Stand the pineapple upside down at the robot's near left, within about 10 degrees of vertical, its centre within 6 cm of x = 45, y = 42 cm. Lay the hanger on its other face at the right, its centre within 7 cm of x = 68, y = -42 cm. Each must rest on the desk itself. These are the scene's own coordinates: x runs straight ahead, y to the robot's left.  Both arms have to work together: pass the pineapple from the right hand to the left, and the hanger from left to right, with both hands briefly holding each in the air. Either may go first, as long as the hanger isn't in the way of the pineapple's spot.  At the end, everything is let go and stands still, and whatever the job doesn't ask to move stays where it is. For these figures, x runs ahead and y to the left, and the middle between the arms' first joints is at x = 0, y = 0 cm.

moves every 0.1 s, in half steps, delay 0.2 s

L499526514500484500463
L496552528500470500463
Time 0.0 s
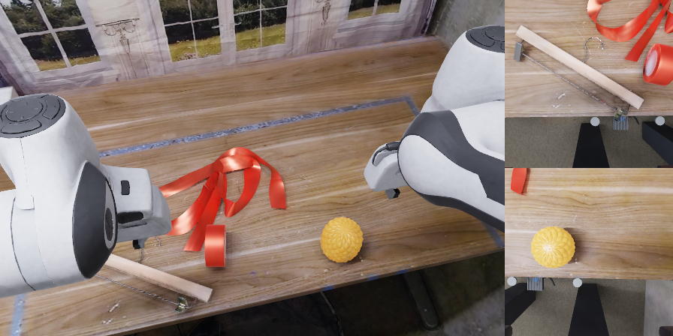C554 R568647343501600498597500522078e596559233 L447645317498600500598502520078e474559205

L496554528500470500481
L495568532498464498500
L497574534498456498506
L496578536498448498500
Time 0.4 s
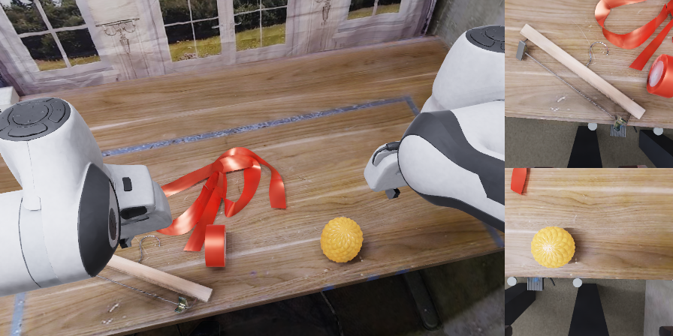C554 R568647343501600498597500522078e596559233 L446650320498600501595501532041e474557210

L496580536498444500500
L494578536498444500500
L494576536498444498500
L494574536498444498500
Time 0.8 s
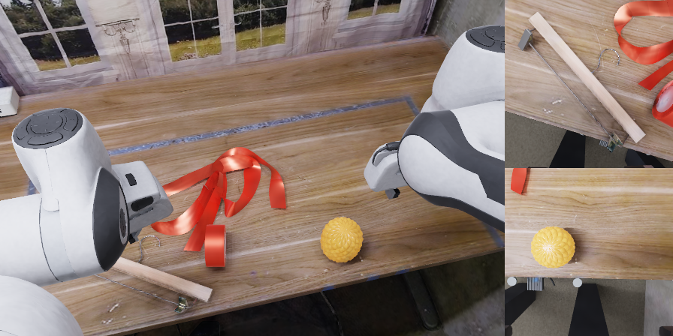C554 R568647343501600498597500522078e596559233 L446660325498600501582501558041e473554223

L496574538498442498500
L495574540498442498500
L495578540498442498500
L495586540499444496500
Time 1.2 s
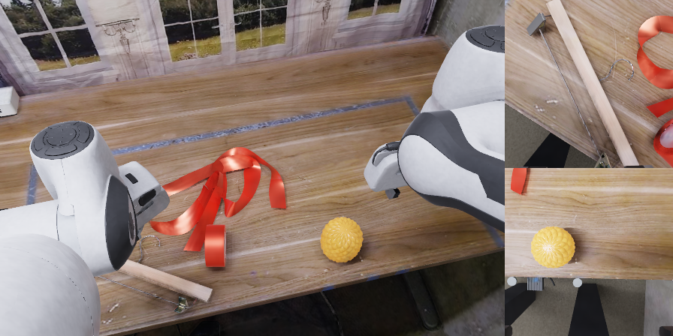C554 R568647343501600498597500522078e596559233 L445669329498600501566500575041e471553233

L495592540499444496500
L496602536499454496500
L497608532498466498500
L498606530498476498500
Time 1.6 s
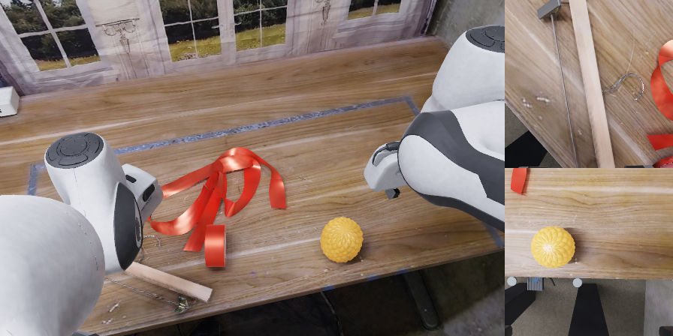C554 R568647343501600498597500522078e596559233 L444681333499600501542499591041e466553248

L499580524498486500500
L500572520498492500500
L499562516
L497558512
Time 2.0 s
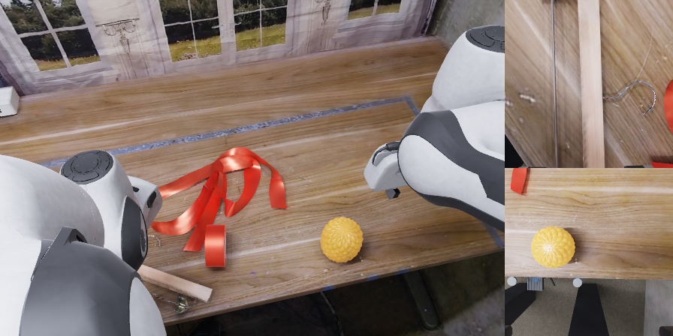C554 R568647343501600498597500522078e596559233 L445691335500600500536500593041e461555259

L496554509
L496548507
L494542507
L494536507
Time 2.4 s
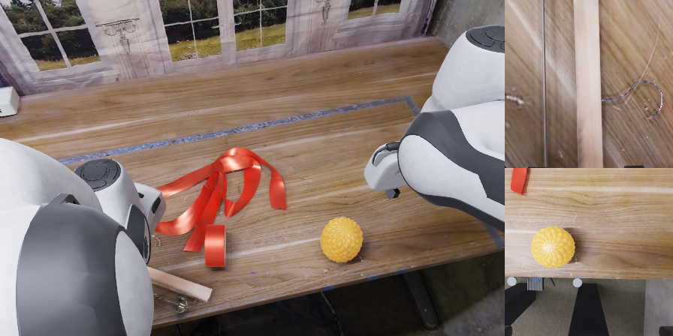C554 R568647343501600498597500522078e596559233 L445698336500600500536500593041e458558265

L494534507
L494534507
L497534505
L499528506
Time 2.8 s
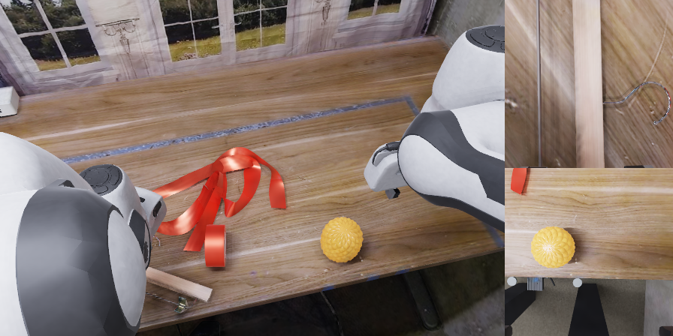C554 R568647343501600498597500522078e596559233 L445701336500600500536500593041e457559269

L499522506
L501516506
L501514506
L501512504
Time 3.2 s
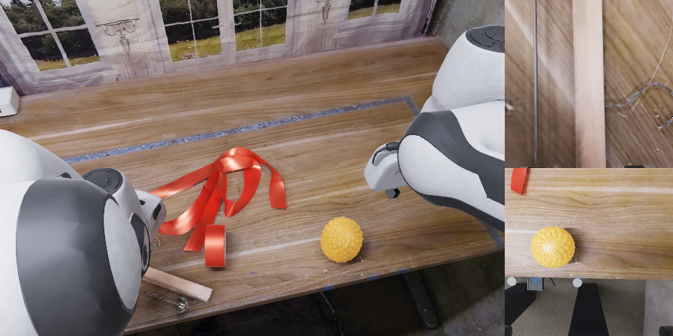C554 R568647343501600498597500522078e596559233 L444703336500600500536500593041e456560271

L501512504
L501512504
L501512504
L501514504
L502512502
L500510502
L500506502
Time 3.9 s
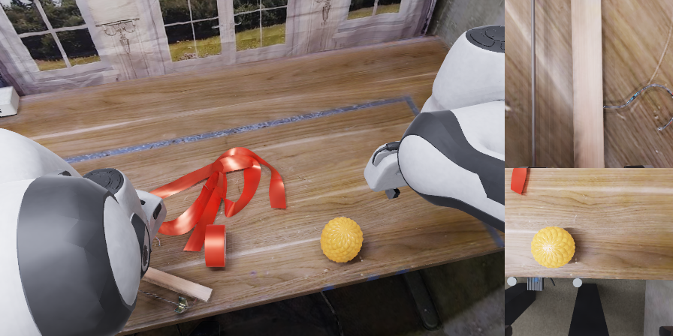C554 R568647343501600498597500522078e596559233 L444704336500600500535500594041e455561272

L500504502
hold
hold
hold
hold
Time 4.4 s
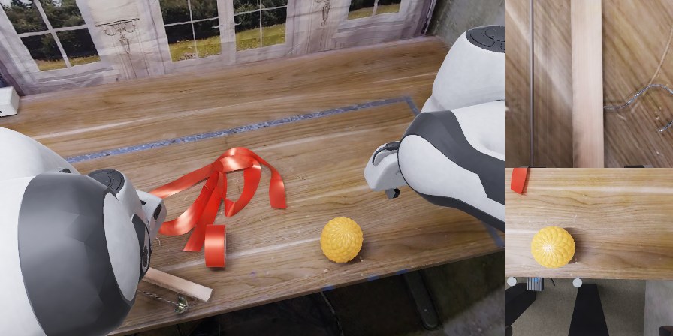C554 R568647343501600498597500522078e596559233 L444704337500600500535500594041e455561272

hold
hold
hold
hold
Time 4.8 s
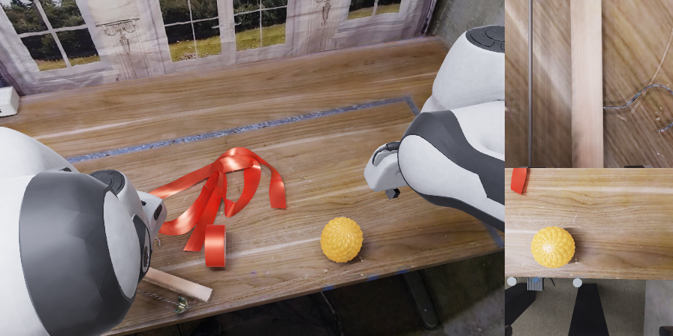C554 R568647343501600498597500522078e596559233 L444705337500600500535500594041e455561273

L504520499
L509540496500498500500
L509556496
L509560496
L504556499
L502538502
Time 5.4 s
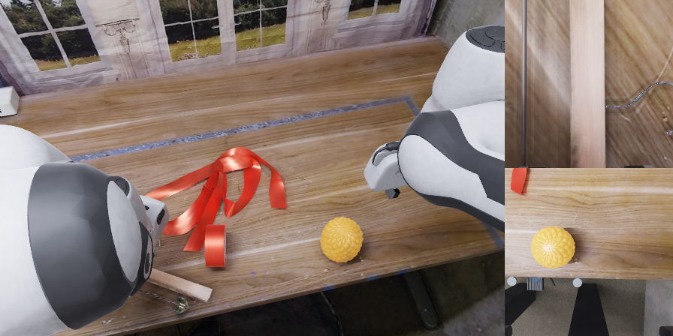C554 R568647343501600498597500522078e596559233 L446710336499600500534500594041e454564277

L499530504
L499522506
L499520504
L500520502
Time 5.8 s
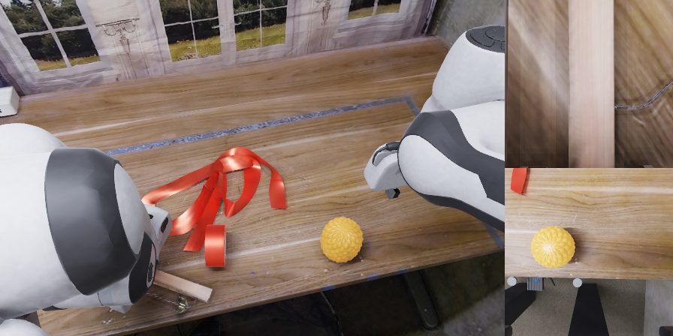C554 R568647343501600498597500522078e596559233 L446716336500600500534500594041e453567283

L500522502
L500522502
L500520500
L500514500
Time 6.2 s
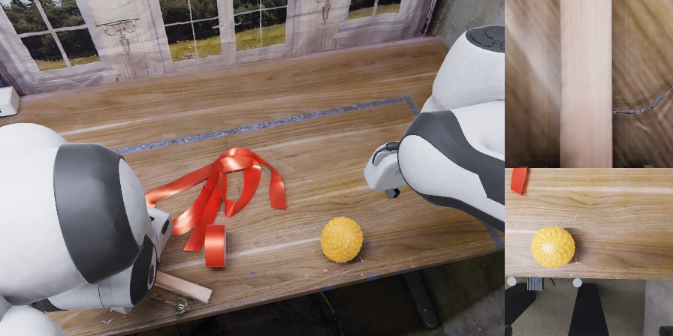C554 R568647343501600498597500522078e596559233 L446719336500600500534500594041e453569286

L498508500
hold
hold
hold
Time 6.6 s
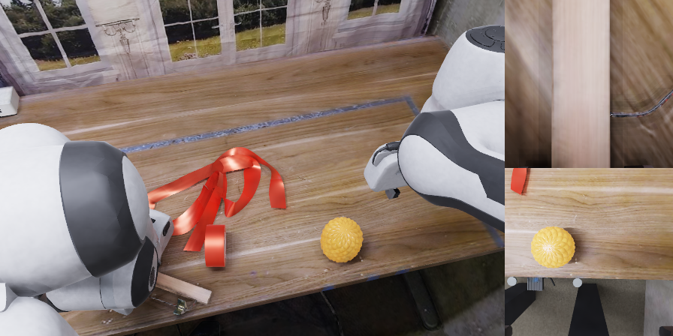C554 R568647343501600498597500522078e596559233 L446720336500600500534500594038e453570287

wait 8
L498504500500498500494
L498504500500498500494
L498504500498500500489
L504498499498500500489
L504498499498500500489
L507492497498500498489
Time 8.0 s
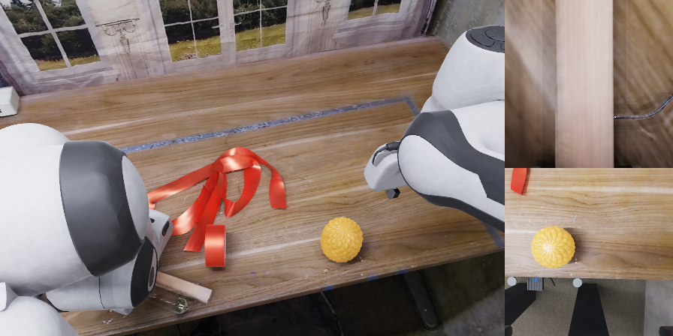C554 R568647343501600498597500522078e596559233 L445720336499600501533500594027e453570287

L507492497498500498494
L507492497498500500494e498502502
L507492497498500500494e498502502
L507492497498500498504e498502502
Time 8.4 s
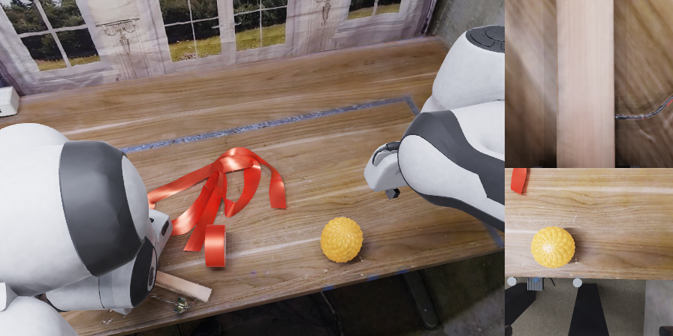C554 R568647343501600498597500522078e596559233 L445720336499600501533500594027e453570287

L507492497e498502502
L505492497e498502502
L505492497e498502502
L505492497e498502502
L505492497e498502502
L505492497e498502502
L507492497e498502502
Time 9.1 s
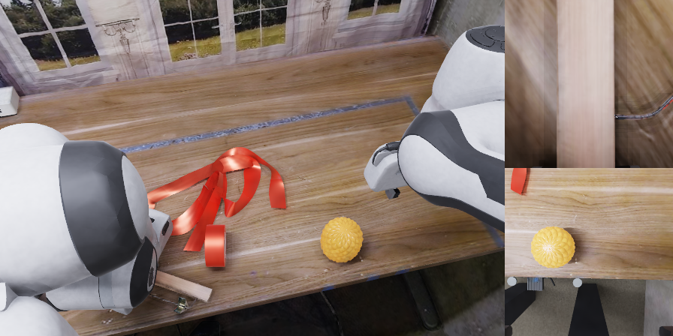C554 R568647343501600498597500522078e596559233 L445720336499600501533500594027e453570287

L505492495e498502502
L505492495e498502502
L503492495e500502502
L503492495e500502502
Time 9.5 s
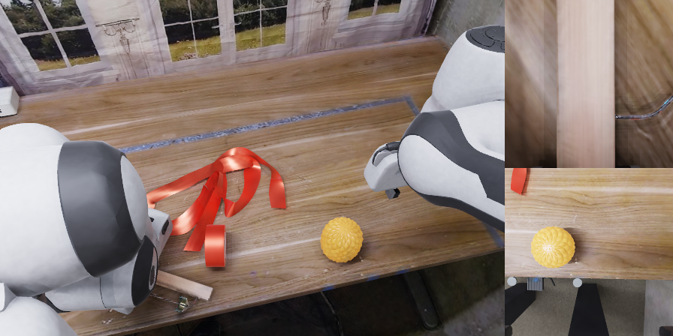C554 R568647343501600498597500522078e596559233 L446720337500600501532499595027e452570287

R489502514498500508483 L503462495
R479504530496500518483 L503432495
R470508545494500525500 L503404495
R470510543493500523506 L499404494
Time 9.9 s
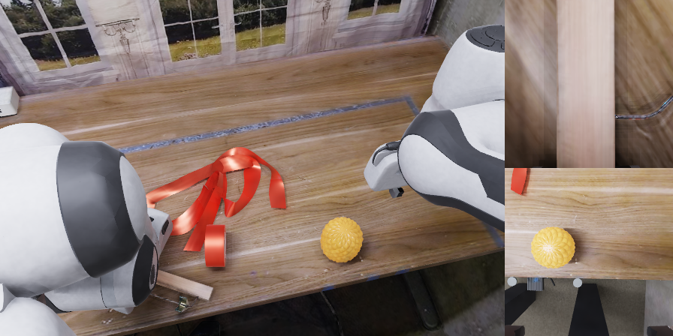C554 R568646344499600498598501522055e596559234 L446719337501600500532499595027e453569285

R469514547492498527500 L499392487505506497500
R465514548492498529500 L500388482510510492500
R462514551491498533500 L501384478513514486500
R473512541493498523500 L497410475510512492500
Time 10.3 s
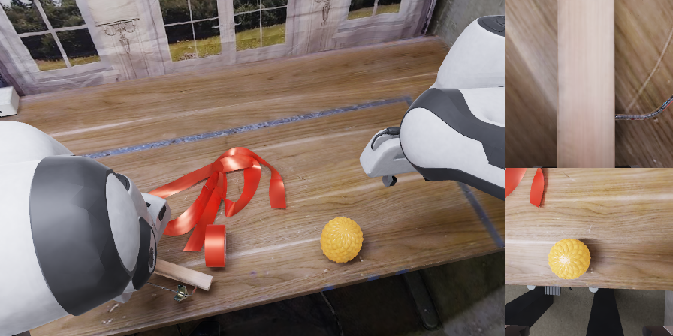C554 R564647349486599496597514521060e597557240 L447706339504600503533496594027e454563275

R472512545492498527500 L499408475515516489500
R467512548491498531500 L505406479518518483500
R468512544494498529500 L508414483518518483500
R466514552493498533500 L513406488523522480500
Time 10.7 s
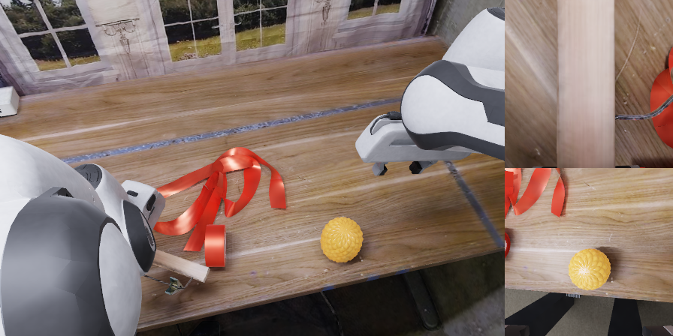C554 R560647354471595492593530520060e597554249 L447693339515598511537484591027e459557262

R463514555492498539500 L518398492528524475500
R471512547493498531500 L516420491520520482500
R471514549491498533500 L519416498525522479500
R467514550490498537500 L524414503528522475500
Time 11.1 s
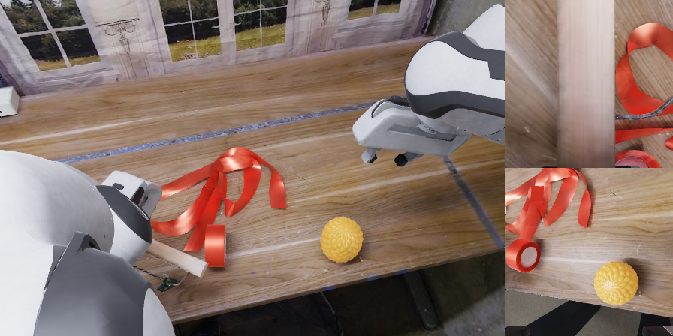C554 R556648360457590490588545519060e597553257 L449683340527594519542470586027e465554254

R462512553488496545500 L534410512532526468500
R461512557488496546500 L543406520536526465500
R462512561488496546500 L554410526537528463500
R462514563488496546500 L559416529539528463500
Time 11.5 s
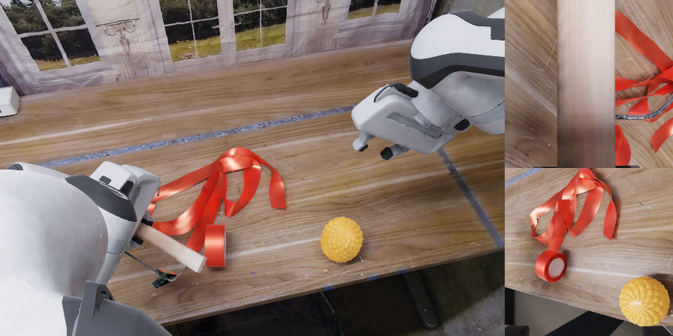C554 R552649365439579487577562516060e595553267 L453673341543586528544453576027e468553247

R462514563488496546500 L563426530537528463500
R461516565488496546500 L567432533537528463500
R461516565489496549500 L568440535537526463500
R461518567489496549500 L569448540537526463500
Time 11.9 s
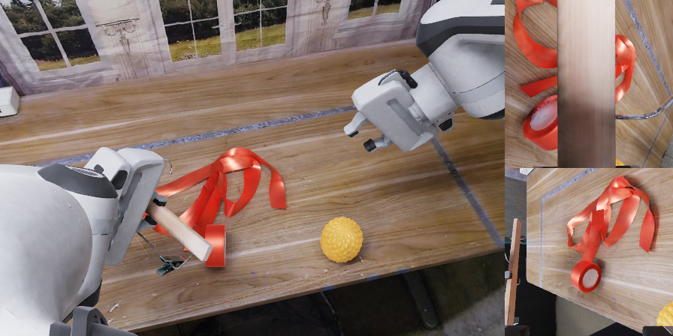C554 R547649372422561483560579512060e590554280 L462663346562570536542432560027e469553245

R462518570489496549500 L572458544537526463500
R464520570490498547500 L574468547537528461500
R465520574492498547500 L577476551537528461500
R463520574491498549500 L576480553535528461500
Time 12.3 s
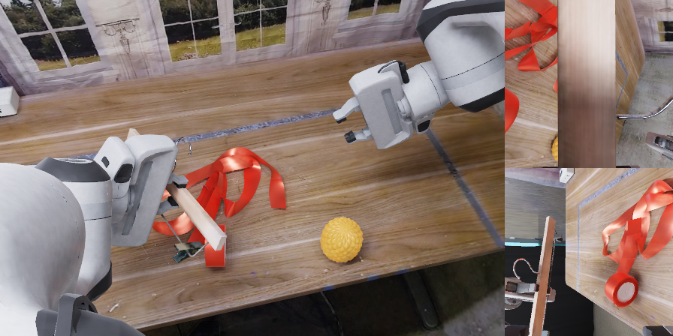C554 R540649380410539480538592507060e585558294 L473656352578550538534416542027e466553248

R456518572491498549500 L580484556535528461500
R448520571491498549500 L581486559535528461500
R459518555494498536500 L560490546527520471500
R446518543496498528500 L562492546524518473500
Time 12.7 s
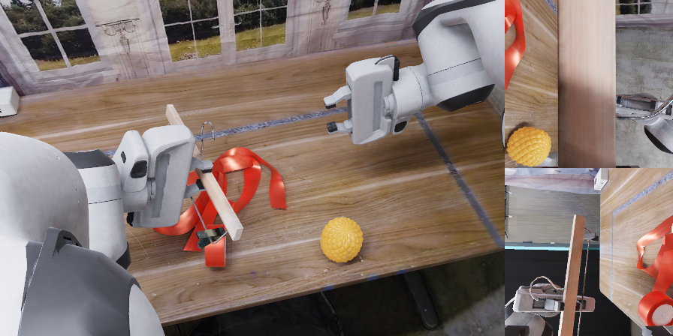C554 R534650389403516479516599502060e580565308 L485653359590527534520405522027e461555258

R434512533497498522500 L566490545524518473500
R429506525498498520500 L569486542524518475500
R433504516499498514500 L567488541519516480500
R445506509500498510500 L559488537516514485500
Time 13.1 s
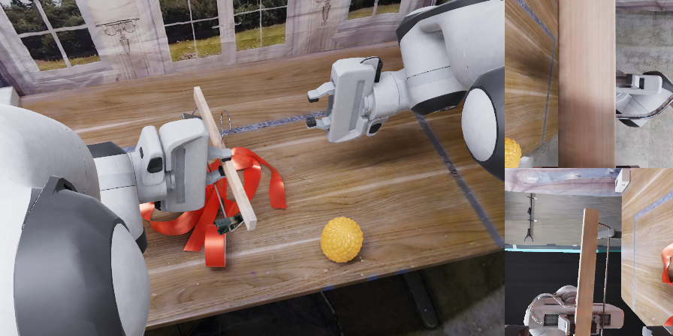C554 R525652393402505479505600500060e577570315 L494653365595512530509401510027e458559268

R456506505 L550488531513510488500
R462506504 L544488526510508490500
R467508503 L537488520508508492500
R470510506 L532488515506508493500
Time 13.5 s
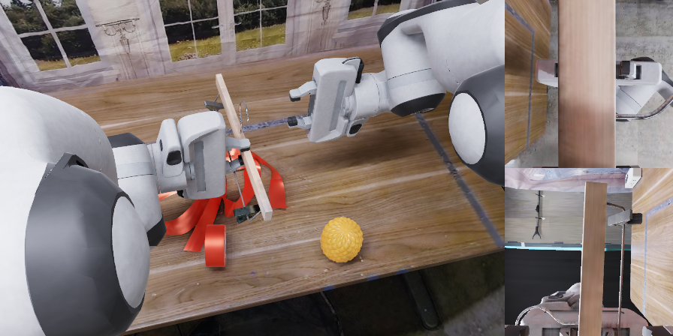C554 R517651393403501477501600500060e575571317 L501653370596505526504400505027e456562274

R474512507 L526488512506506493500
R474512507 L527488510505506495500
R476512507 L527488508505506495500
R474512507 L527488508505506495500
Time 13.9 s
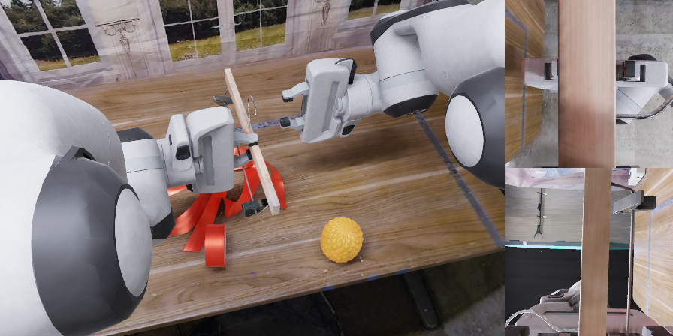C554 R514651392403500476500600500060e574572316 L504652372597503525502400503027e456563277

R478512506 L523488507505506495500
R484510507 L518490504505506495500
R488510508 L512490501505504497500
R492510508 L511490498505504497500
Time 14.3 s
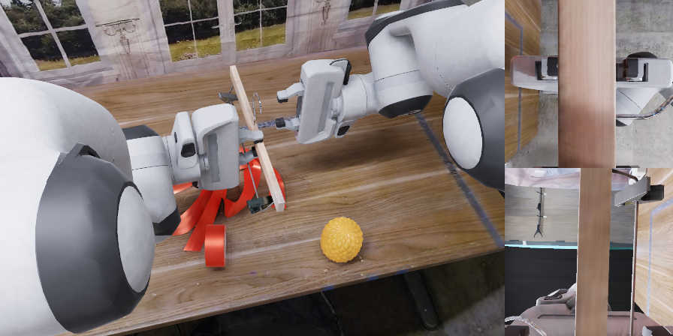C554 R512651392403500476500600500060e573572316 L506652374597502524501400502027e456564278

R492510508 L511490498505504497500
R492510508 L511490498503504497500
R492510507 L511490498503504497500
R493508505 L511490498503504497500
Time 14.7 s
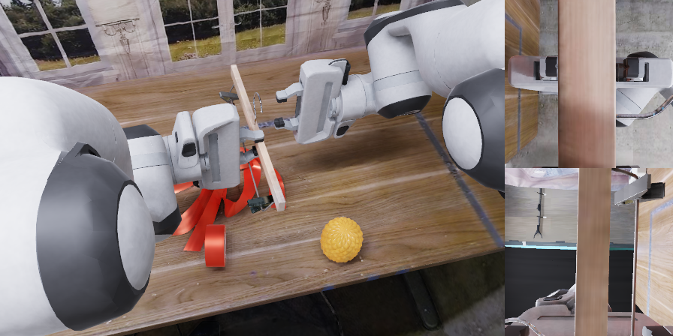C554 R512651392403500477500600500060e573572316 L506652374597501524501400502027e456564278

R495506503 L511490498503504497500
R497502503 L511490498503504497500
R500500502 L511488496503504497500
L509490498
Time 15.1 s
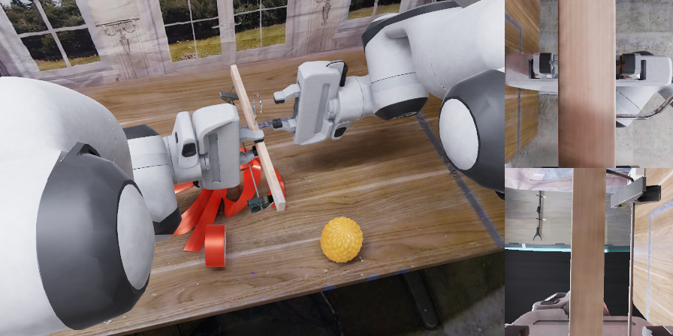C554 R511653393402500478500600500060e573572317 L506652374597501524500400502027e456564279

L507494497
L504496499
L502496498
L502496498
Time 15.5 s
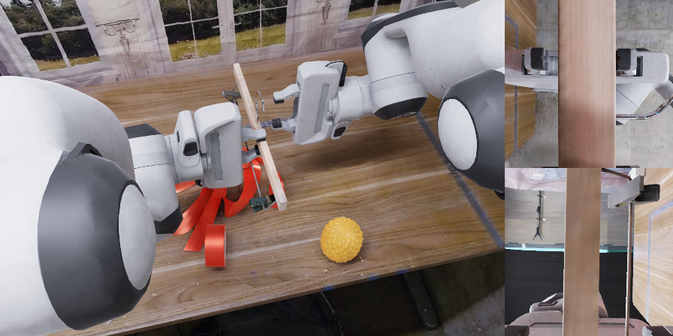C554 R511652393402500478500600500060e573572317 L507651374597500523500400501027e456564279

L502496498
L502496498
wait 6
R482500496
R465500492
R453500490
R452500487
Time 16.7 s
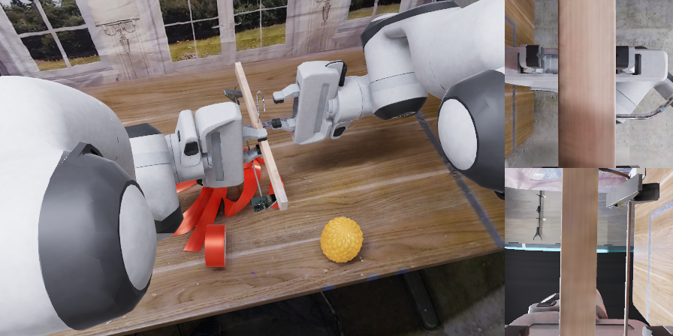C554 R510652393402500478500600500060e572572317 L507651373597500523499400501027e457564279

R461498490
R471498494
R479496495
R482496496
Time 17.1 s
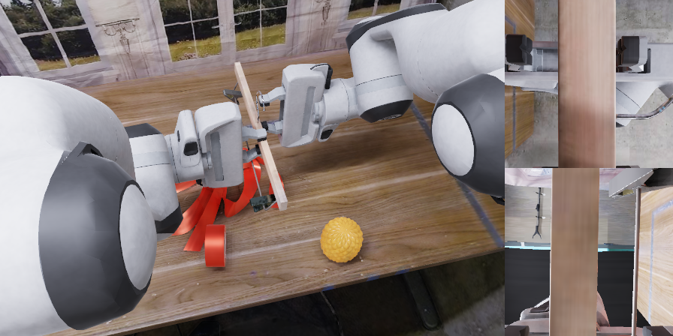C554 R503653391403500477500600500060e570572316 L507651373597500523499400501027e457564279

R480496496
R479496495
R479496495
R484496497500502498494
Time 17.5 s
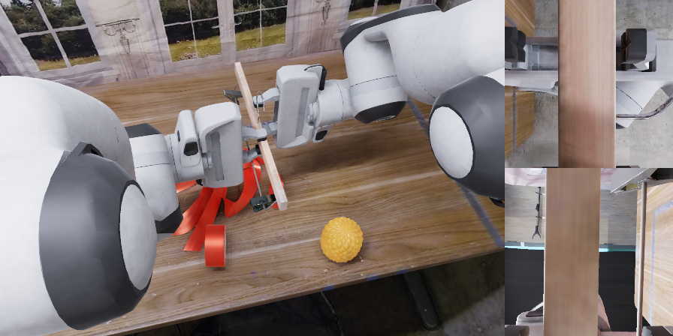C554 R501653390403500477500600500060e570572316 L507651373597500523499400501027e457564279

R490496498500502498494
R494496499498502500489
R496494499498502500489
R498494498498502500494
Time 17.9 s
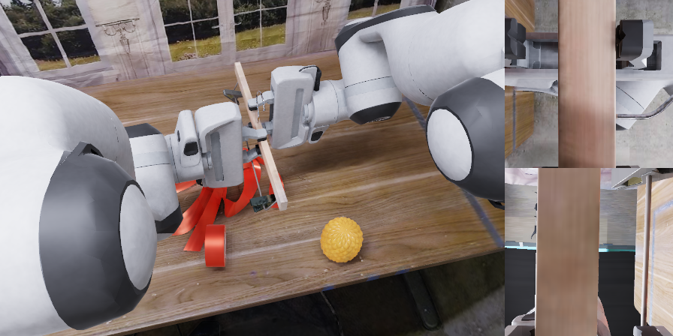C554 R499653390403500477500600501044e569572316 L507651373597500523499400501027e457564279

R498500498498502500489
R498498498498500500489
R500502498498500498489
R501506496498500498489 L502494498
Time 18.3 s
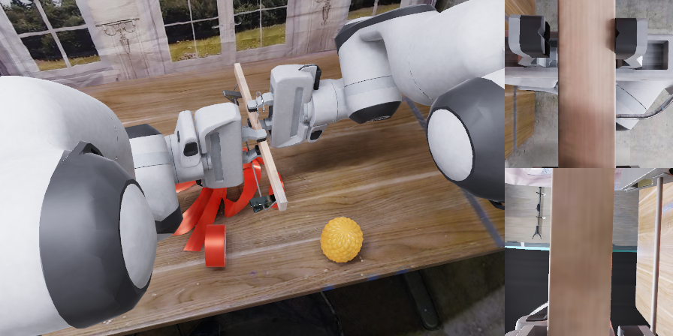C554 R498652390403500478500600501028e569572316 L507652374597500523499400501027e456564279

R501506496498500498494 L502494498
R501506496498500498494 L502494498
R501506496498500498494 L502494498
R501506496498500498504 L502494498
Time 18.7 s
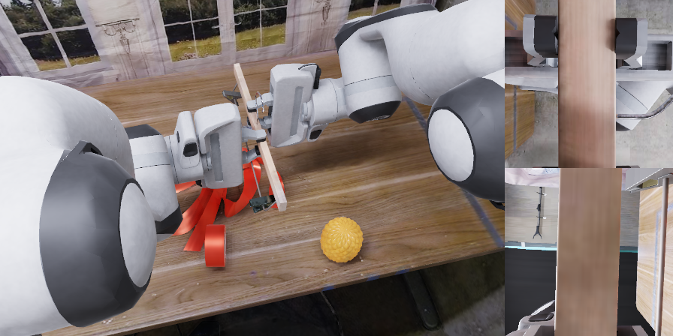C554 R498652390403500478500600501027e569572315 L507652374597500523499400501027e456564279

R501506496 L502494498
R501506496 L502494498
R501506496 L502494498
R501506496 L502494498
R501506496 L502494498
R501506496 L502494498
R501506496 L502496498
R501508496 L502496498
R501508496 L502498498
R501510496
R501510496
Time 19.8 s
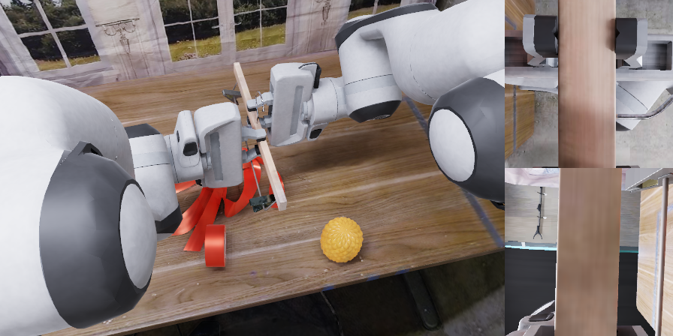C554 R498651390403500478500600501027e569572315 L507651374597500523499400501028e457564279

R501510496
R501510496
R501510496
R501510496
R501510496
R501510496 L502498498500502500514
R501510496 L502498498500502500513
R501510496 L500500498500500500510
R499504496 L496508499
R499504496 L496508499
R499506496 L496508499
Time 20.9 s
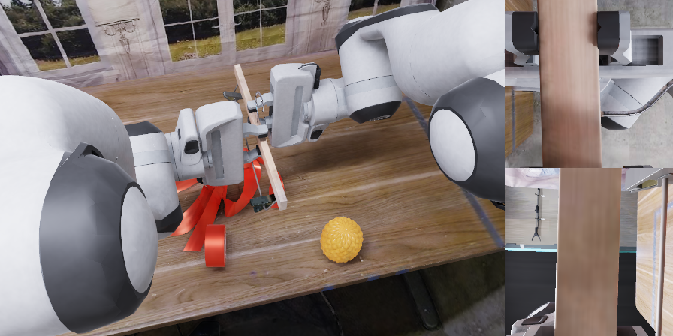C554 R499652390402500478501600500027e569572315 L508650373597500522500400500039e457564278

R499506496 L496508499
R499504496 L496508499
R528504504 L472508496
R556502514 L449506491
R585502523 L425506486
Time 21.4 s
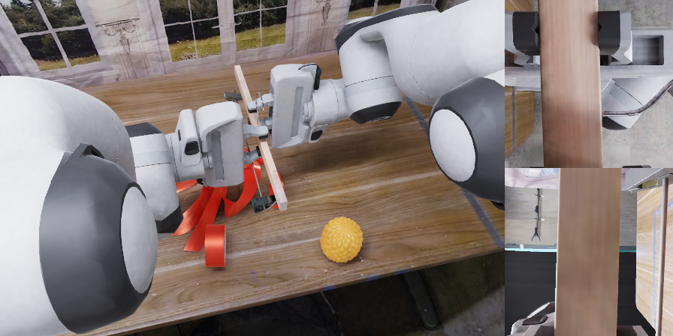C554 R499652390402501478501600499028e570572315 L508650373598500522500400500039e457564278

R589500525 L421504485
R605502535505500489500 L402502481
R500500500500500500500 L500500500500500500500
R500500500500500500500 L500500500500500500500
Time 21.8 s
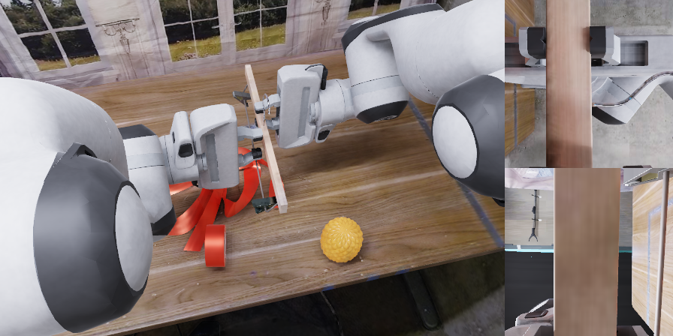C554 R503655391403504478504600500027e570572316 L505649372598499521499400499040e456563277

R479492493 L520508500
R482486496 L514514501
R495478505 L499520504
R502474509501502506500 L490524506496494501500
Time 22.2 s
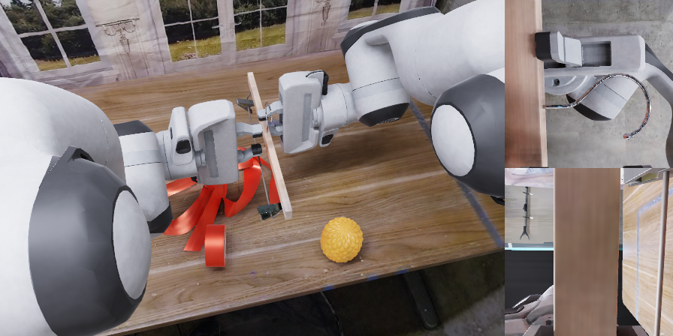C554 R503658389403507477507600500027e570573316 L506647371598498519499400497040e456563276

R504472511501502506500 L488524508496494501500
R504472511501502506500 L489524506496494501500
R533470517 L465524501496494501522
R562468526 L440526493494494501522
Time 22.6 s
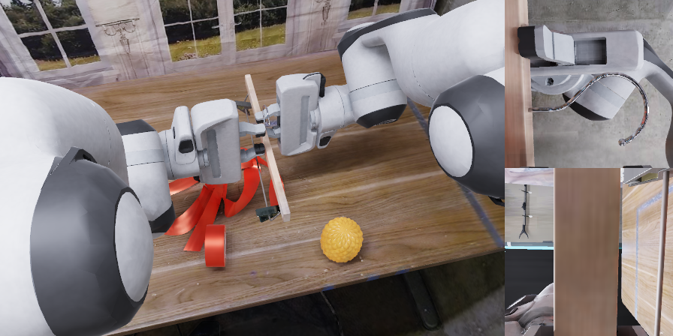C554 R503659389403507477507600500027e570573317 L507646371598498519499400497040e456563276

R589466532499502504500 L419526488494494501512
R578464527 L430522485
R580462530501498496500 L423522477
R577462533503496484500 L418522472
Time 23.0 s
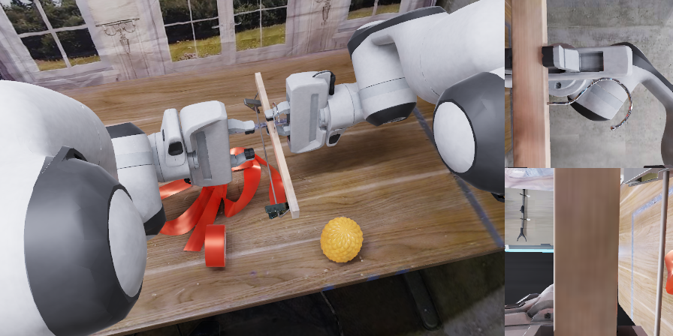C554 R513659393403509479509600500027e573573317 L498648371597498522499400498063e454563275

R571460532505496479500 L419522470
R569458540506496473500 L411524466495500503500
R566458545505498468500 L408528462
R556460543502500470500 L416528463
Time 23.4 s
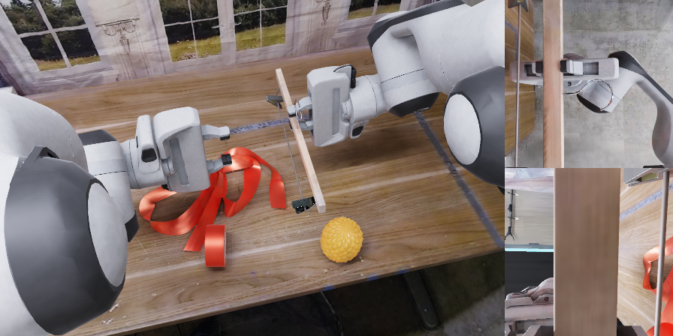C554 R522660396404520478519598504027e575572317 L488649368597499522499400499063e452563275

R554462544503500468500 L414528461496498501500
R552466544503500466500 L413530459
R546468541502502470500 L419532460
R544468542503502468500 L415534459496500501500
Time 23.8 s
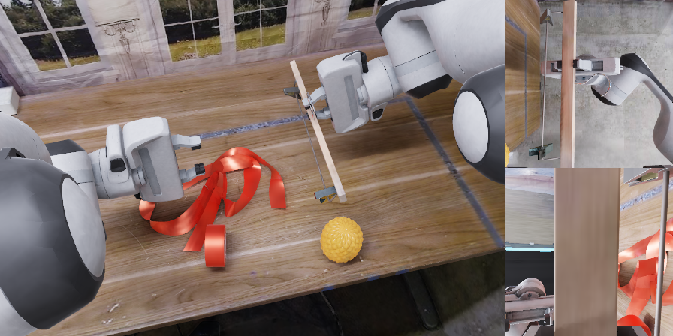C554 R531660402410539478538592510027e576571316 L475651363597500524500400501063e448563273

R544470542501502466500 L413536459
R541468540501502467500 L420536464
R541468540501502466500 L416540463
R542470542504504464500 L412542464498500498500
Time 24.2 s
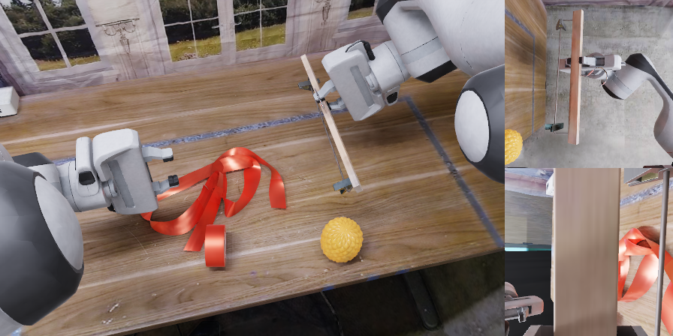C554 R537661407418553479551585513027e576571316 L464652358597501524501400502063e445563272

R539470537503504466500 L417542470
R544472540504504462500 L439536481
R549472546505504458500 L461532492
R557474549506506452500 L480528498
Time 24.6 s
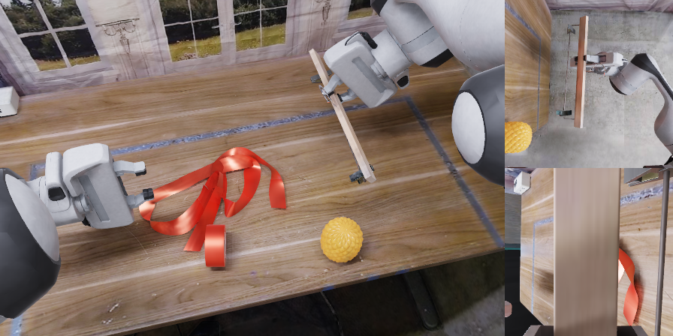C554 R544661412431570482568571517027e575570315 L453655353596501526500400503063e442564271

R558474554507506450500 L487524501
R559478556507506450500 L488524499
R559482556507506450500 L488524499
R561486558507508448500 L488526499
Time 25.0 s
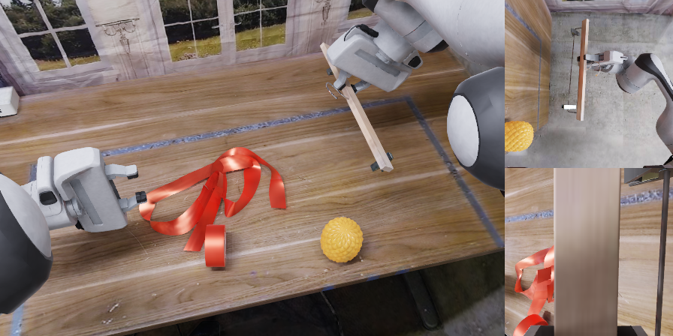C554 R552661418449585485582553521027e574571315 L453655353597501526500400503063e440564271

R563488559507508448500 L488526499
R563490561510508447500 L488526499
R564492561510508447500 L488526499
R566496563510508447500 L488526499
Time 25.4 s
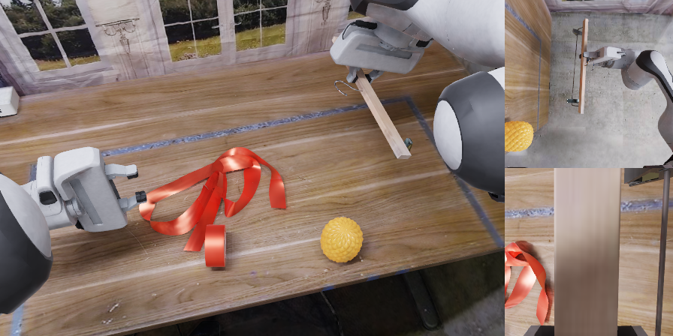C554 R561662424473596490592529525027e571572316 L453655353597501526500400503063e440565272

R568500564510510447500 L489522502
R572506565511510447500 L489516502
R574512565511510447500 L494508501
R574522565511510447500
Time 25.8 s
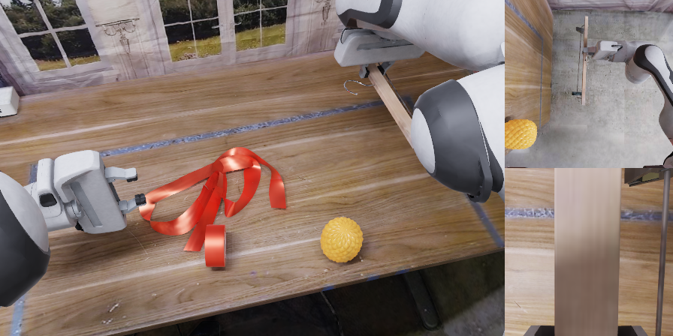C554 R572664433502600497596499527027e566578320 L452658353597500525500400503063e439566273

R573530567513510448500
R558522554511510459500
R551530550509510469500
R551538548507512475500
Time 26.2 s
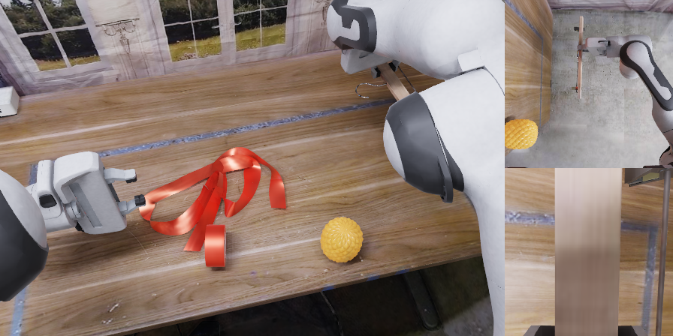C554 R580670439523597501594478527027e562583324 L452658353597500524499400503063e438567274

R555542549509512477500
R552554544508512483500
R548564541506512489500
R545570538506512493500
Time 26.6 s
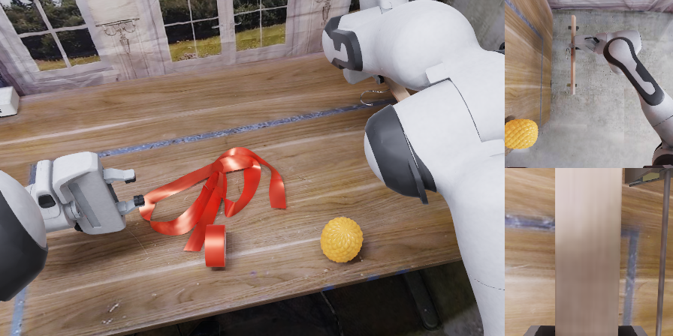C554 R586681444533594504591467527027e560592330 L451658353597500524499400503063e438567274

R534548534505512497500
R525550528504512499500
R517554526506512501500
R513558523506512501500
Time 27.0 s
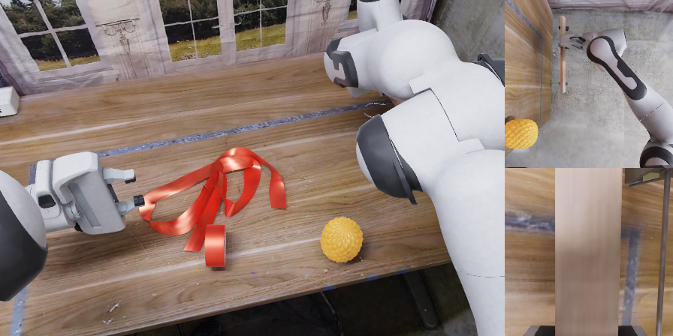C554 R589692446536593503590465527027e560599334 L451658353597500524499400503063e438567274

R514548521506512501500
R514542521505512503500
R512532521505512503500
R510524521505512503500
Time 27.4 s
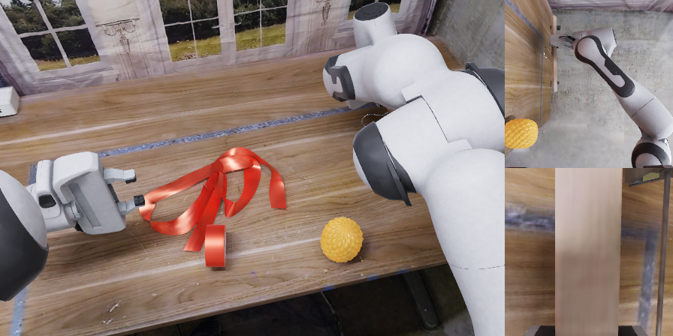C554 R590703446537593503589464528027e560605337 L451658353597500524500400503063e438567274

R510518521507512504500
R510514521507514504500
R510510519507514506500
R510506519505514505500
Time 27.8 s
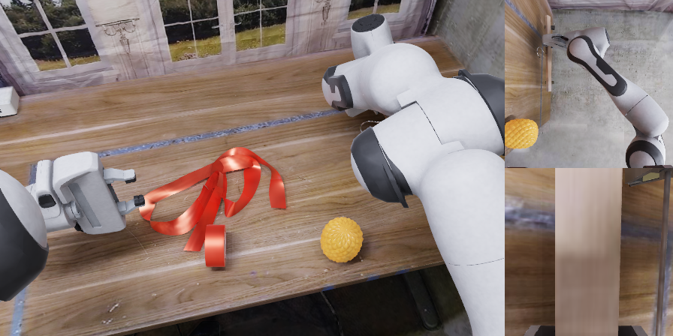C554 R590708446537593504589463528027e561608338 L451658353597500524500400503063e438566274

R510504519505514505500
R508504518505514505500
R508502518507512506500
R508498518507512506500
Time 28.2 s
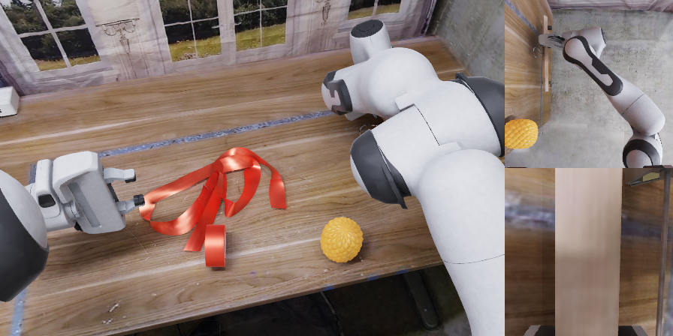C554 R590711446537593503589464528027e561610339 L451658353597500524500400503063e438566274

R508492518507514506500
R508488518505514505500
R508486518505514505500
R509486516505514505500
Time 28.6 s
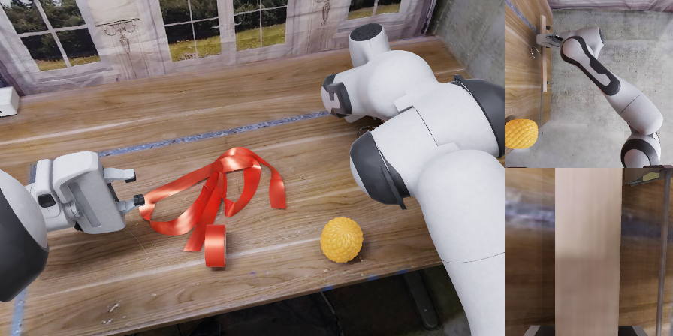C554 R590712447537593504589463528027e561611339 L451658353597500524500400503063e438566274

R509486516505514505500
R509486514505514505500
R509486514505514505500
R509486514505514505500
R509486514505514505500
R509486514505514505500
R508488512503510505500
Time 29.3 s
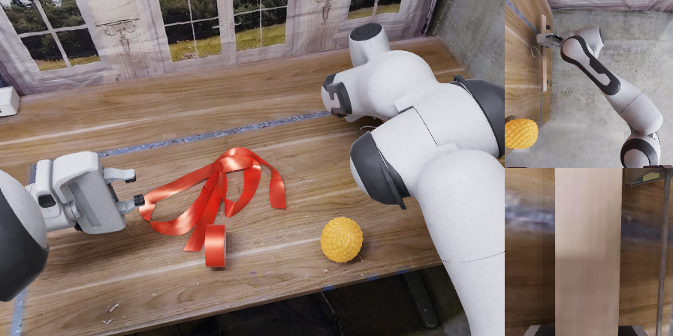C554 R590712447536593504590464526027e561611339 L451658353597500524500400503063e438566274

R505492507502508502500
R502496502
hold
R497500497
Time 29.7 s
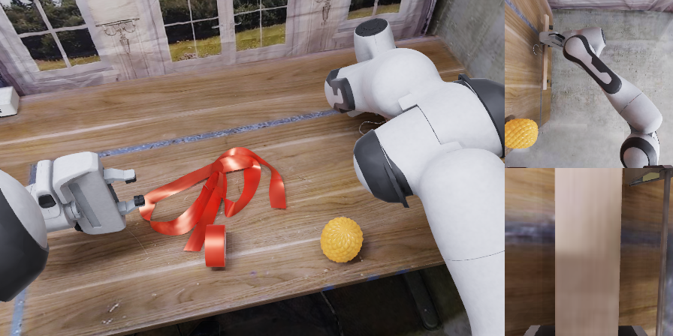C554 R592711449535593505591464522027e562611340 L451658353597500524500400503063e438566274

R497500497
R497498497
R497498497
R498498498
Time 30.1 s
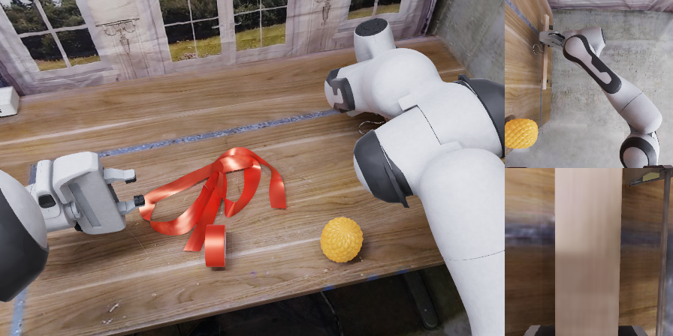C554 R592711449535593505591464522027e562612340 L451658353597500524500400503063e438566274

hold
hold
hold
R498506498
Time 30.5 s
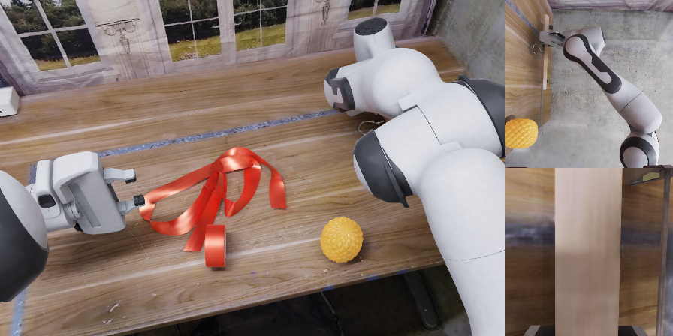C554 R591711449535593505591465522027e562612340 L451658353597500524500400503063e438566274

R500512498498502498500
R500512500
R500516500497500495500
R500516500
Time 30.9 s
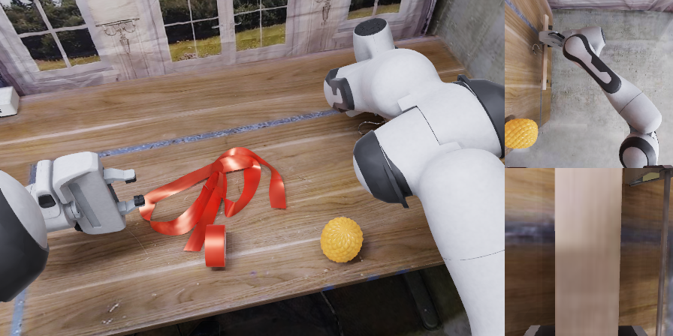C554 R591712449536593504591464521027e562612340 L451658353597500524500400503063e438566274

R502512500
R502508502
R503502503
R503498503
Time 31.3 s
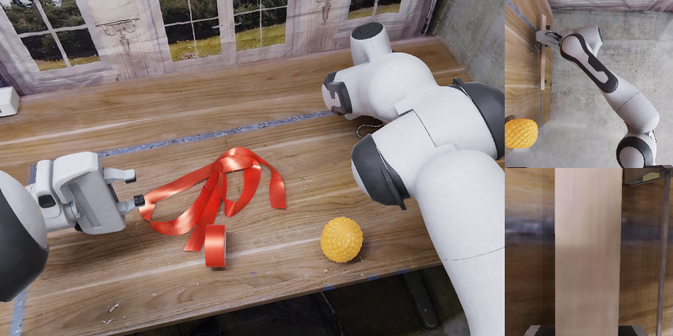C554 R591714448536593503591464522027e562614340 L451658353597500524500400503063e438566274

R504496501
R504496501
R504498501
R504498501
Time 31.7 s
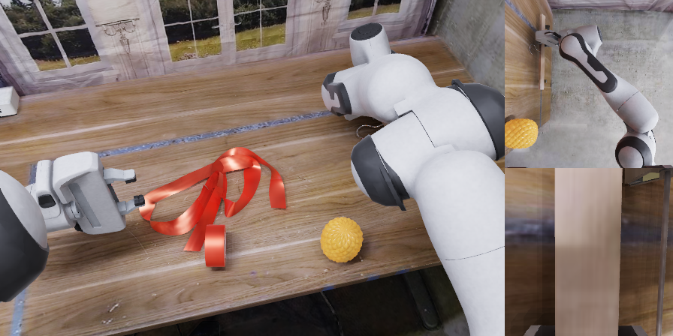C554 R591714449536593503591464521027e562615340 L451658353597500524500400503063e438566274

R504498499
R504498499
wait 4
R502498498499500496520
R502498498499500496520
R502498500501500496514
hold
hold
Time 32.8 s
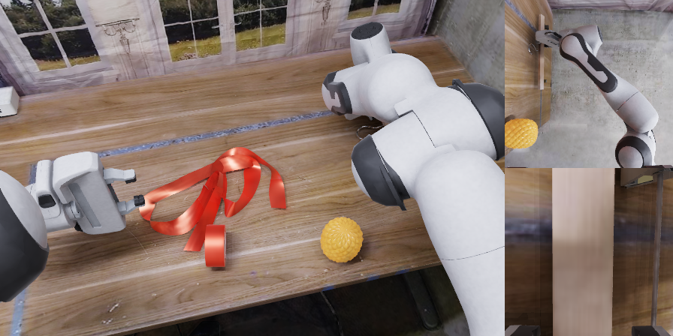C554 R591714449537593502591464521048e562615340 L451658353597500524500400503063e438566274

hold
hold
hold
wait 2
R482460498
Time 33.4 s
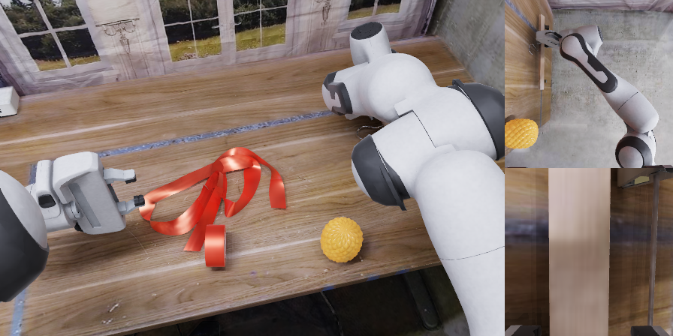C554 R591714449538593503590463521047e562614340 L451658353597500524500400503063e438566274

R466418497
R449382483499500504515
R437360468496502507515
R435364433495502513508
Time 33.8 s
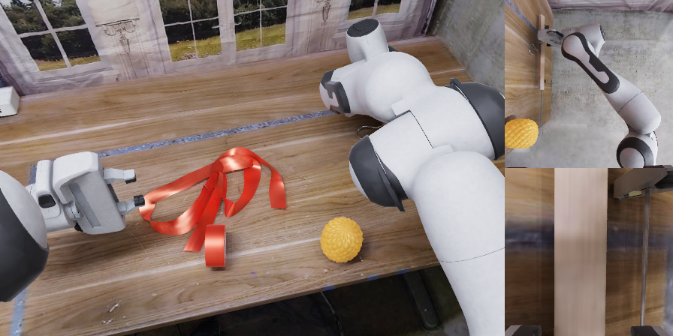C554 R588707450539592504589461521054e560611338 L451658353597500524500400503063e438566274

R437380402494502517500
R448416380493502521500
R457444368491502521500
R464464365493500521500
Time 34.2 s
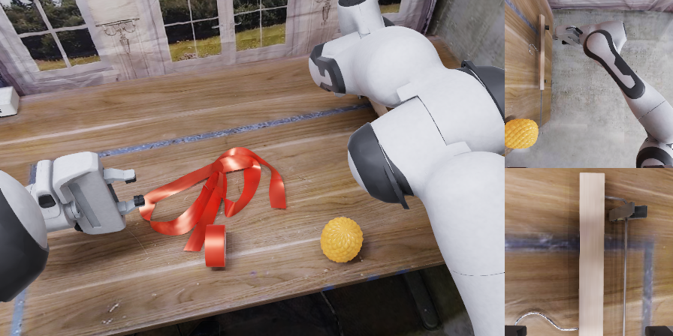C554 R577687443534594504592466521062e557596330 L451658353597500524500400503063e438566274

R467476368495500521512
R467482370497498522512
R467484370499498522508
R473486398501498516500
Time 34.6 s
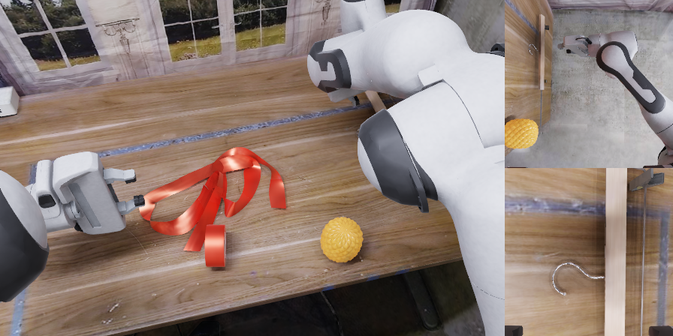C554 R573684430528596501594472521074e557584322 L451658353597500524500400503063e438566274

R473486398500498518500
R470484395500498518500
R467484386500496520500
R473486408501496516500
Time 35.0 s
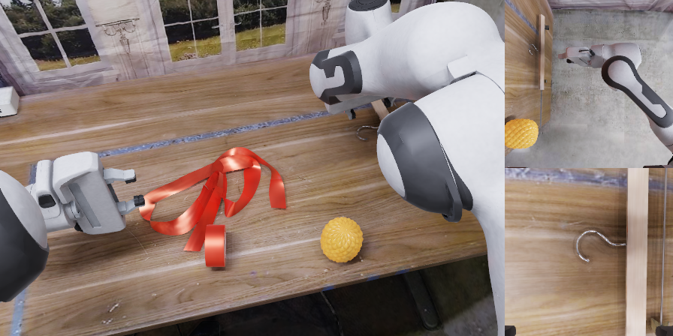C554 R570683419522597500595478521074e559575314 L451658353597500524500400503063e438566274

R470484403502496517500
R467484399502498519500
R463484386502498521500
R461482379502496521500
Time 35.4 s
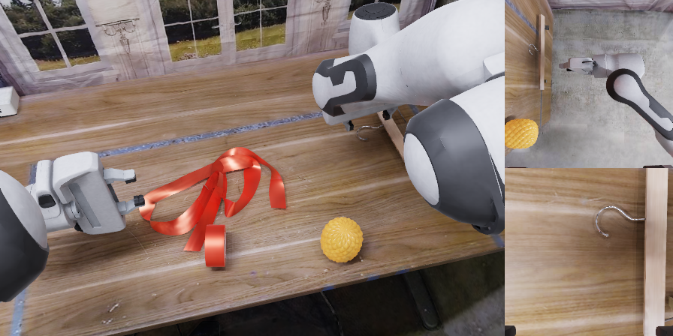C554 R566681408517599500596484521074e563568307 L451658353597500524500400503063e438566274

R460480375502496521500
R460478373502496521500
R468482401502496517500
R468482401502496517500
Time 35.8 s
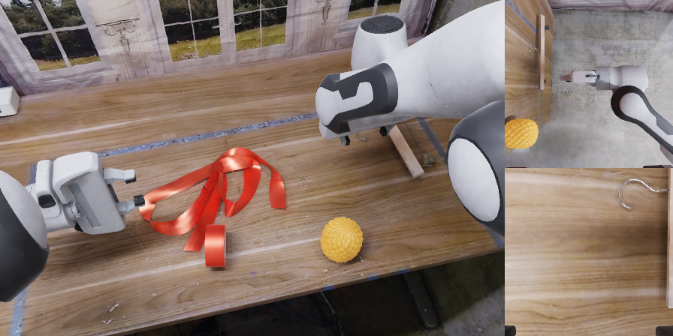C554 R562680395510599499597490521074e569562299 L451658353597500524500400503063e438566274

R467484399503498515500
R463484390502498517500
R458484380503496515500
R457482376503496513500
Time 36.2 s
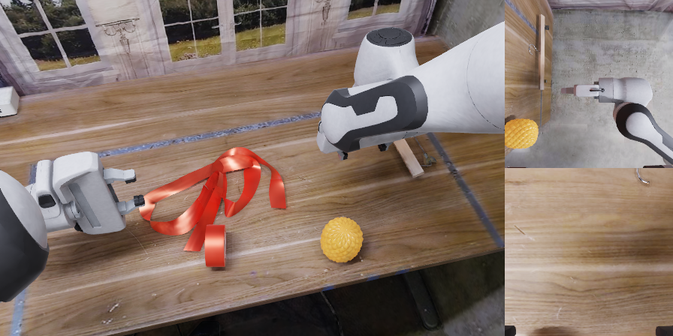C554 R559678384506600498598494521074e576557291 L451658353597500524500400503063e438566274

R457480376504496511500
R468482403504496511500
R467494405504496509500
R468504403504496509500
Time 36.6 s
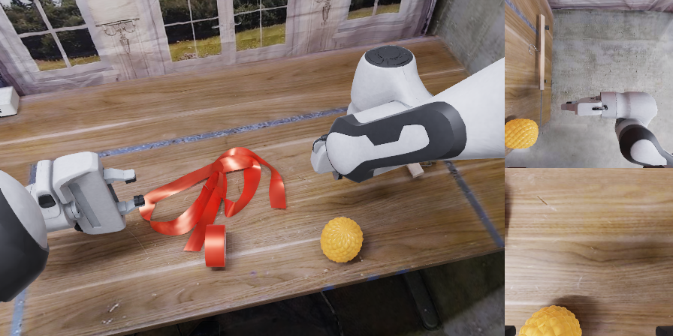C554 R554676370504600498598496521074e584554283 L451658353597500524500400503063e438566274

R466514401505498507500
R473512416503496507500
R479522436503496507500
R485530454505496507500
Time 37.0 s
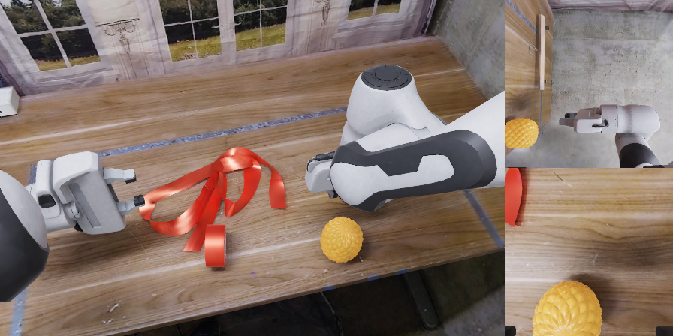C554 R550678359504600498598497521074e589553279 L451658353597500524500400503063e438566274

R487536464505498507500
R488538469503498505500
R488536473
R487532477
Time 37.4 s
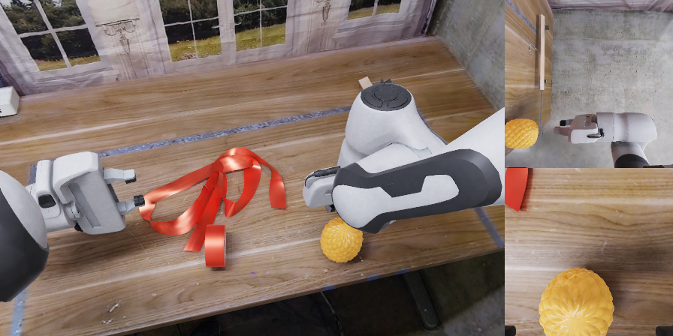C554 R550682356503600499598498522074e589553278 L451658353597500524500400503063e438566274

R486530479
R486528479501498506500
R484528478501498506500
R487526477501498506500
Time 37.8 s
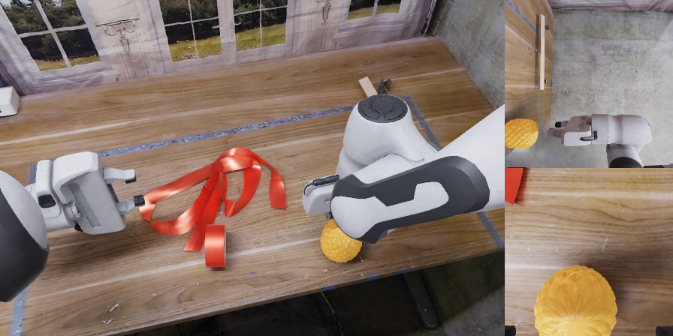C554 R550685355503600500598497522074e586553280 L451658353597500524500400503063e438566274

R488520479501496506500
R488514481499496506500
R489510483499496506500
R489508483501496506500
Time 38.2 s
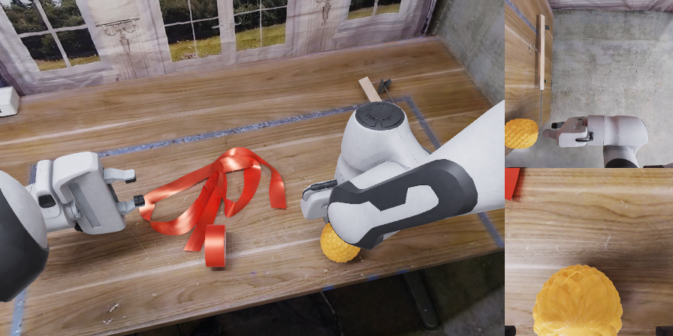C554 R549688354504600500598497521074e584554281 L451658353597500524500400503063e438566274

R489506483501496506500
R489506483501496506500
R489506483501496506500
R489506483501496506500
R489506483501496506500
R491506486499494506500
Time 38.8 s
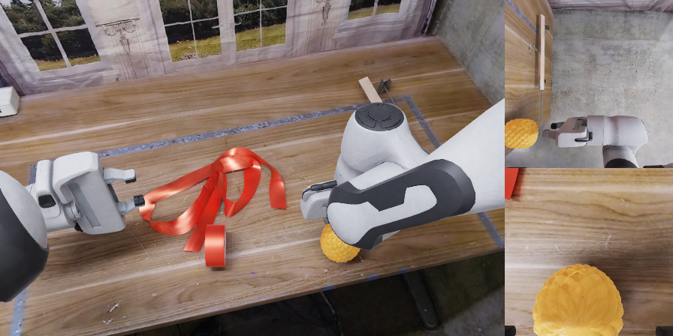C554 R549688354503600500598497521074e584554281 L451658353597500524500400503063e438566274

R494504489499496504500
R497500493
hold
hold
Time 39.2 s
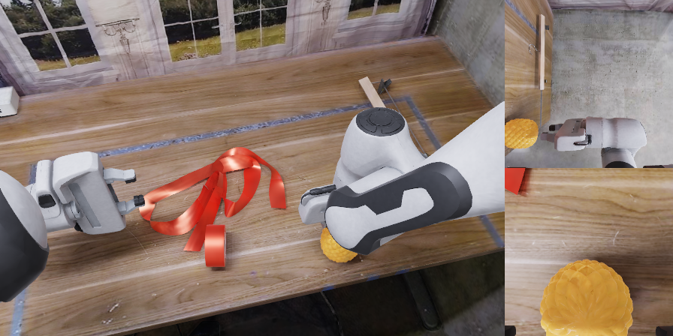C554 R548689352501600500598499522074e584554282 L451658353597500524500400503063e438566274

hold
R500518498
R501534496
R501540496
R502546498
R500542502
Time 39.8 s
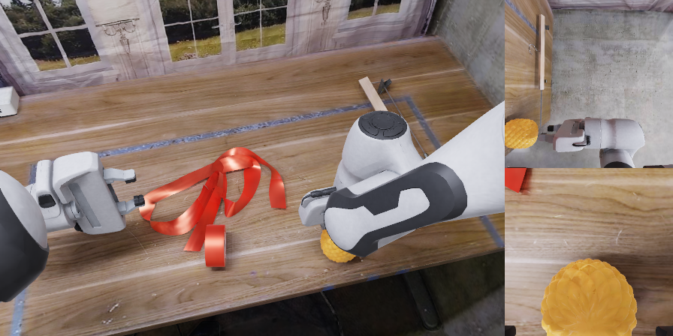C554 R548692351500600500598500522074e581555283 L451658353597500524500400503063e438566274

R499534504
R499528504
R499524506
R498522508
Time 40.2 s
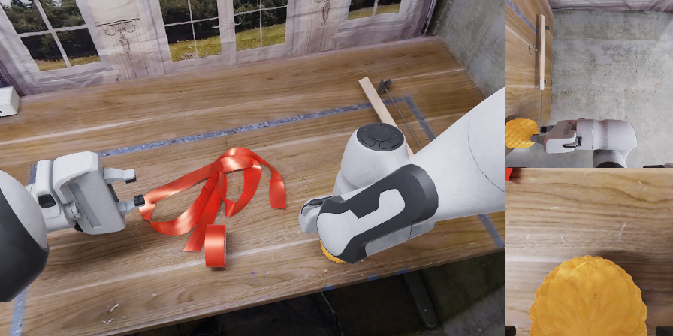C554 R548697351500600500598500522074e576556286 L451658353597500524500400503063e438566274

R498522508
R498522508
R498522510
R497516512
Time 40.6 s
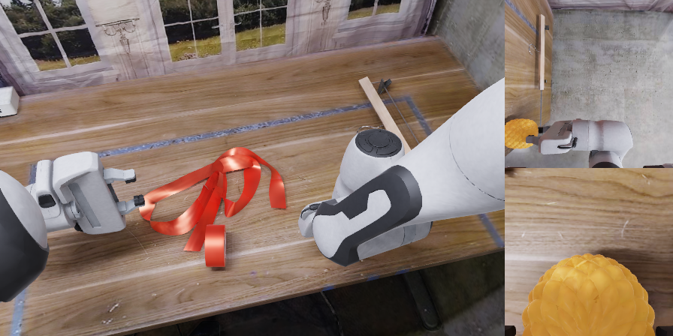C554 R548699350500600500598500522074e573557288 L451658353597500524500400503063e438566274

R500514510
R500514508
R501512506
R499512506
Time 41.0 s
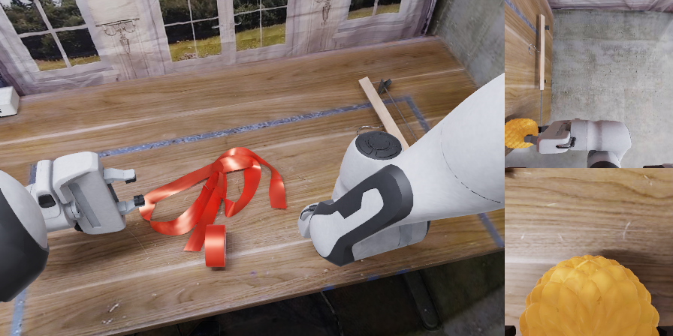C554 R548699351499600500598501522074e572557288 L451658353597500524500400503063e438566274

R499512506
R499512506
R499512506
R499512506
R501512504
R501512504
R500510502
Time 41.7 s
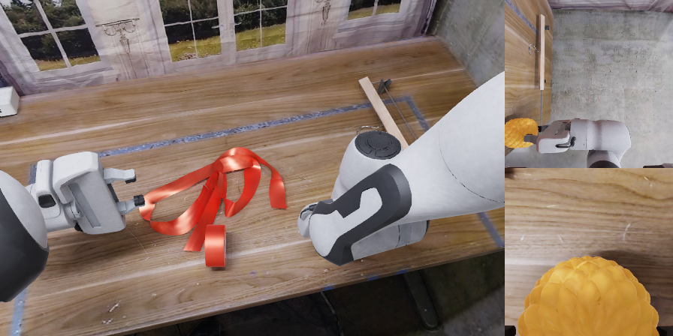C554 R548700351500600501597500522074e572557289 L451658353597500524500400503063e438566274

R500510500
R500508498
R500508498
R500506498
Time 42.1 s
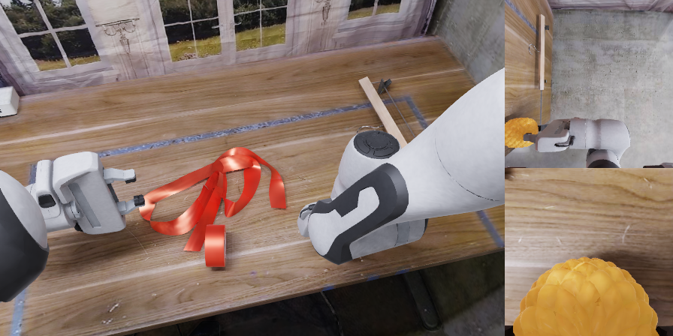C554 R548700352500600500597500522074e571558289 L451658353597500524500400503063e438566274

R500506498
R500506498
R500506498
R500506498
R500506498
R500506498
R500506498
R500506498498500498494
R500506498498500498494
R500506498498500500489
R500506498498500500489
R500506498498500500494
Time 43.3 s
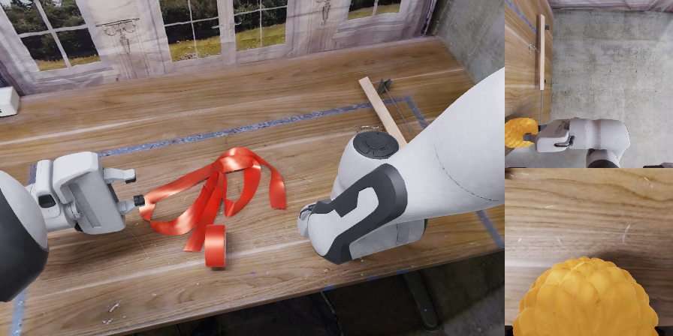C554 R548700352500600500597500522072e571558289 L451658353597500524500400503063e438566274

R500506498498500498494
R500506498498500498494
R500506498498500498504
R500506498
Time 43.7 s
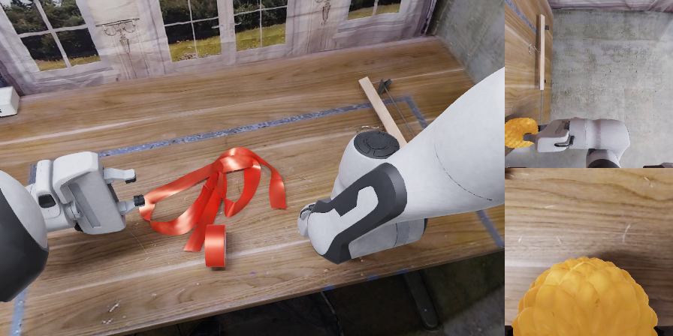C554 R548700352500600500597500522072e572557289 L451658353597500524500400503063e438566274

R500506498
R500506498
R500506498
R500506498
R500506498
R500506498
R500506498
R500506498
R500506498
R500506498
R500476498498500500500
R500446498498500502500
R498416498
R498416498497502505500
R493400496495504521500
R491392494490504535500
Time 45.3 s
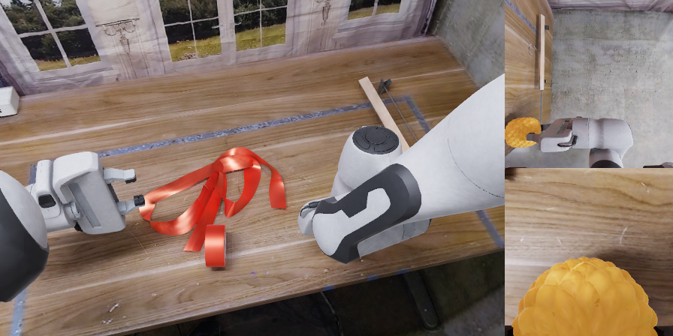C554 R548694353499600500597501524072e578556285 L451658353597500524500400503063e438566274

R494408490491502533500
R486406489489500541500
R478406487488498546500
R466406486484498554500
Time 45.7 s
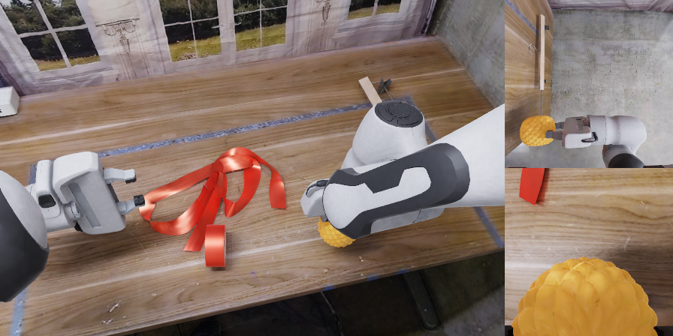C554 R546682354484599497596516522071e589553278 L451658353597500524500400503063e438566274

R459406489485496558500
R450410493485496560500
R446416496485496560500
R439426499485496560500
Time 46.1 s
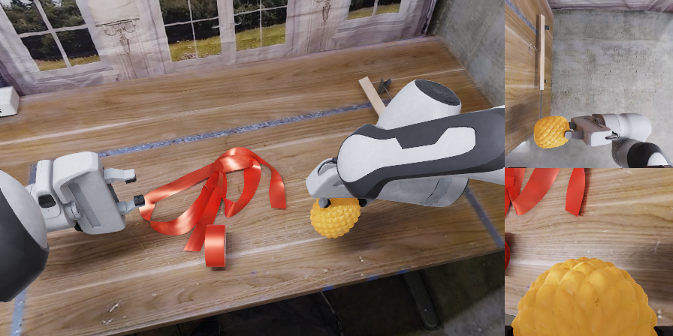C554 R542673354463593493590538520071e598553274 L451658353597500524500400503063e438566274

R434432500485496560500
R432442504485496560500
R429448505485494560500
R429454507485494560500 L516498503502500500512
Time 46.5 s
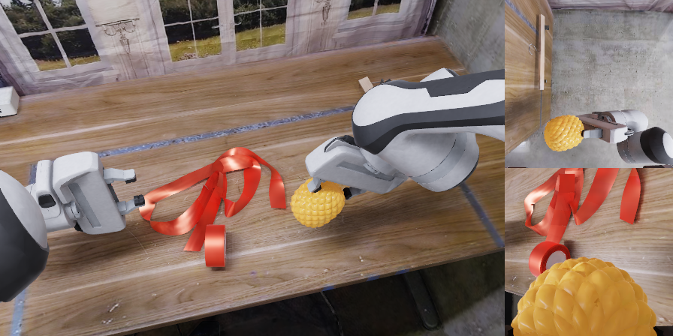C554 R532664354435575487573566516071e602554276 L451658353597500524500400503063e439566274

R428462511485494558500 L533496507502500500512
R427470515486496556500 L547494508502502500508
R426476519488496555500 L556492508
R424482522489494553500 L556492506
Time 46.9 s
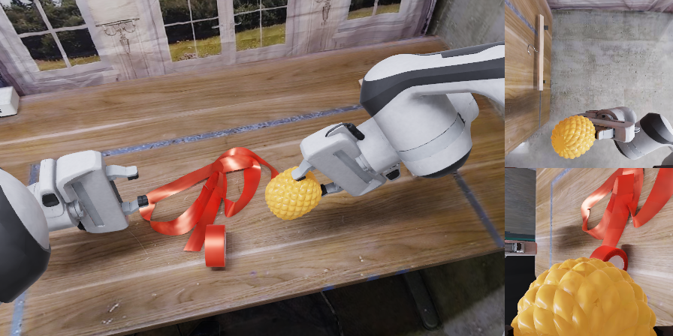C554 R522659355418554482553584511071e598555281 L455657354597500524499400503074e440566274

R421486524491494551500 L554490506
R416492527492494547500 L552490505503500503500
R419498525493494541500 L546492504
R438502521493494531500 L536494504
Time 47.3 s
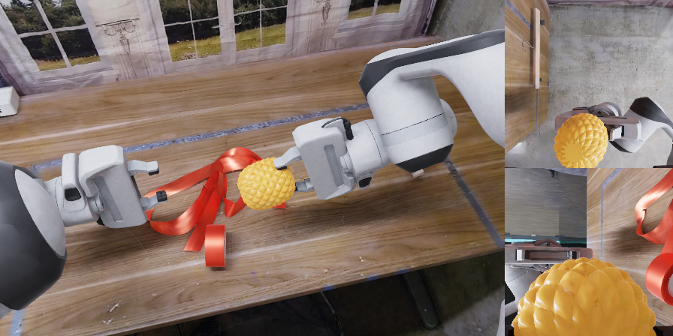C554 R510655357405526481525597505071e578556286 L463656356597500523499400502074e443564273

R451500518494494525500 L526494502
R462490516495494521500 L520496500
R468480516496494520500 L516496501
R473474512496494518500 L514498501504502501500
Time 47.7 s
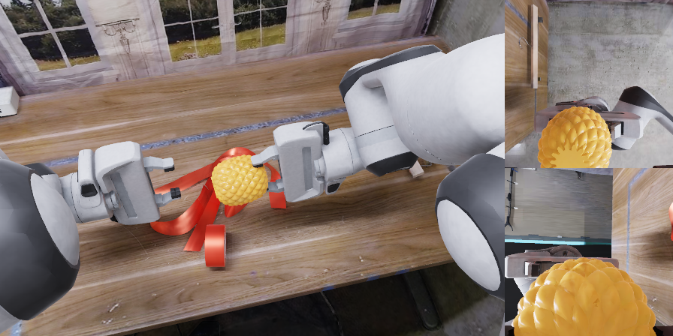C554 R500658359403514480513599503071e559562290 L469655356597501523500400502074e445563273

R477474509496494518500 L512498501
R480474508495496515500 L510498502
R482474506495496515500 L510498502
R485474505495496515500 L510498502
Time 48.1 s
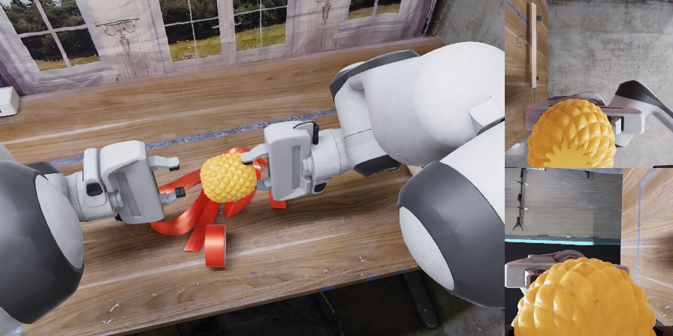C554 R496658360403508479508600502071e554565292 L470655356597500523500400502074e446563272

R485474505495496515500 L510498502
R489474506495494513500 L508498502
R493474505497494512500 L504500501
R497474503498494510500
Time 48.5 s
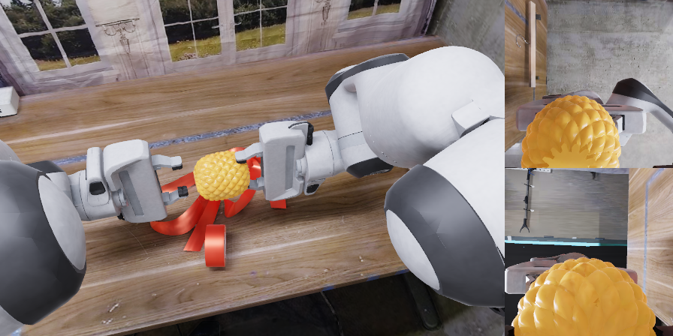C554 R493658361402505479505600501071e552566293 L472655357597500523500400502074e446563272

R502474502498496508500
R502474500496496507500
R502474500496496507500
R502474500496496507500
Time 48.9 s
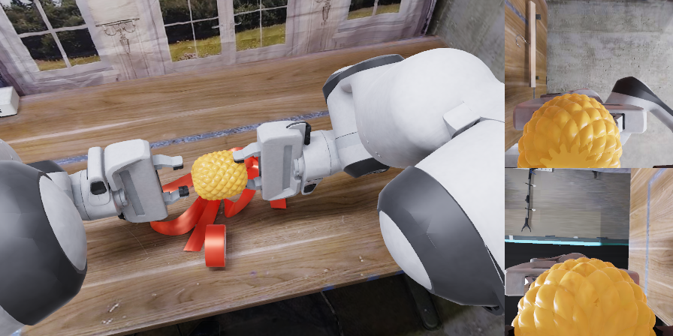C554 R493658361402505479504600502071e551567293 L472655357597501523500400502074e446563272

R502474500496496507500
R502474500496496507500
R502476500496496507500
R504480501497498505500
R504488501
R502490498
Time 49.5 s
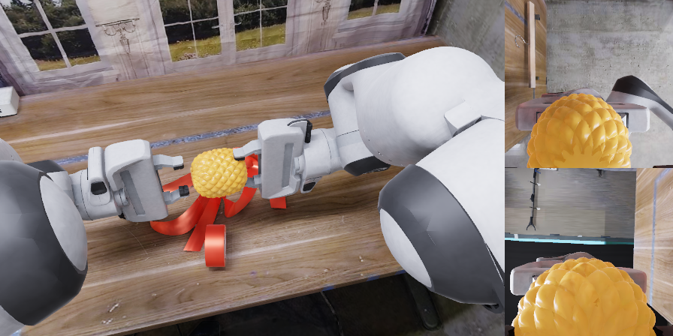C554 R493656361402502478501600502071e552567294 L472655357597501522500400500074e446563272

R500492498
R500492498
R500492498
R500492498
R500492498
R500492498
R500494498
R502494498
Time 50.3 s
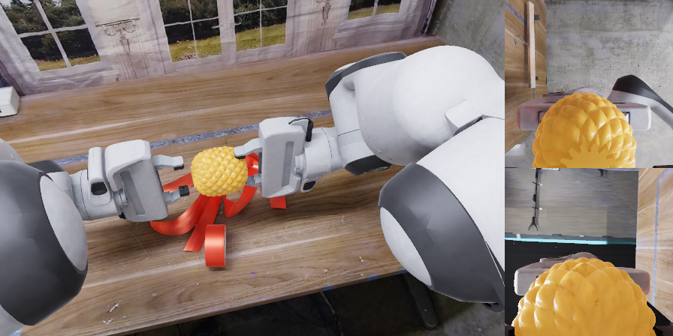C554 R493656361403501478501600501071e552567294 L472655357597501522500400500074e446563272

R502496498
R502496498
R502496498
R502496498
R500496498
R500496498
R500496498
R500496498
R500496498
R501498496
hold
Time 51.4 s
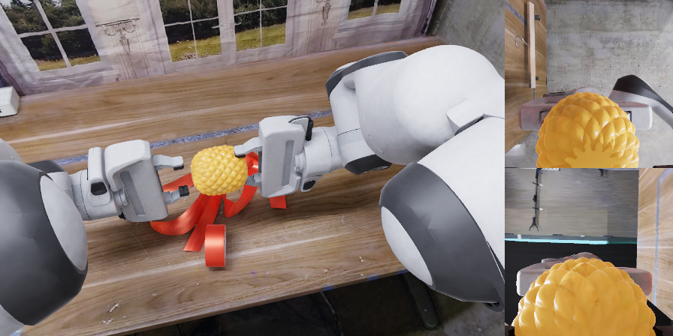C554 R493655362403500478500600500070e552566294 L472655357597501523501400500074e446563272

hold
R503502497
R503502497
R503502497 L516498503
R503502497 L530498504
R503502497 L538498506
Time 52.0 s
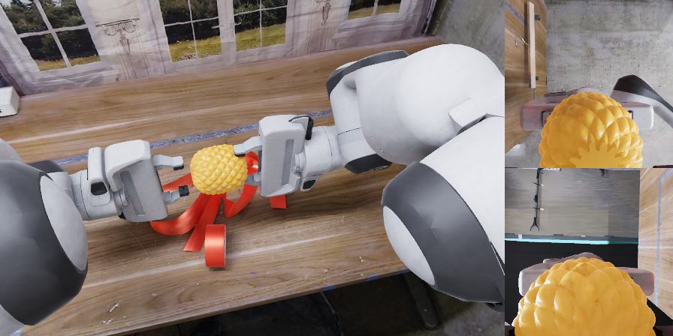C554 R493655362403500478500600500070e552566294 L472655357597500523500400500074e447563273

R503502497 L532498505
R503502497 L528496504
L524496503
L522498503
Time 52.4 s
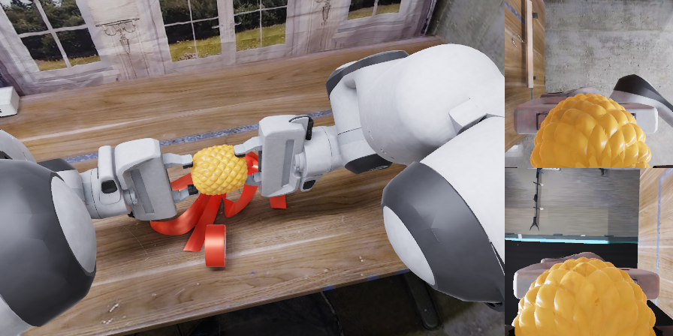C554 R493655361403500477500600500070e552566294 L477655358597500522500400500074e448563273

L518498502
L518498504
L520498504
L521498505
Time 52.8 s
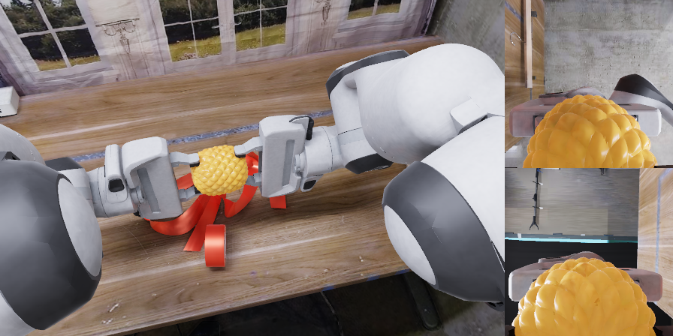C554 R493655361403500477500600500070e552566294 L479655358597500523500400500074e449562273

L522498503
L518500502
R494500499 L516500501
R494500499 L516500501
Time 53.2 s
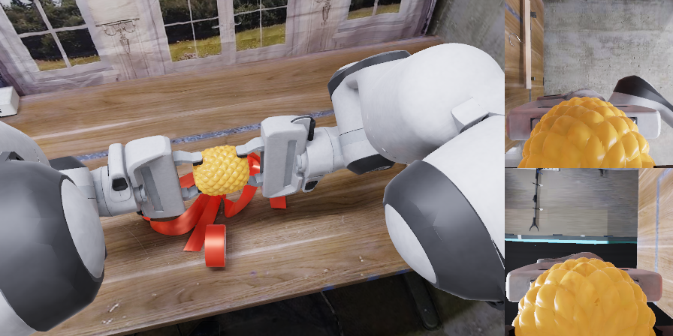C554 R494655361403500478500600500070e553566294 L480655359597500523500400500074e449562273

R494500499 L516500499
R494500499 L515500499
R494500499 L515500499
R494500499 L515500499
R494500499 L515500499
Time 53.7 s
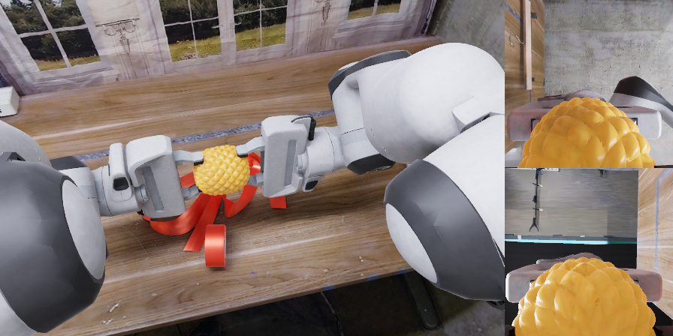C554 R494655361402501478501600500070e553566294 L480655359597500523500400500074e449562273

R494500499 L515500499
R492500498 L513500499
R493500496 L511498498
R491500496 L511498496
R491500496 L511498496
R491500496 L511498498
R491500496 L511498498
R491498496 L511498498
R491498496 L511498498
R491500496 L511498498
R491500496 L511500498
R491500496 L511500498
R491500496 L511500498500502498494
R491500496 L509500498500502498494
R491500496 L509500498500502498489
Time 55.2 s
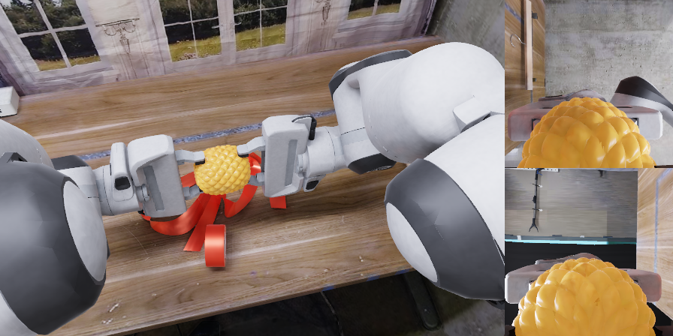C554 R494655362402501478501600500070e553566294 L481655359597501523501400500073e450562273

R491498496 L509500498500502498490
R491498496 L509500498500502498494
R491498496 L509500498500502498494
R491498496 L509500498500502498494
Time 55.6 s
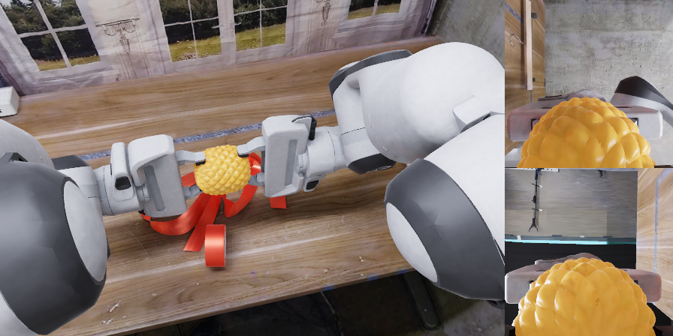C554 R494655362402501478501600500070e553566294 L481655359597501523501400500071e450562273

R491498496 L509500498500502498504
R491498496 L509500498
R491498496 L509500498
R491498496 L509500498
R491498496 L509500498
R491498496 L509500498
R491498496 L509500498
R491498496 L509500498
R491498496 L509500498
R491498496 L509500498
R491498496 L509500498
R491498496 L509500498
R491498496502498500514 L509500498
R491498496502498500508 L509500498
R491498496502498500506 L509498498
R490498498 L507500497
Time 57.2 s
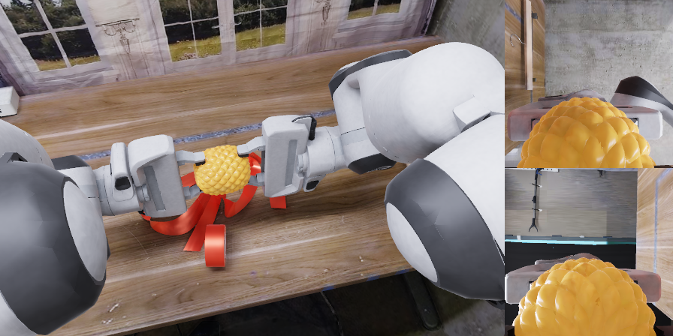C554 R494655362402501478501600500077e553566294 L481655359597501523501400500071e450562273

R492498498 L502500498
R492498498
R506498501
R518500504
R533500507 L473500492
R548498513 L444500486500500500500
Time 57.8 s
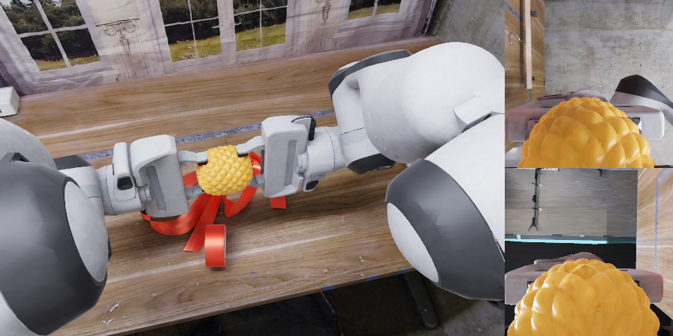C554 R494655361403501477501600500077e553566294 L482655359597501523501400500071e450562273

R570498519 L412500481495500513500
R589498525 L385502475492500527500
R587498525 L388496478492500529500
R593500524 L396490481488500534500
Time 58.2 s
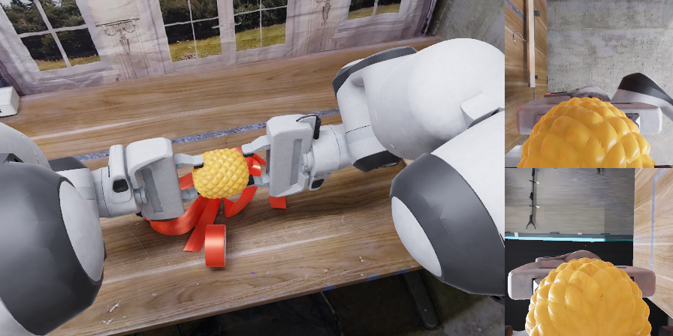C554 R499655362403503476503600500078e555565295 L476656357597505522505400501070e449562271

R598502521 L405490485485502540500
R588502517 L419490488486502536500
R594504518 L419490488484500537500
R598506521 L415492486483500539500
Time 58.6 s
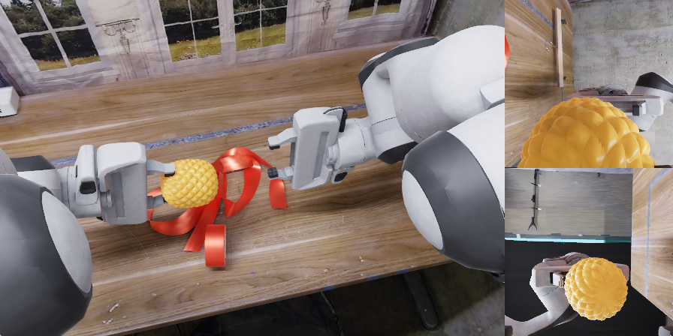C554 R512654366403502477502600500078e559565299 L463656354594525521525403504070e450559266

R588508519 L423494485484500535500
R564508516 L416494484483498539500
R541510511 L410494482482498545500
R521512507 L402494481481498551500
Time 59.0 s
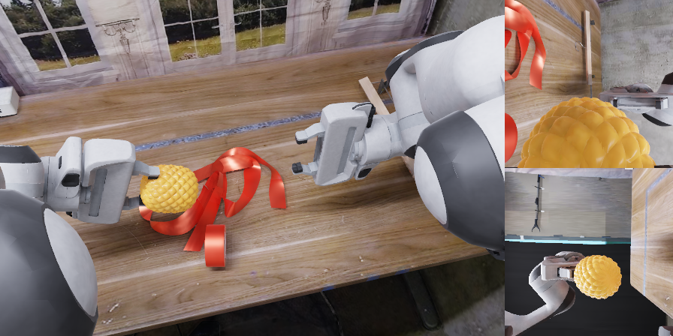C554 R522653368402501478501600500078e561565301 L456657352589541519540409508070e452557262

R515514505 L398490480480498553500
R515514505 L398490480480496553500
R515514505 L398490480480496553500
R515514505 L398492480480496555500
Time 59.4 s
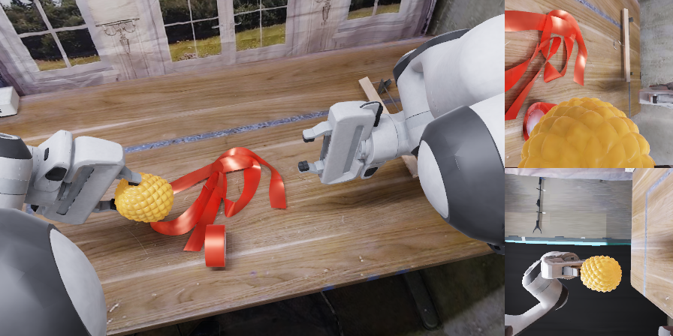C554 R523653368402501478501600500078e562565301 L444658349575564514563423513070e455555257

R515514505 L398494478480496555500
R515514507 L396496477482494555500
R515510507 L396498477482494553500
R509506506 L394506477482494553500
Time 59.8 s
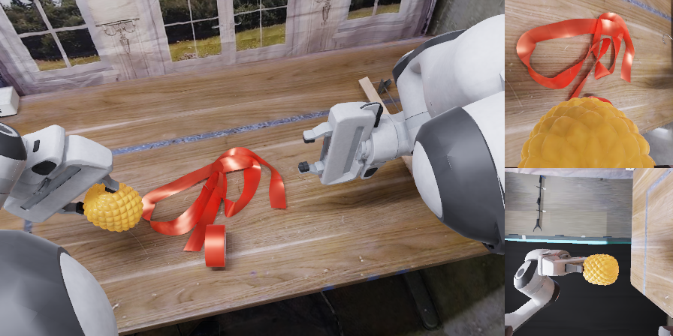C554 R524654368403501477501600500078e561566302 L430658346552585507584448517069e458554254

R505500503 L395514475482494553500
R504498501 L393528473482492553500
R504496501 L394540471485492552500
R504496501 L416536473488492538500
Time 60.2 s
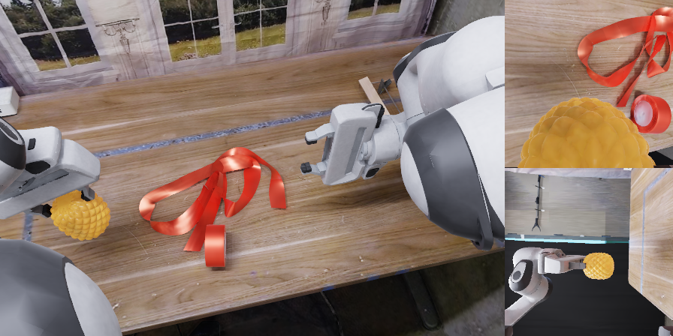C554 R524655368403501477501600500078e560567303 L419660344530595502594471518069e458554253

R504496501 L423552477490492528500
R504498501 L423564479491492523500
R504498501 L419580478491490521500
R504498501 L427592480493490513500
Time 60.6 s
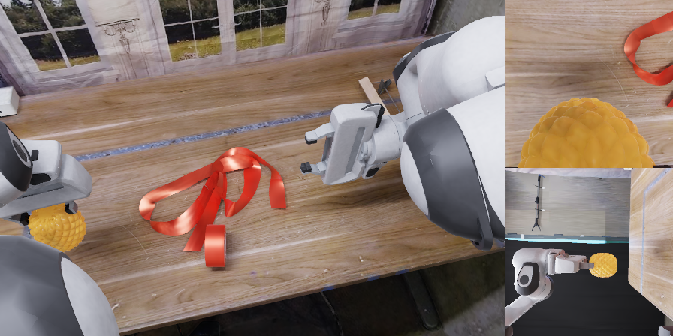C554 R524655368403501477501600500078e560567303 L409667341512599498598489519069e456555255

R504498501 L436600484494490509500
R504498501 L444602486495492505500
L451582489495492505500
L457574491495494505500
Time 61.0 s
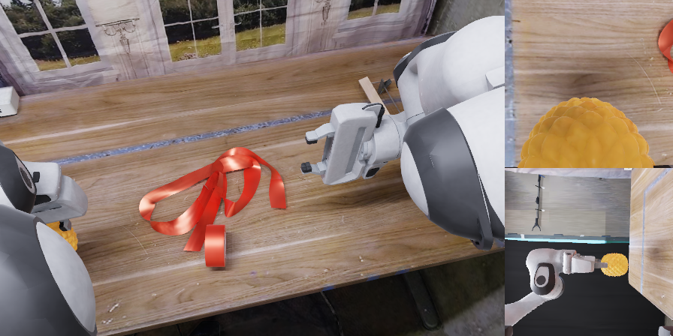C554 R524655368403501477501600501078e560567303 L405679340509600497598492520069e452557260

L460562493495494505500
L462554494497494503500
L464548494497494503500
L464542494497494503500
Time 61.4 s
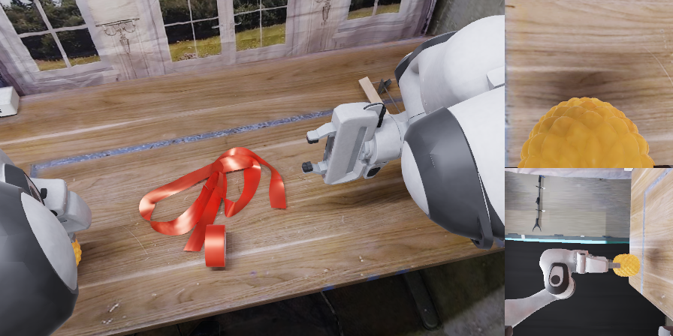C554 R525655369403501477501600501078e560567303 L404688339509600496598492520069e447560266

L465538492497494503500
L465532492497494503500
L465530492497494503500
L465528492497494503500
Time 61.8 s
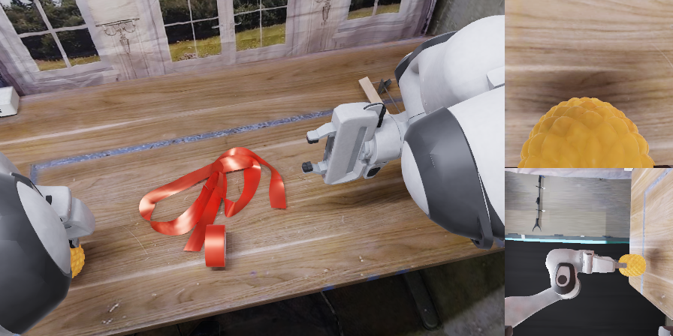C554 R525655369403501477501600501078e560567303 L404693339509600497598492521069e445562269

L464528494497494503500
L464524494497496503500
L464520494497496503500
L464514494497496503500
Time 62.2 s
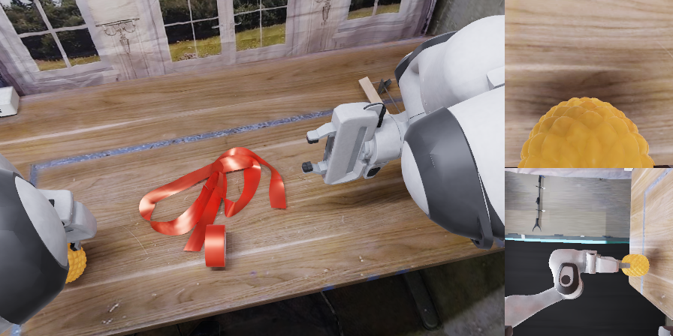C554 R525655369403501477501600501078e560567303 L404696339509600497598492521069e444563270

L464512494497496503500
L464510494497496503500
L464510494497496503500
L464510494497496503500
L464510494497496503500
L468508495497496503500
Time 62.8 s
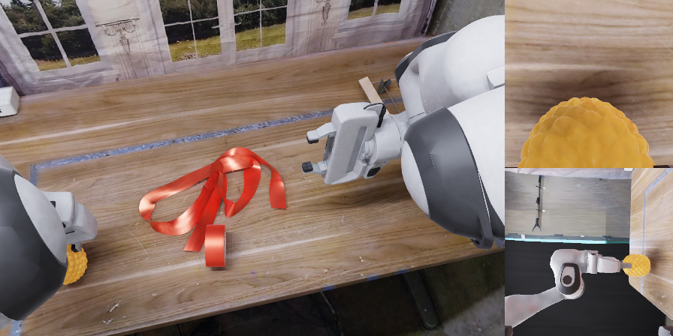C554 R525655369403501477501600501078e560567303 L403697339509600497597492521069e443563271

L478506499
L489504504
L497502503
hold
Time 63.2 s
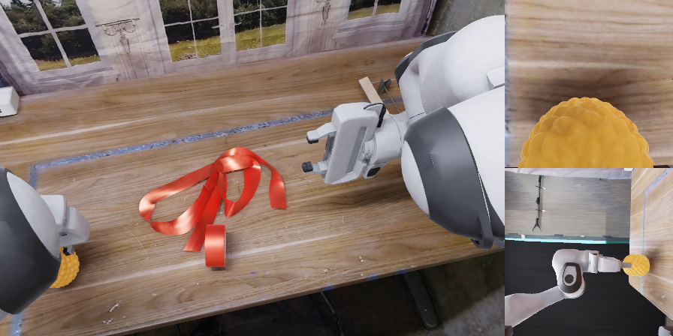C554 R525655369403501477501600501078e560567303 L399698338508600496597494522069e442564272

hold
hold
hold
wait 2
L502500502498498500504
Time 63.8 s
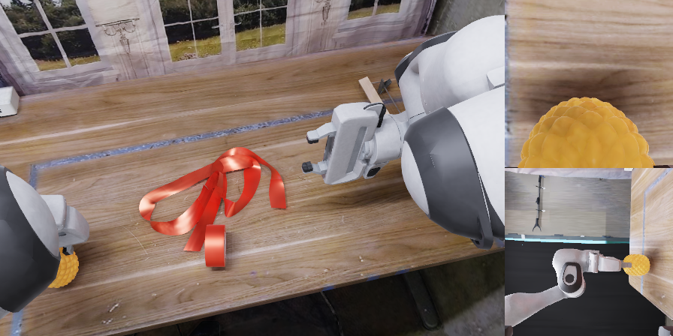C554 R525655369403501477501600501078e560567303 L399698338507600496597494522069e442564272

hold
hold
hold
hold
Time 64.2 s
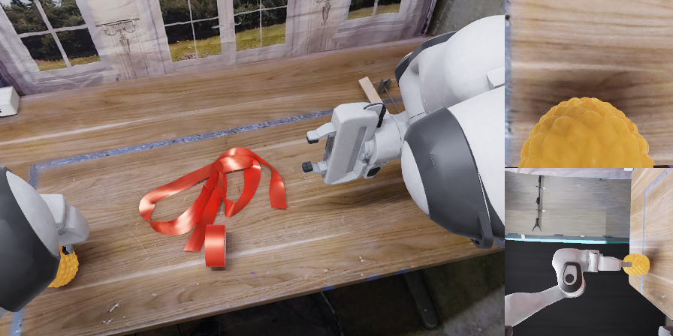C554 R525655369403501477501600501078e560567303 L399698339507600495597494523069e441564272

hold
L502502500
L502508498
L500512498
L500516498
L500512500
L498506502
hold
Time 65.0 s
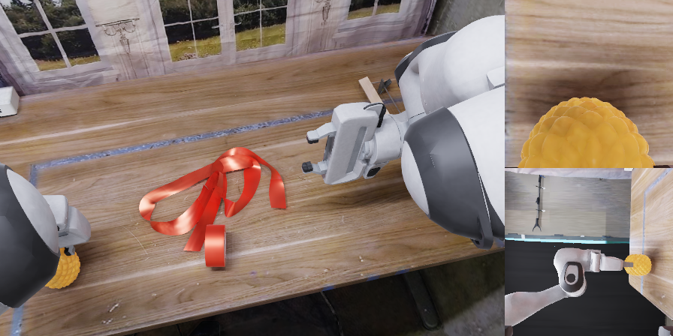C554 R525655369403501477501600501078e560567303 L400700338508600494597494523069e441565273

hold
hold
L498500500502500502514
L498500500502500502510
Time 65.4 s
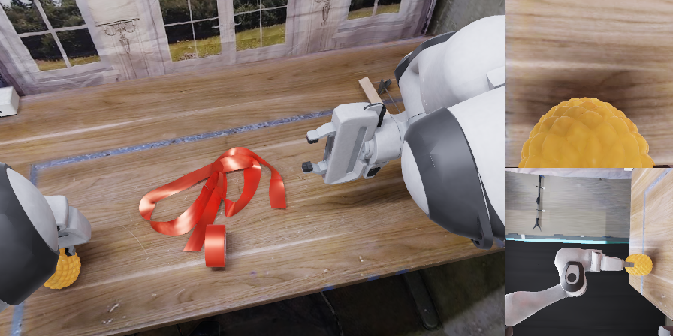C554 R525655369403501477501600501078e560567303 L399700339508600494597494523069e441565273

L500502500502500502508
L500502498
hold
hold
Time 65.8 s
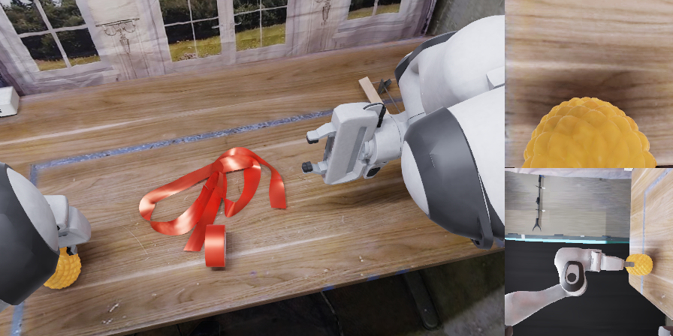C554 R525655369403501477501600501078e560567303 L399699339507600495597494523076e441565273

L498490498
L498478498
L500460498
L501442496
L503414495
L506394491
L508374490
L509364488
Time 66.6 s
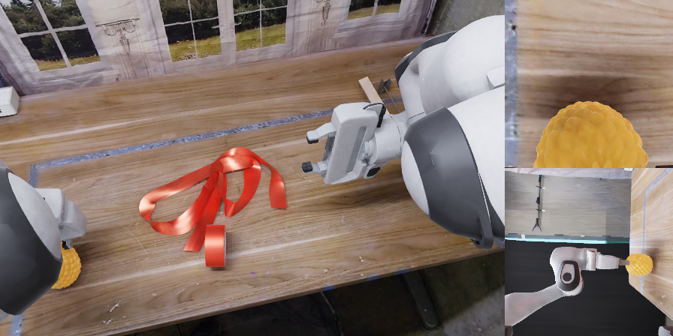C554 R525655369403501477501600501078e560567303 L398692340506600496597495523076e444562269

L511398486
L512434484
L512470484
L512492484
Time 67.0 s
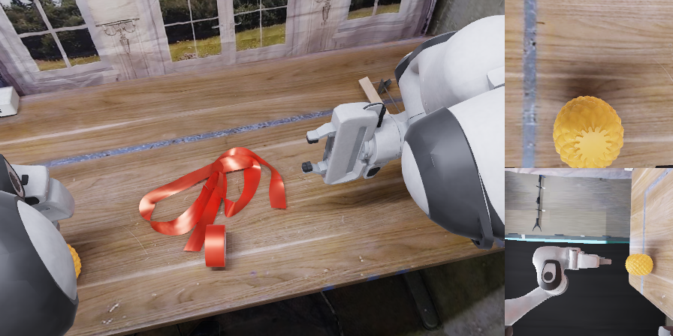C554 R525655369403501477501600501078e560567303 L398676341505600497597496523076e449558262

L512498484
L512498484
L511498486
L511498486
L511496488
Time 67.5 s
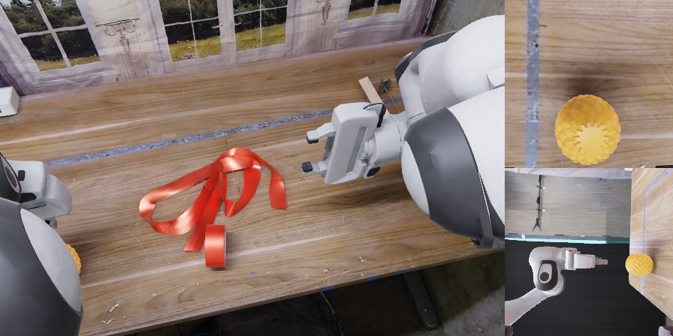C554 R525655369403501477501600501078e560567303 L398676340505600496597496523076e450557261

L508496490
L508496490
L508496490
L508496490
L508496490
L508494492
L506494493
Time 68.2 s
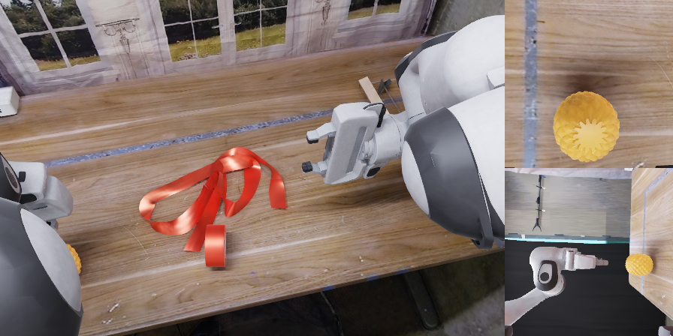C554 R525655369403501477501600501078e560567303 L399676339506600495597495523076e450557261

L505492495
L505494497
L503494497
L502496498
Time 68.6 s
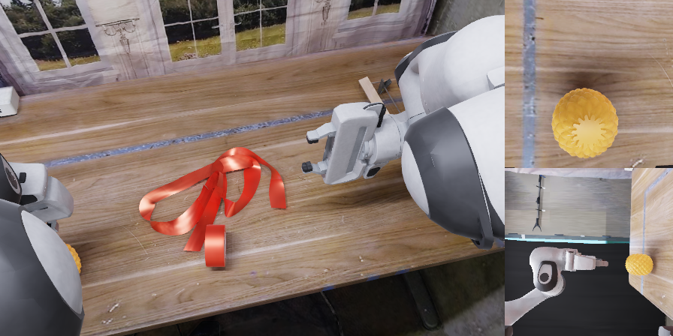C554 R525655369403501477501600501078e560567303 L399676339506600495597495523076e451557260

L502496498
L502496498
L502496498
L502496498
L502496498
L502496498
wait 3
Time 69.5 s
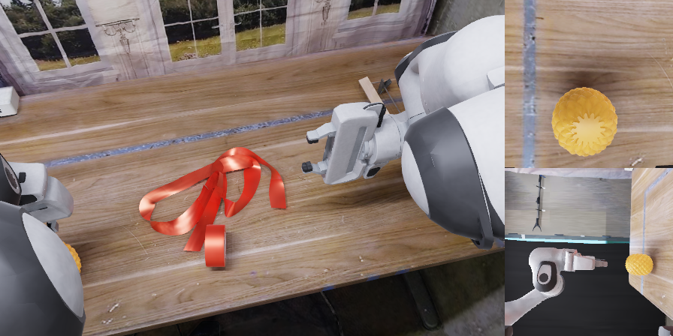C554 R525655369403501477501600501078e560567303 L399675339506600495597495523076e451557260

hold
hold
hold
hold
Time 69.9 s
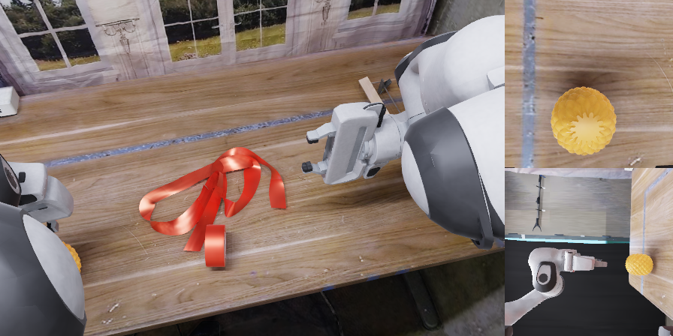C554 R525655369403501477501600501078e560567303 L399675338507600495597495523076e451557259

hold
hold
hold
hold
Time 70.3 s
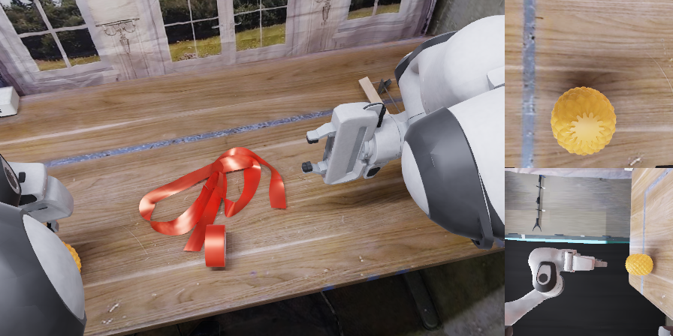C554 R525655369403501477501600501078e560567303 L399675338507600495597495523076e451557259

hold
hold
hold
hold
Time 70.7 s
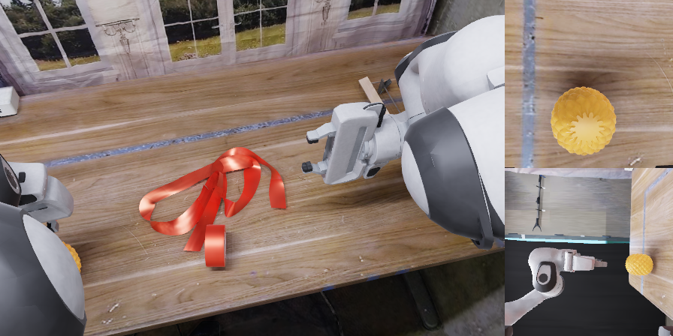C554 R525655369403501477501600501078e560567303 L399675338507600495597495523076e451557259

done
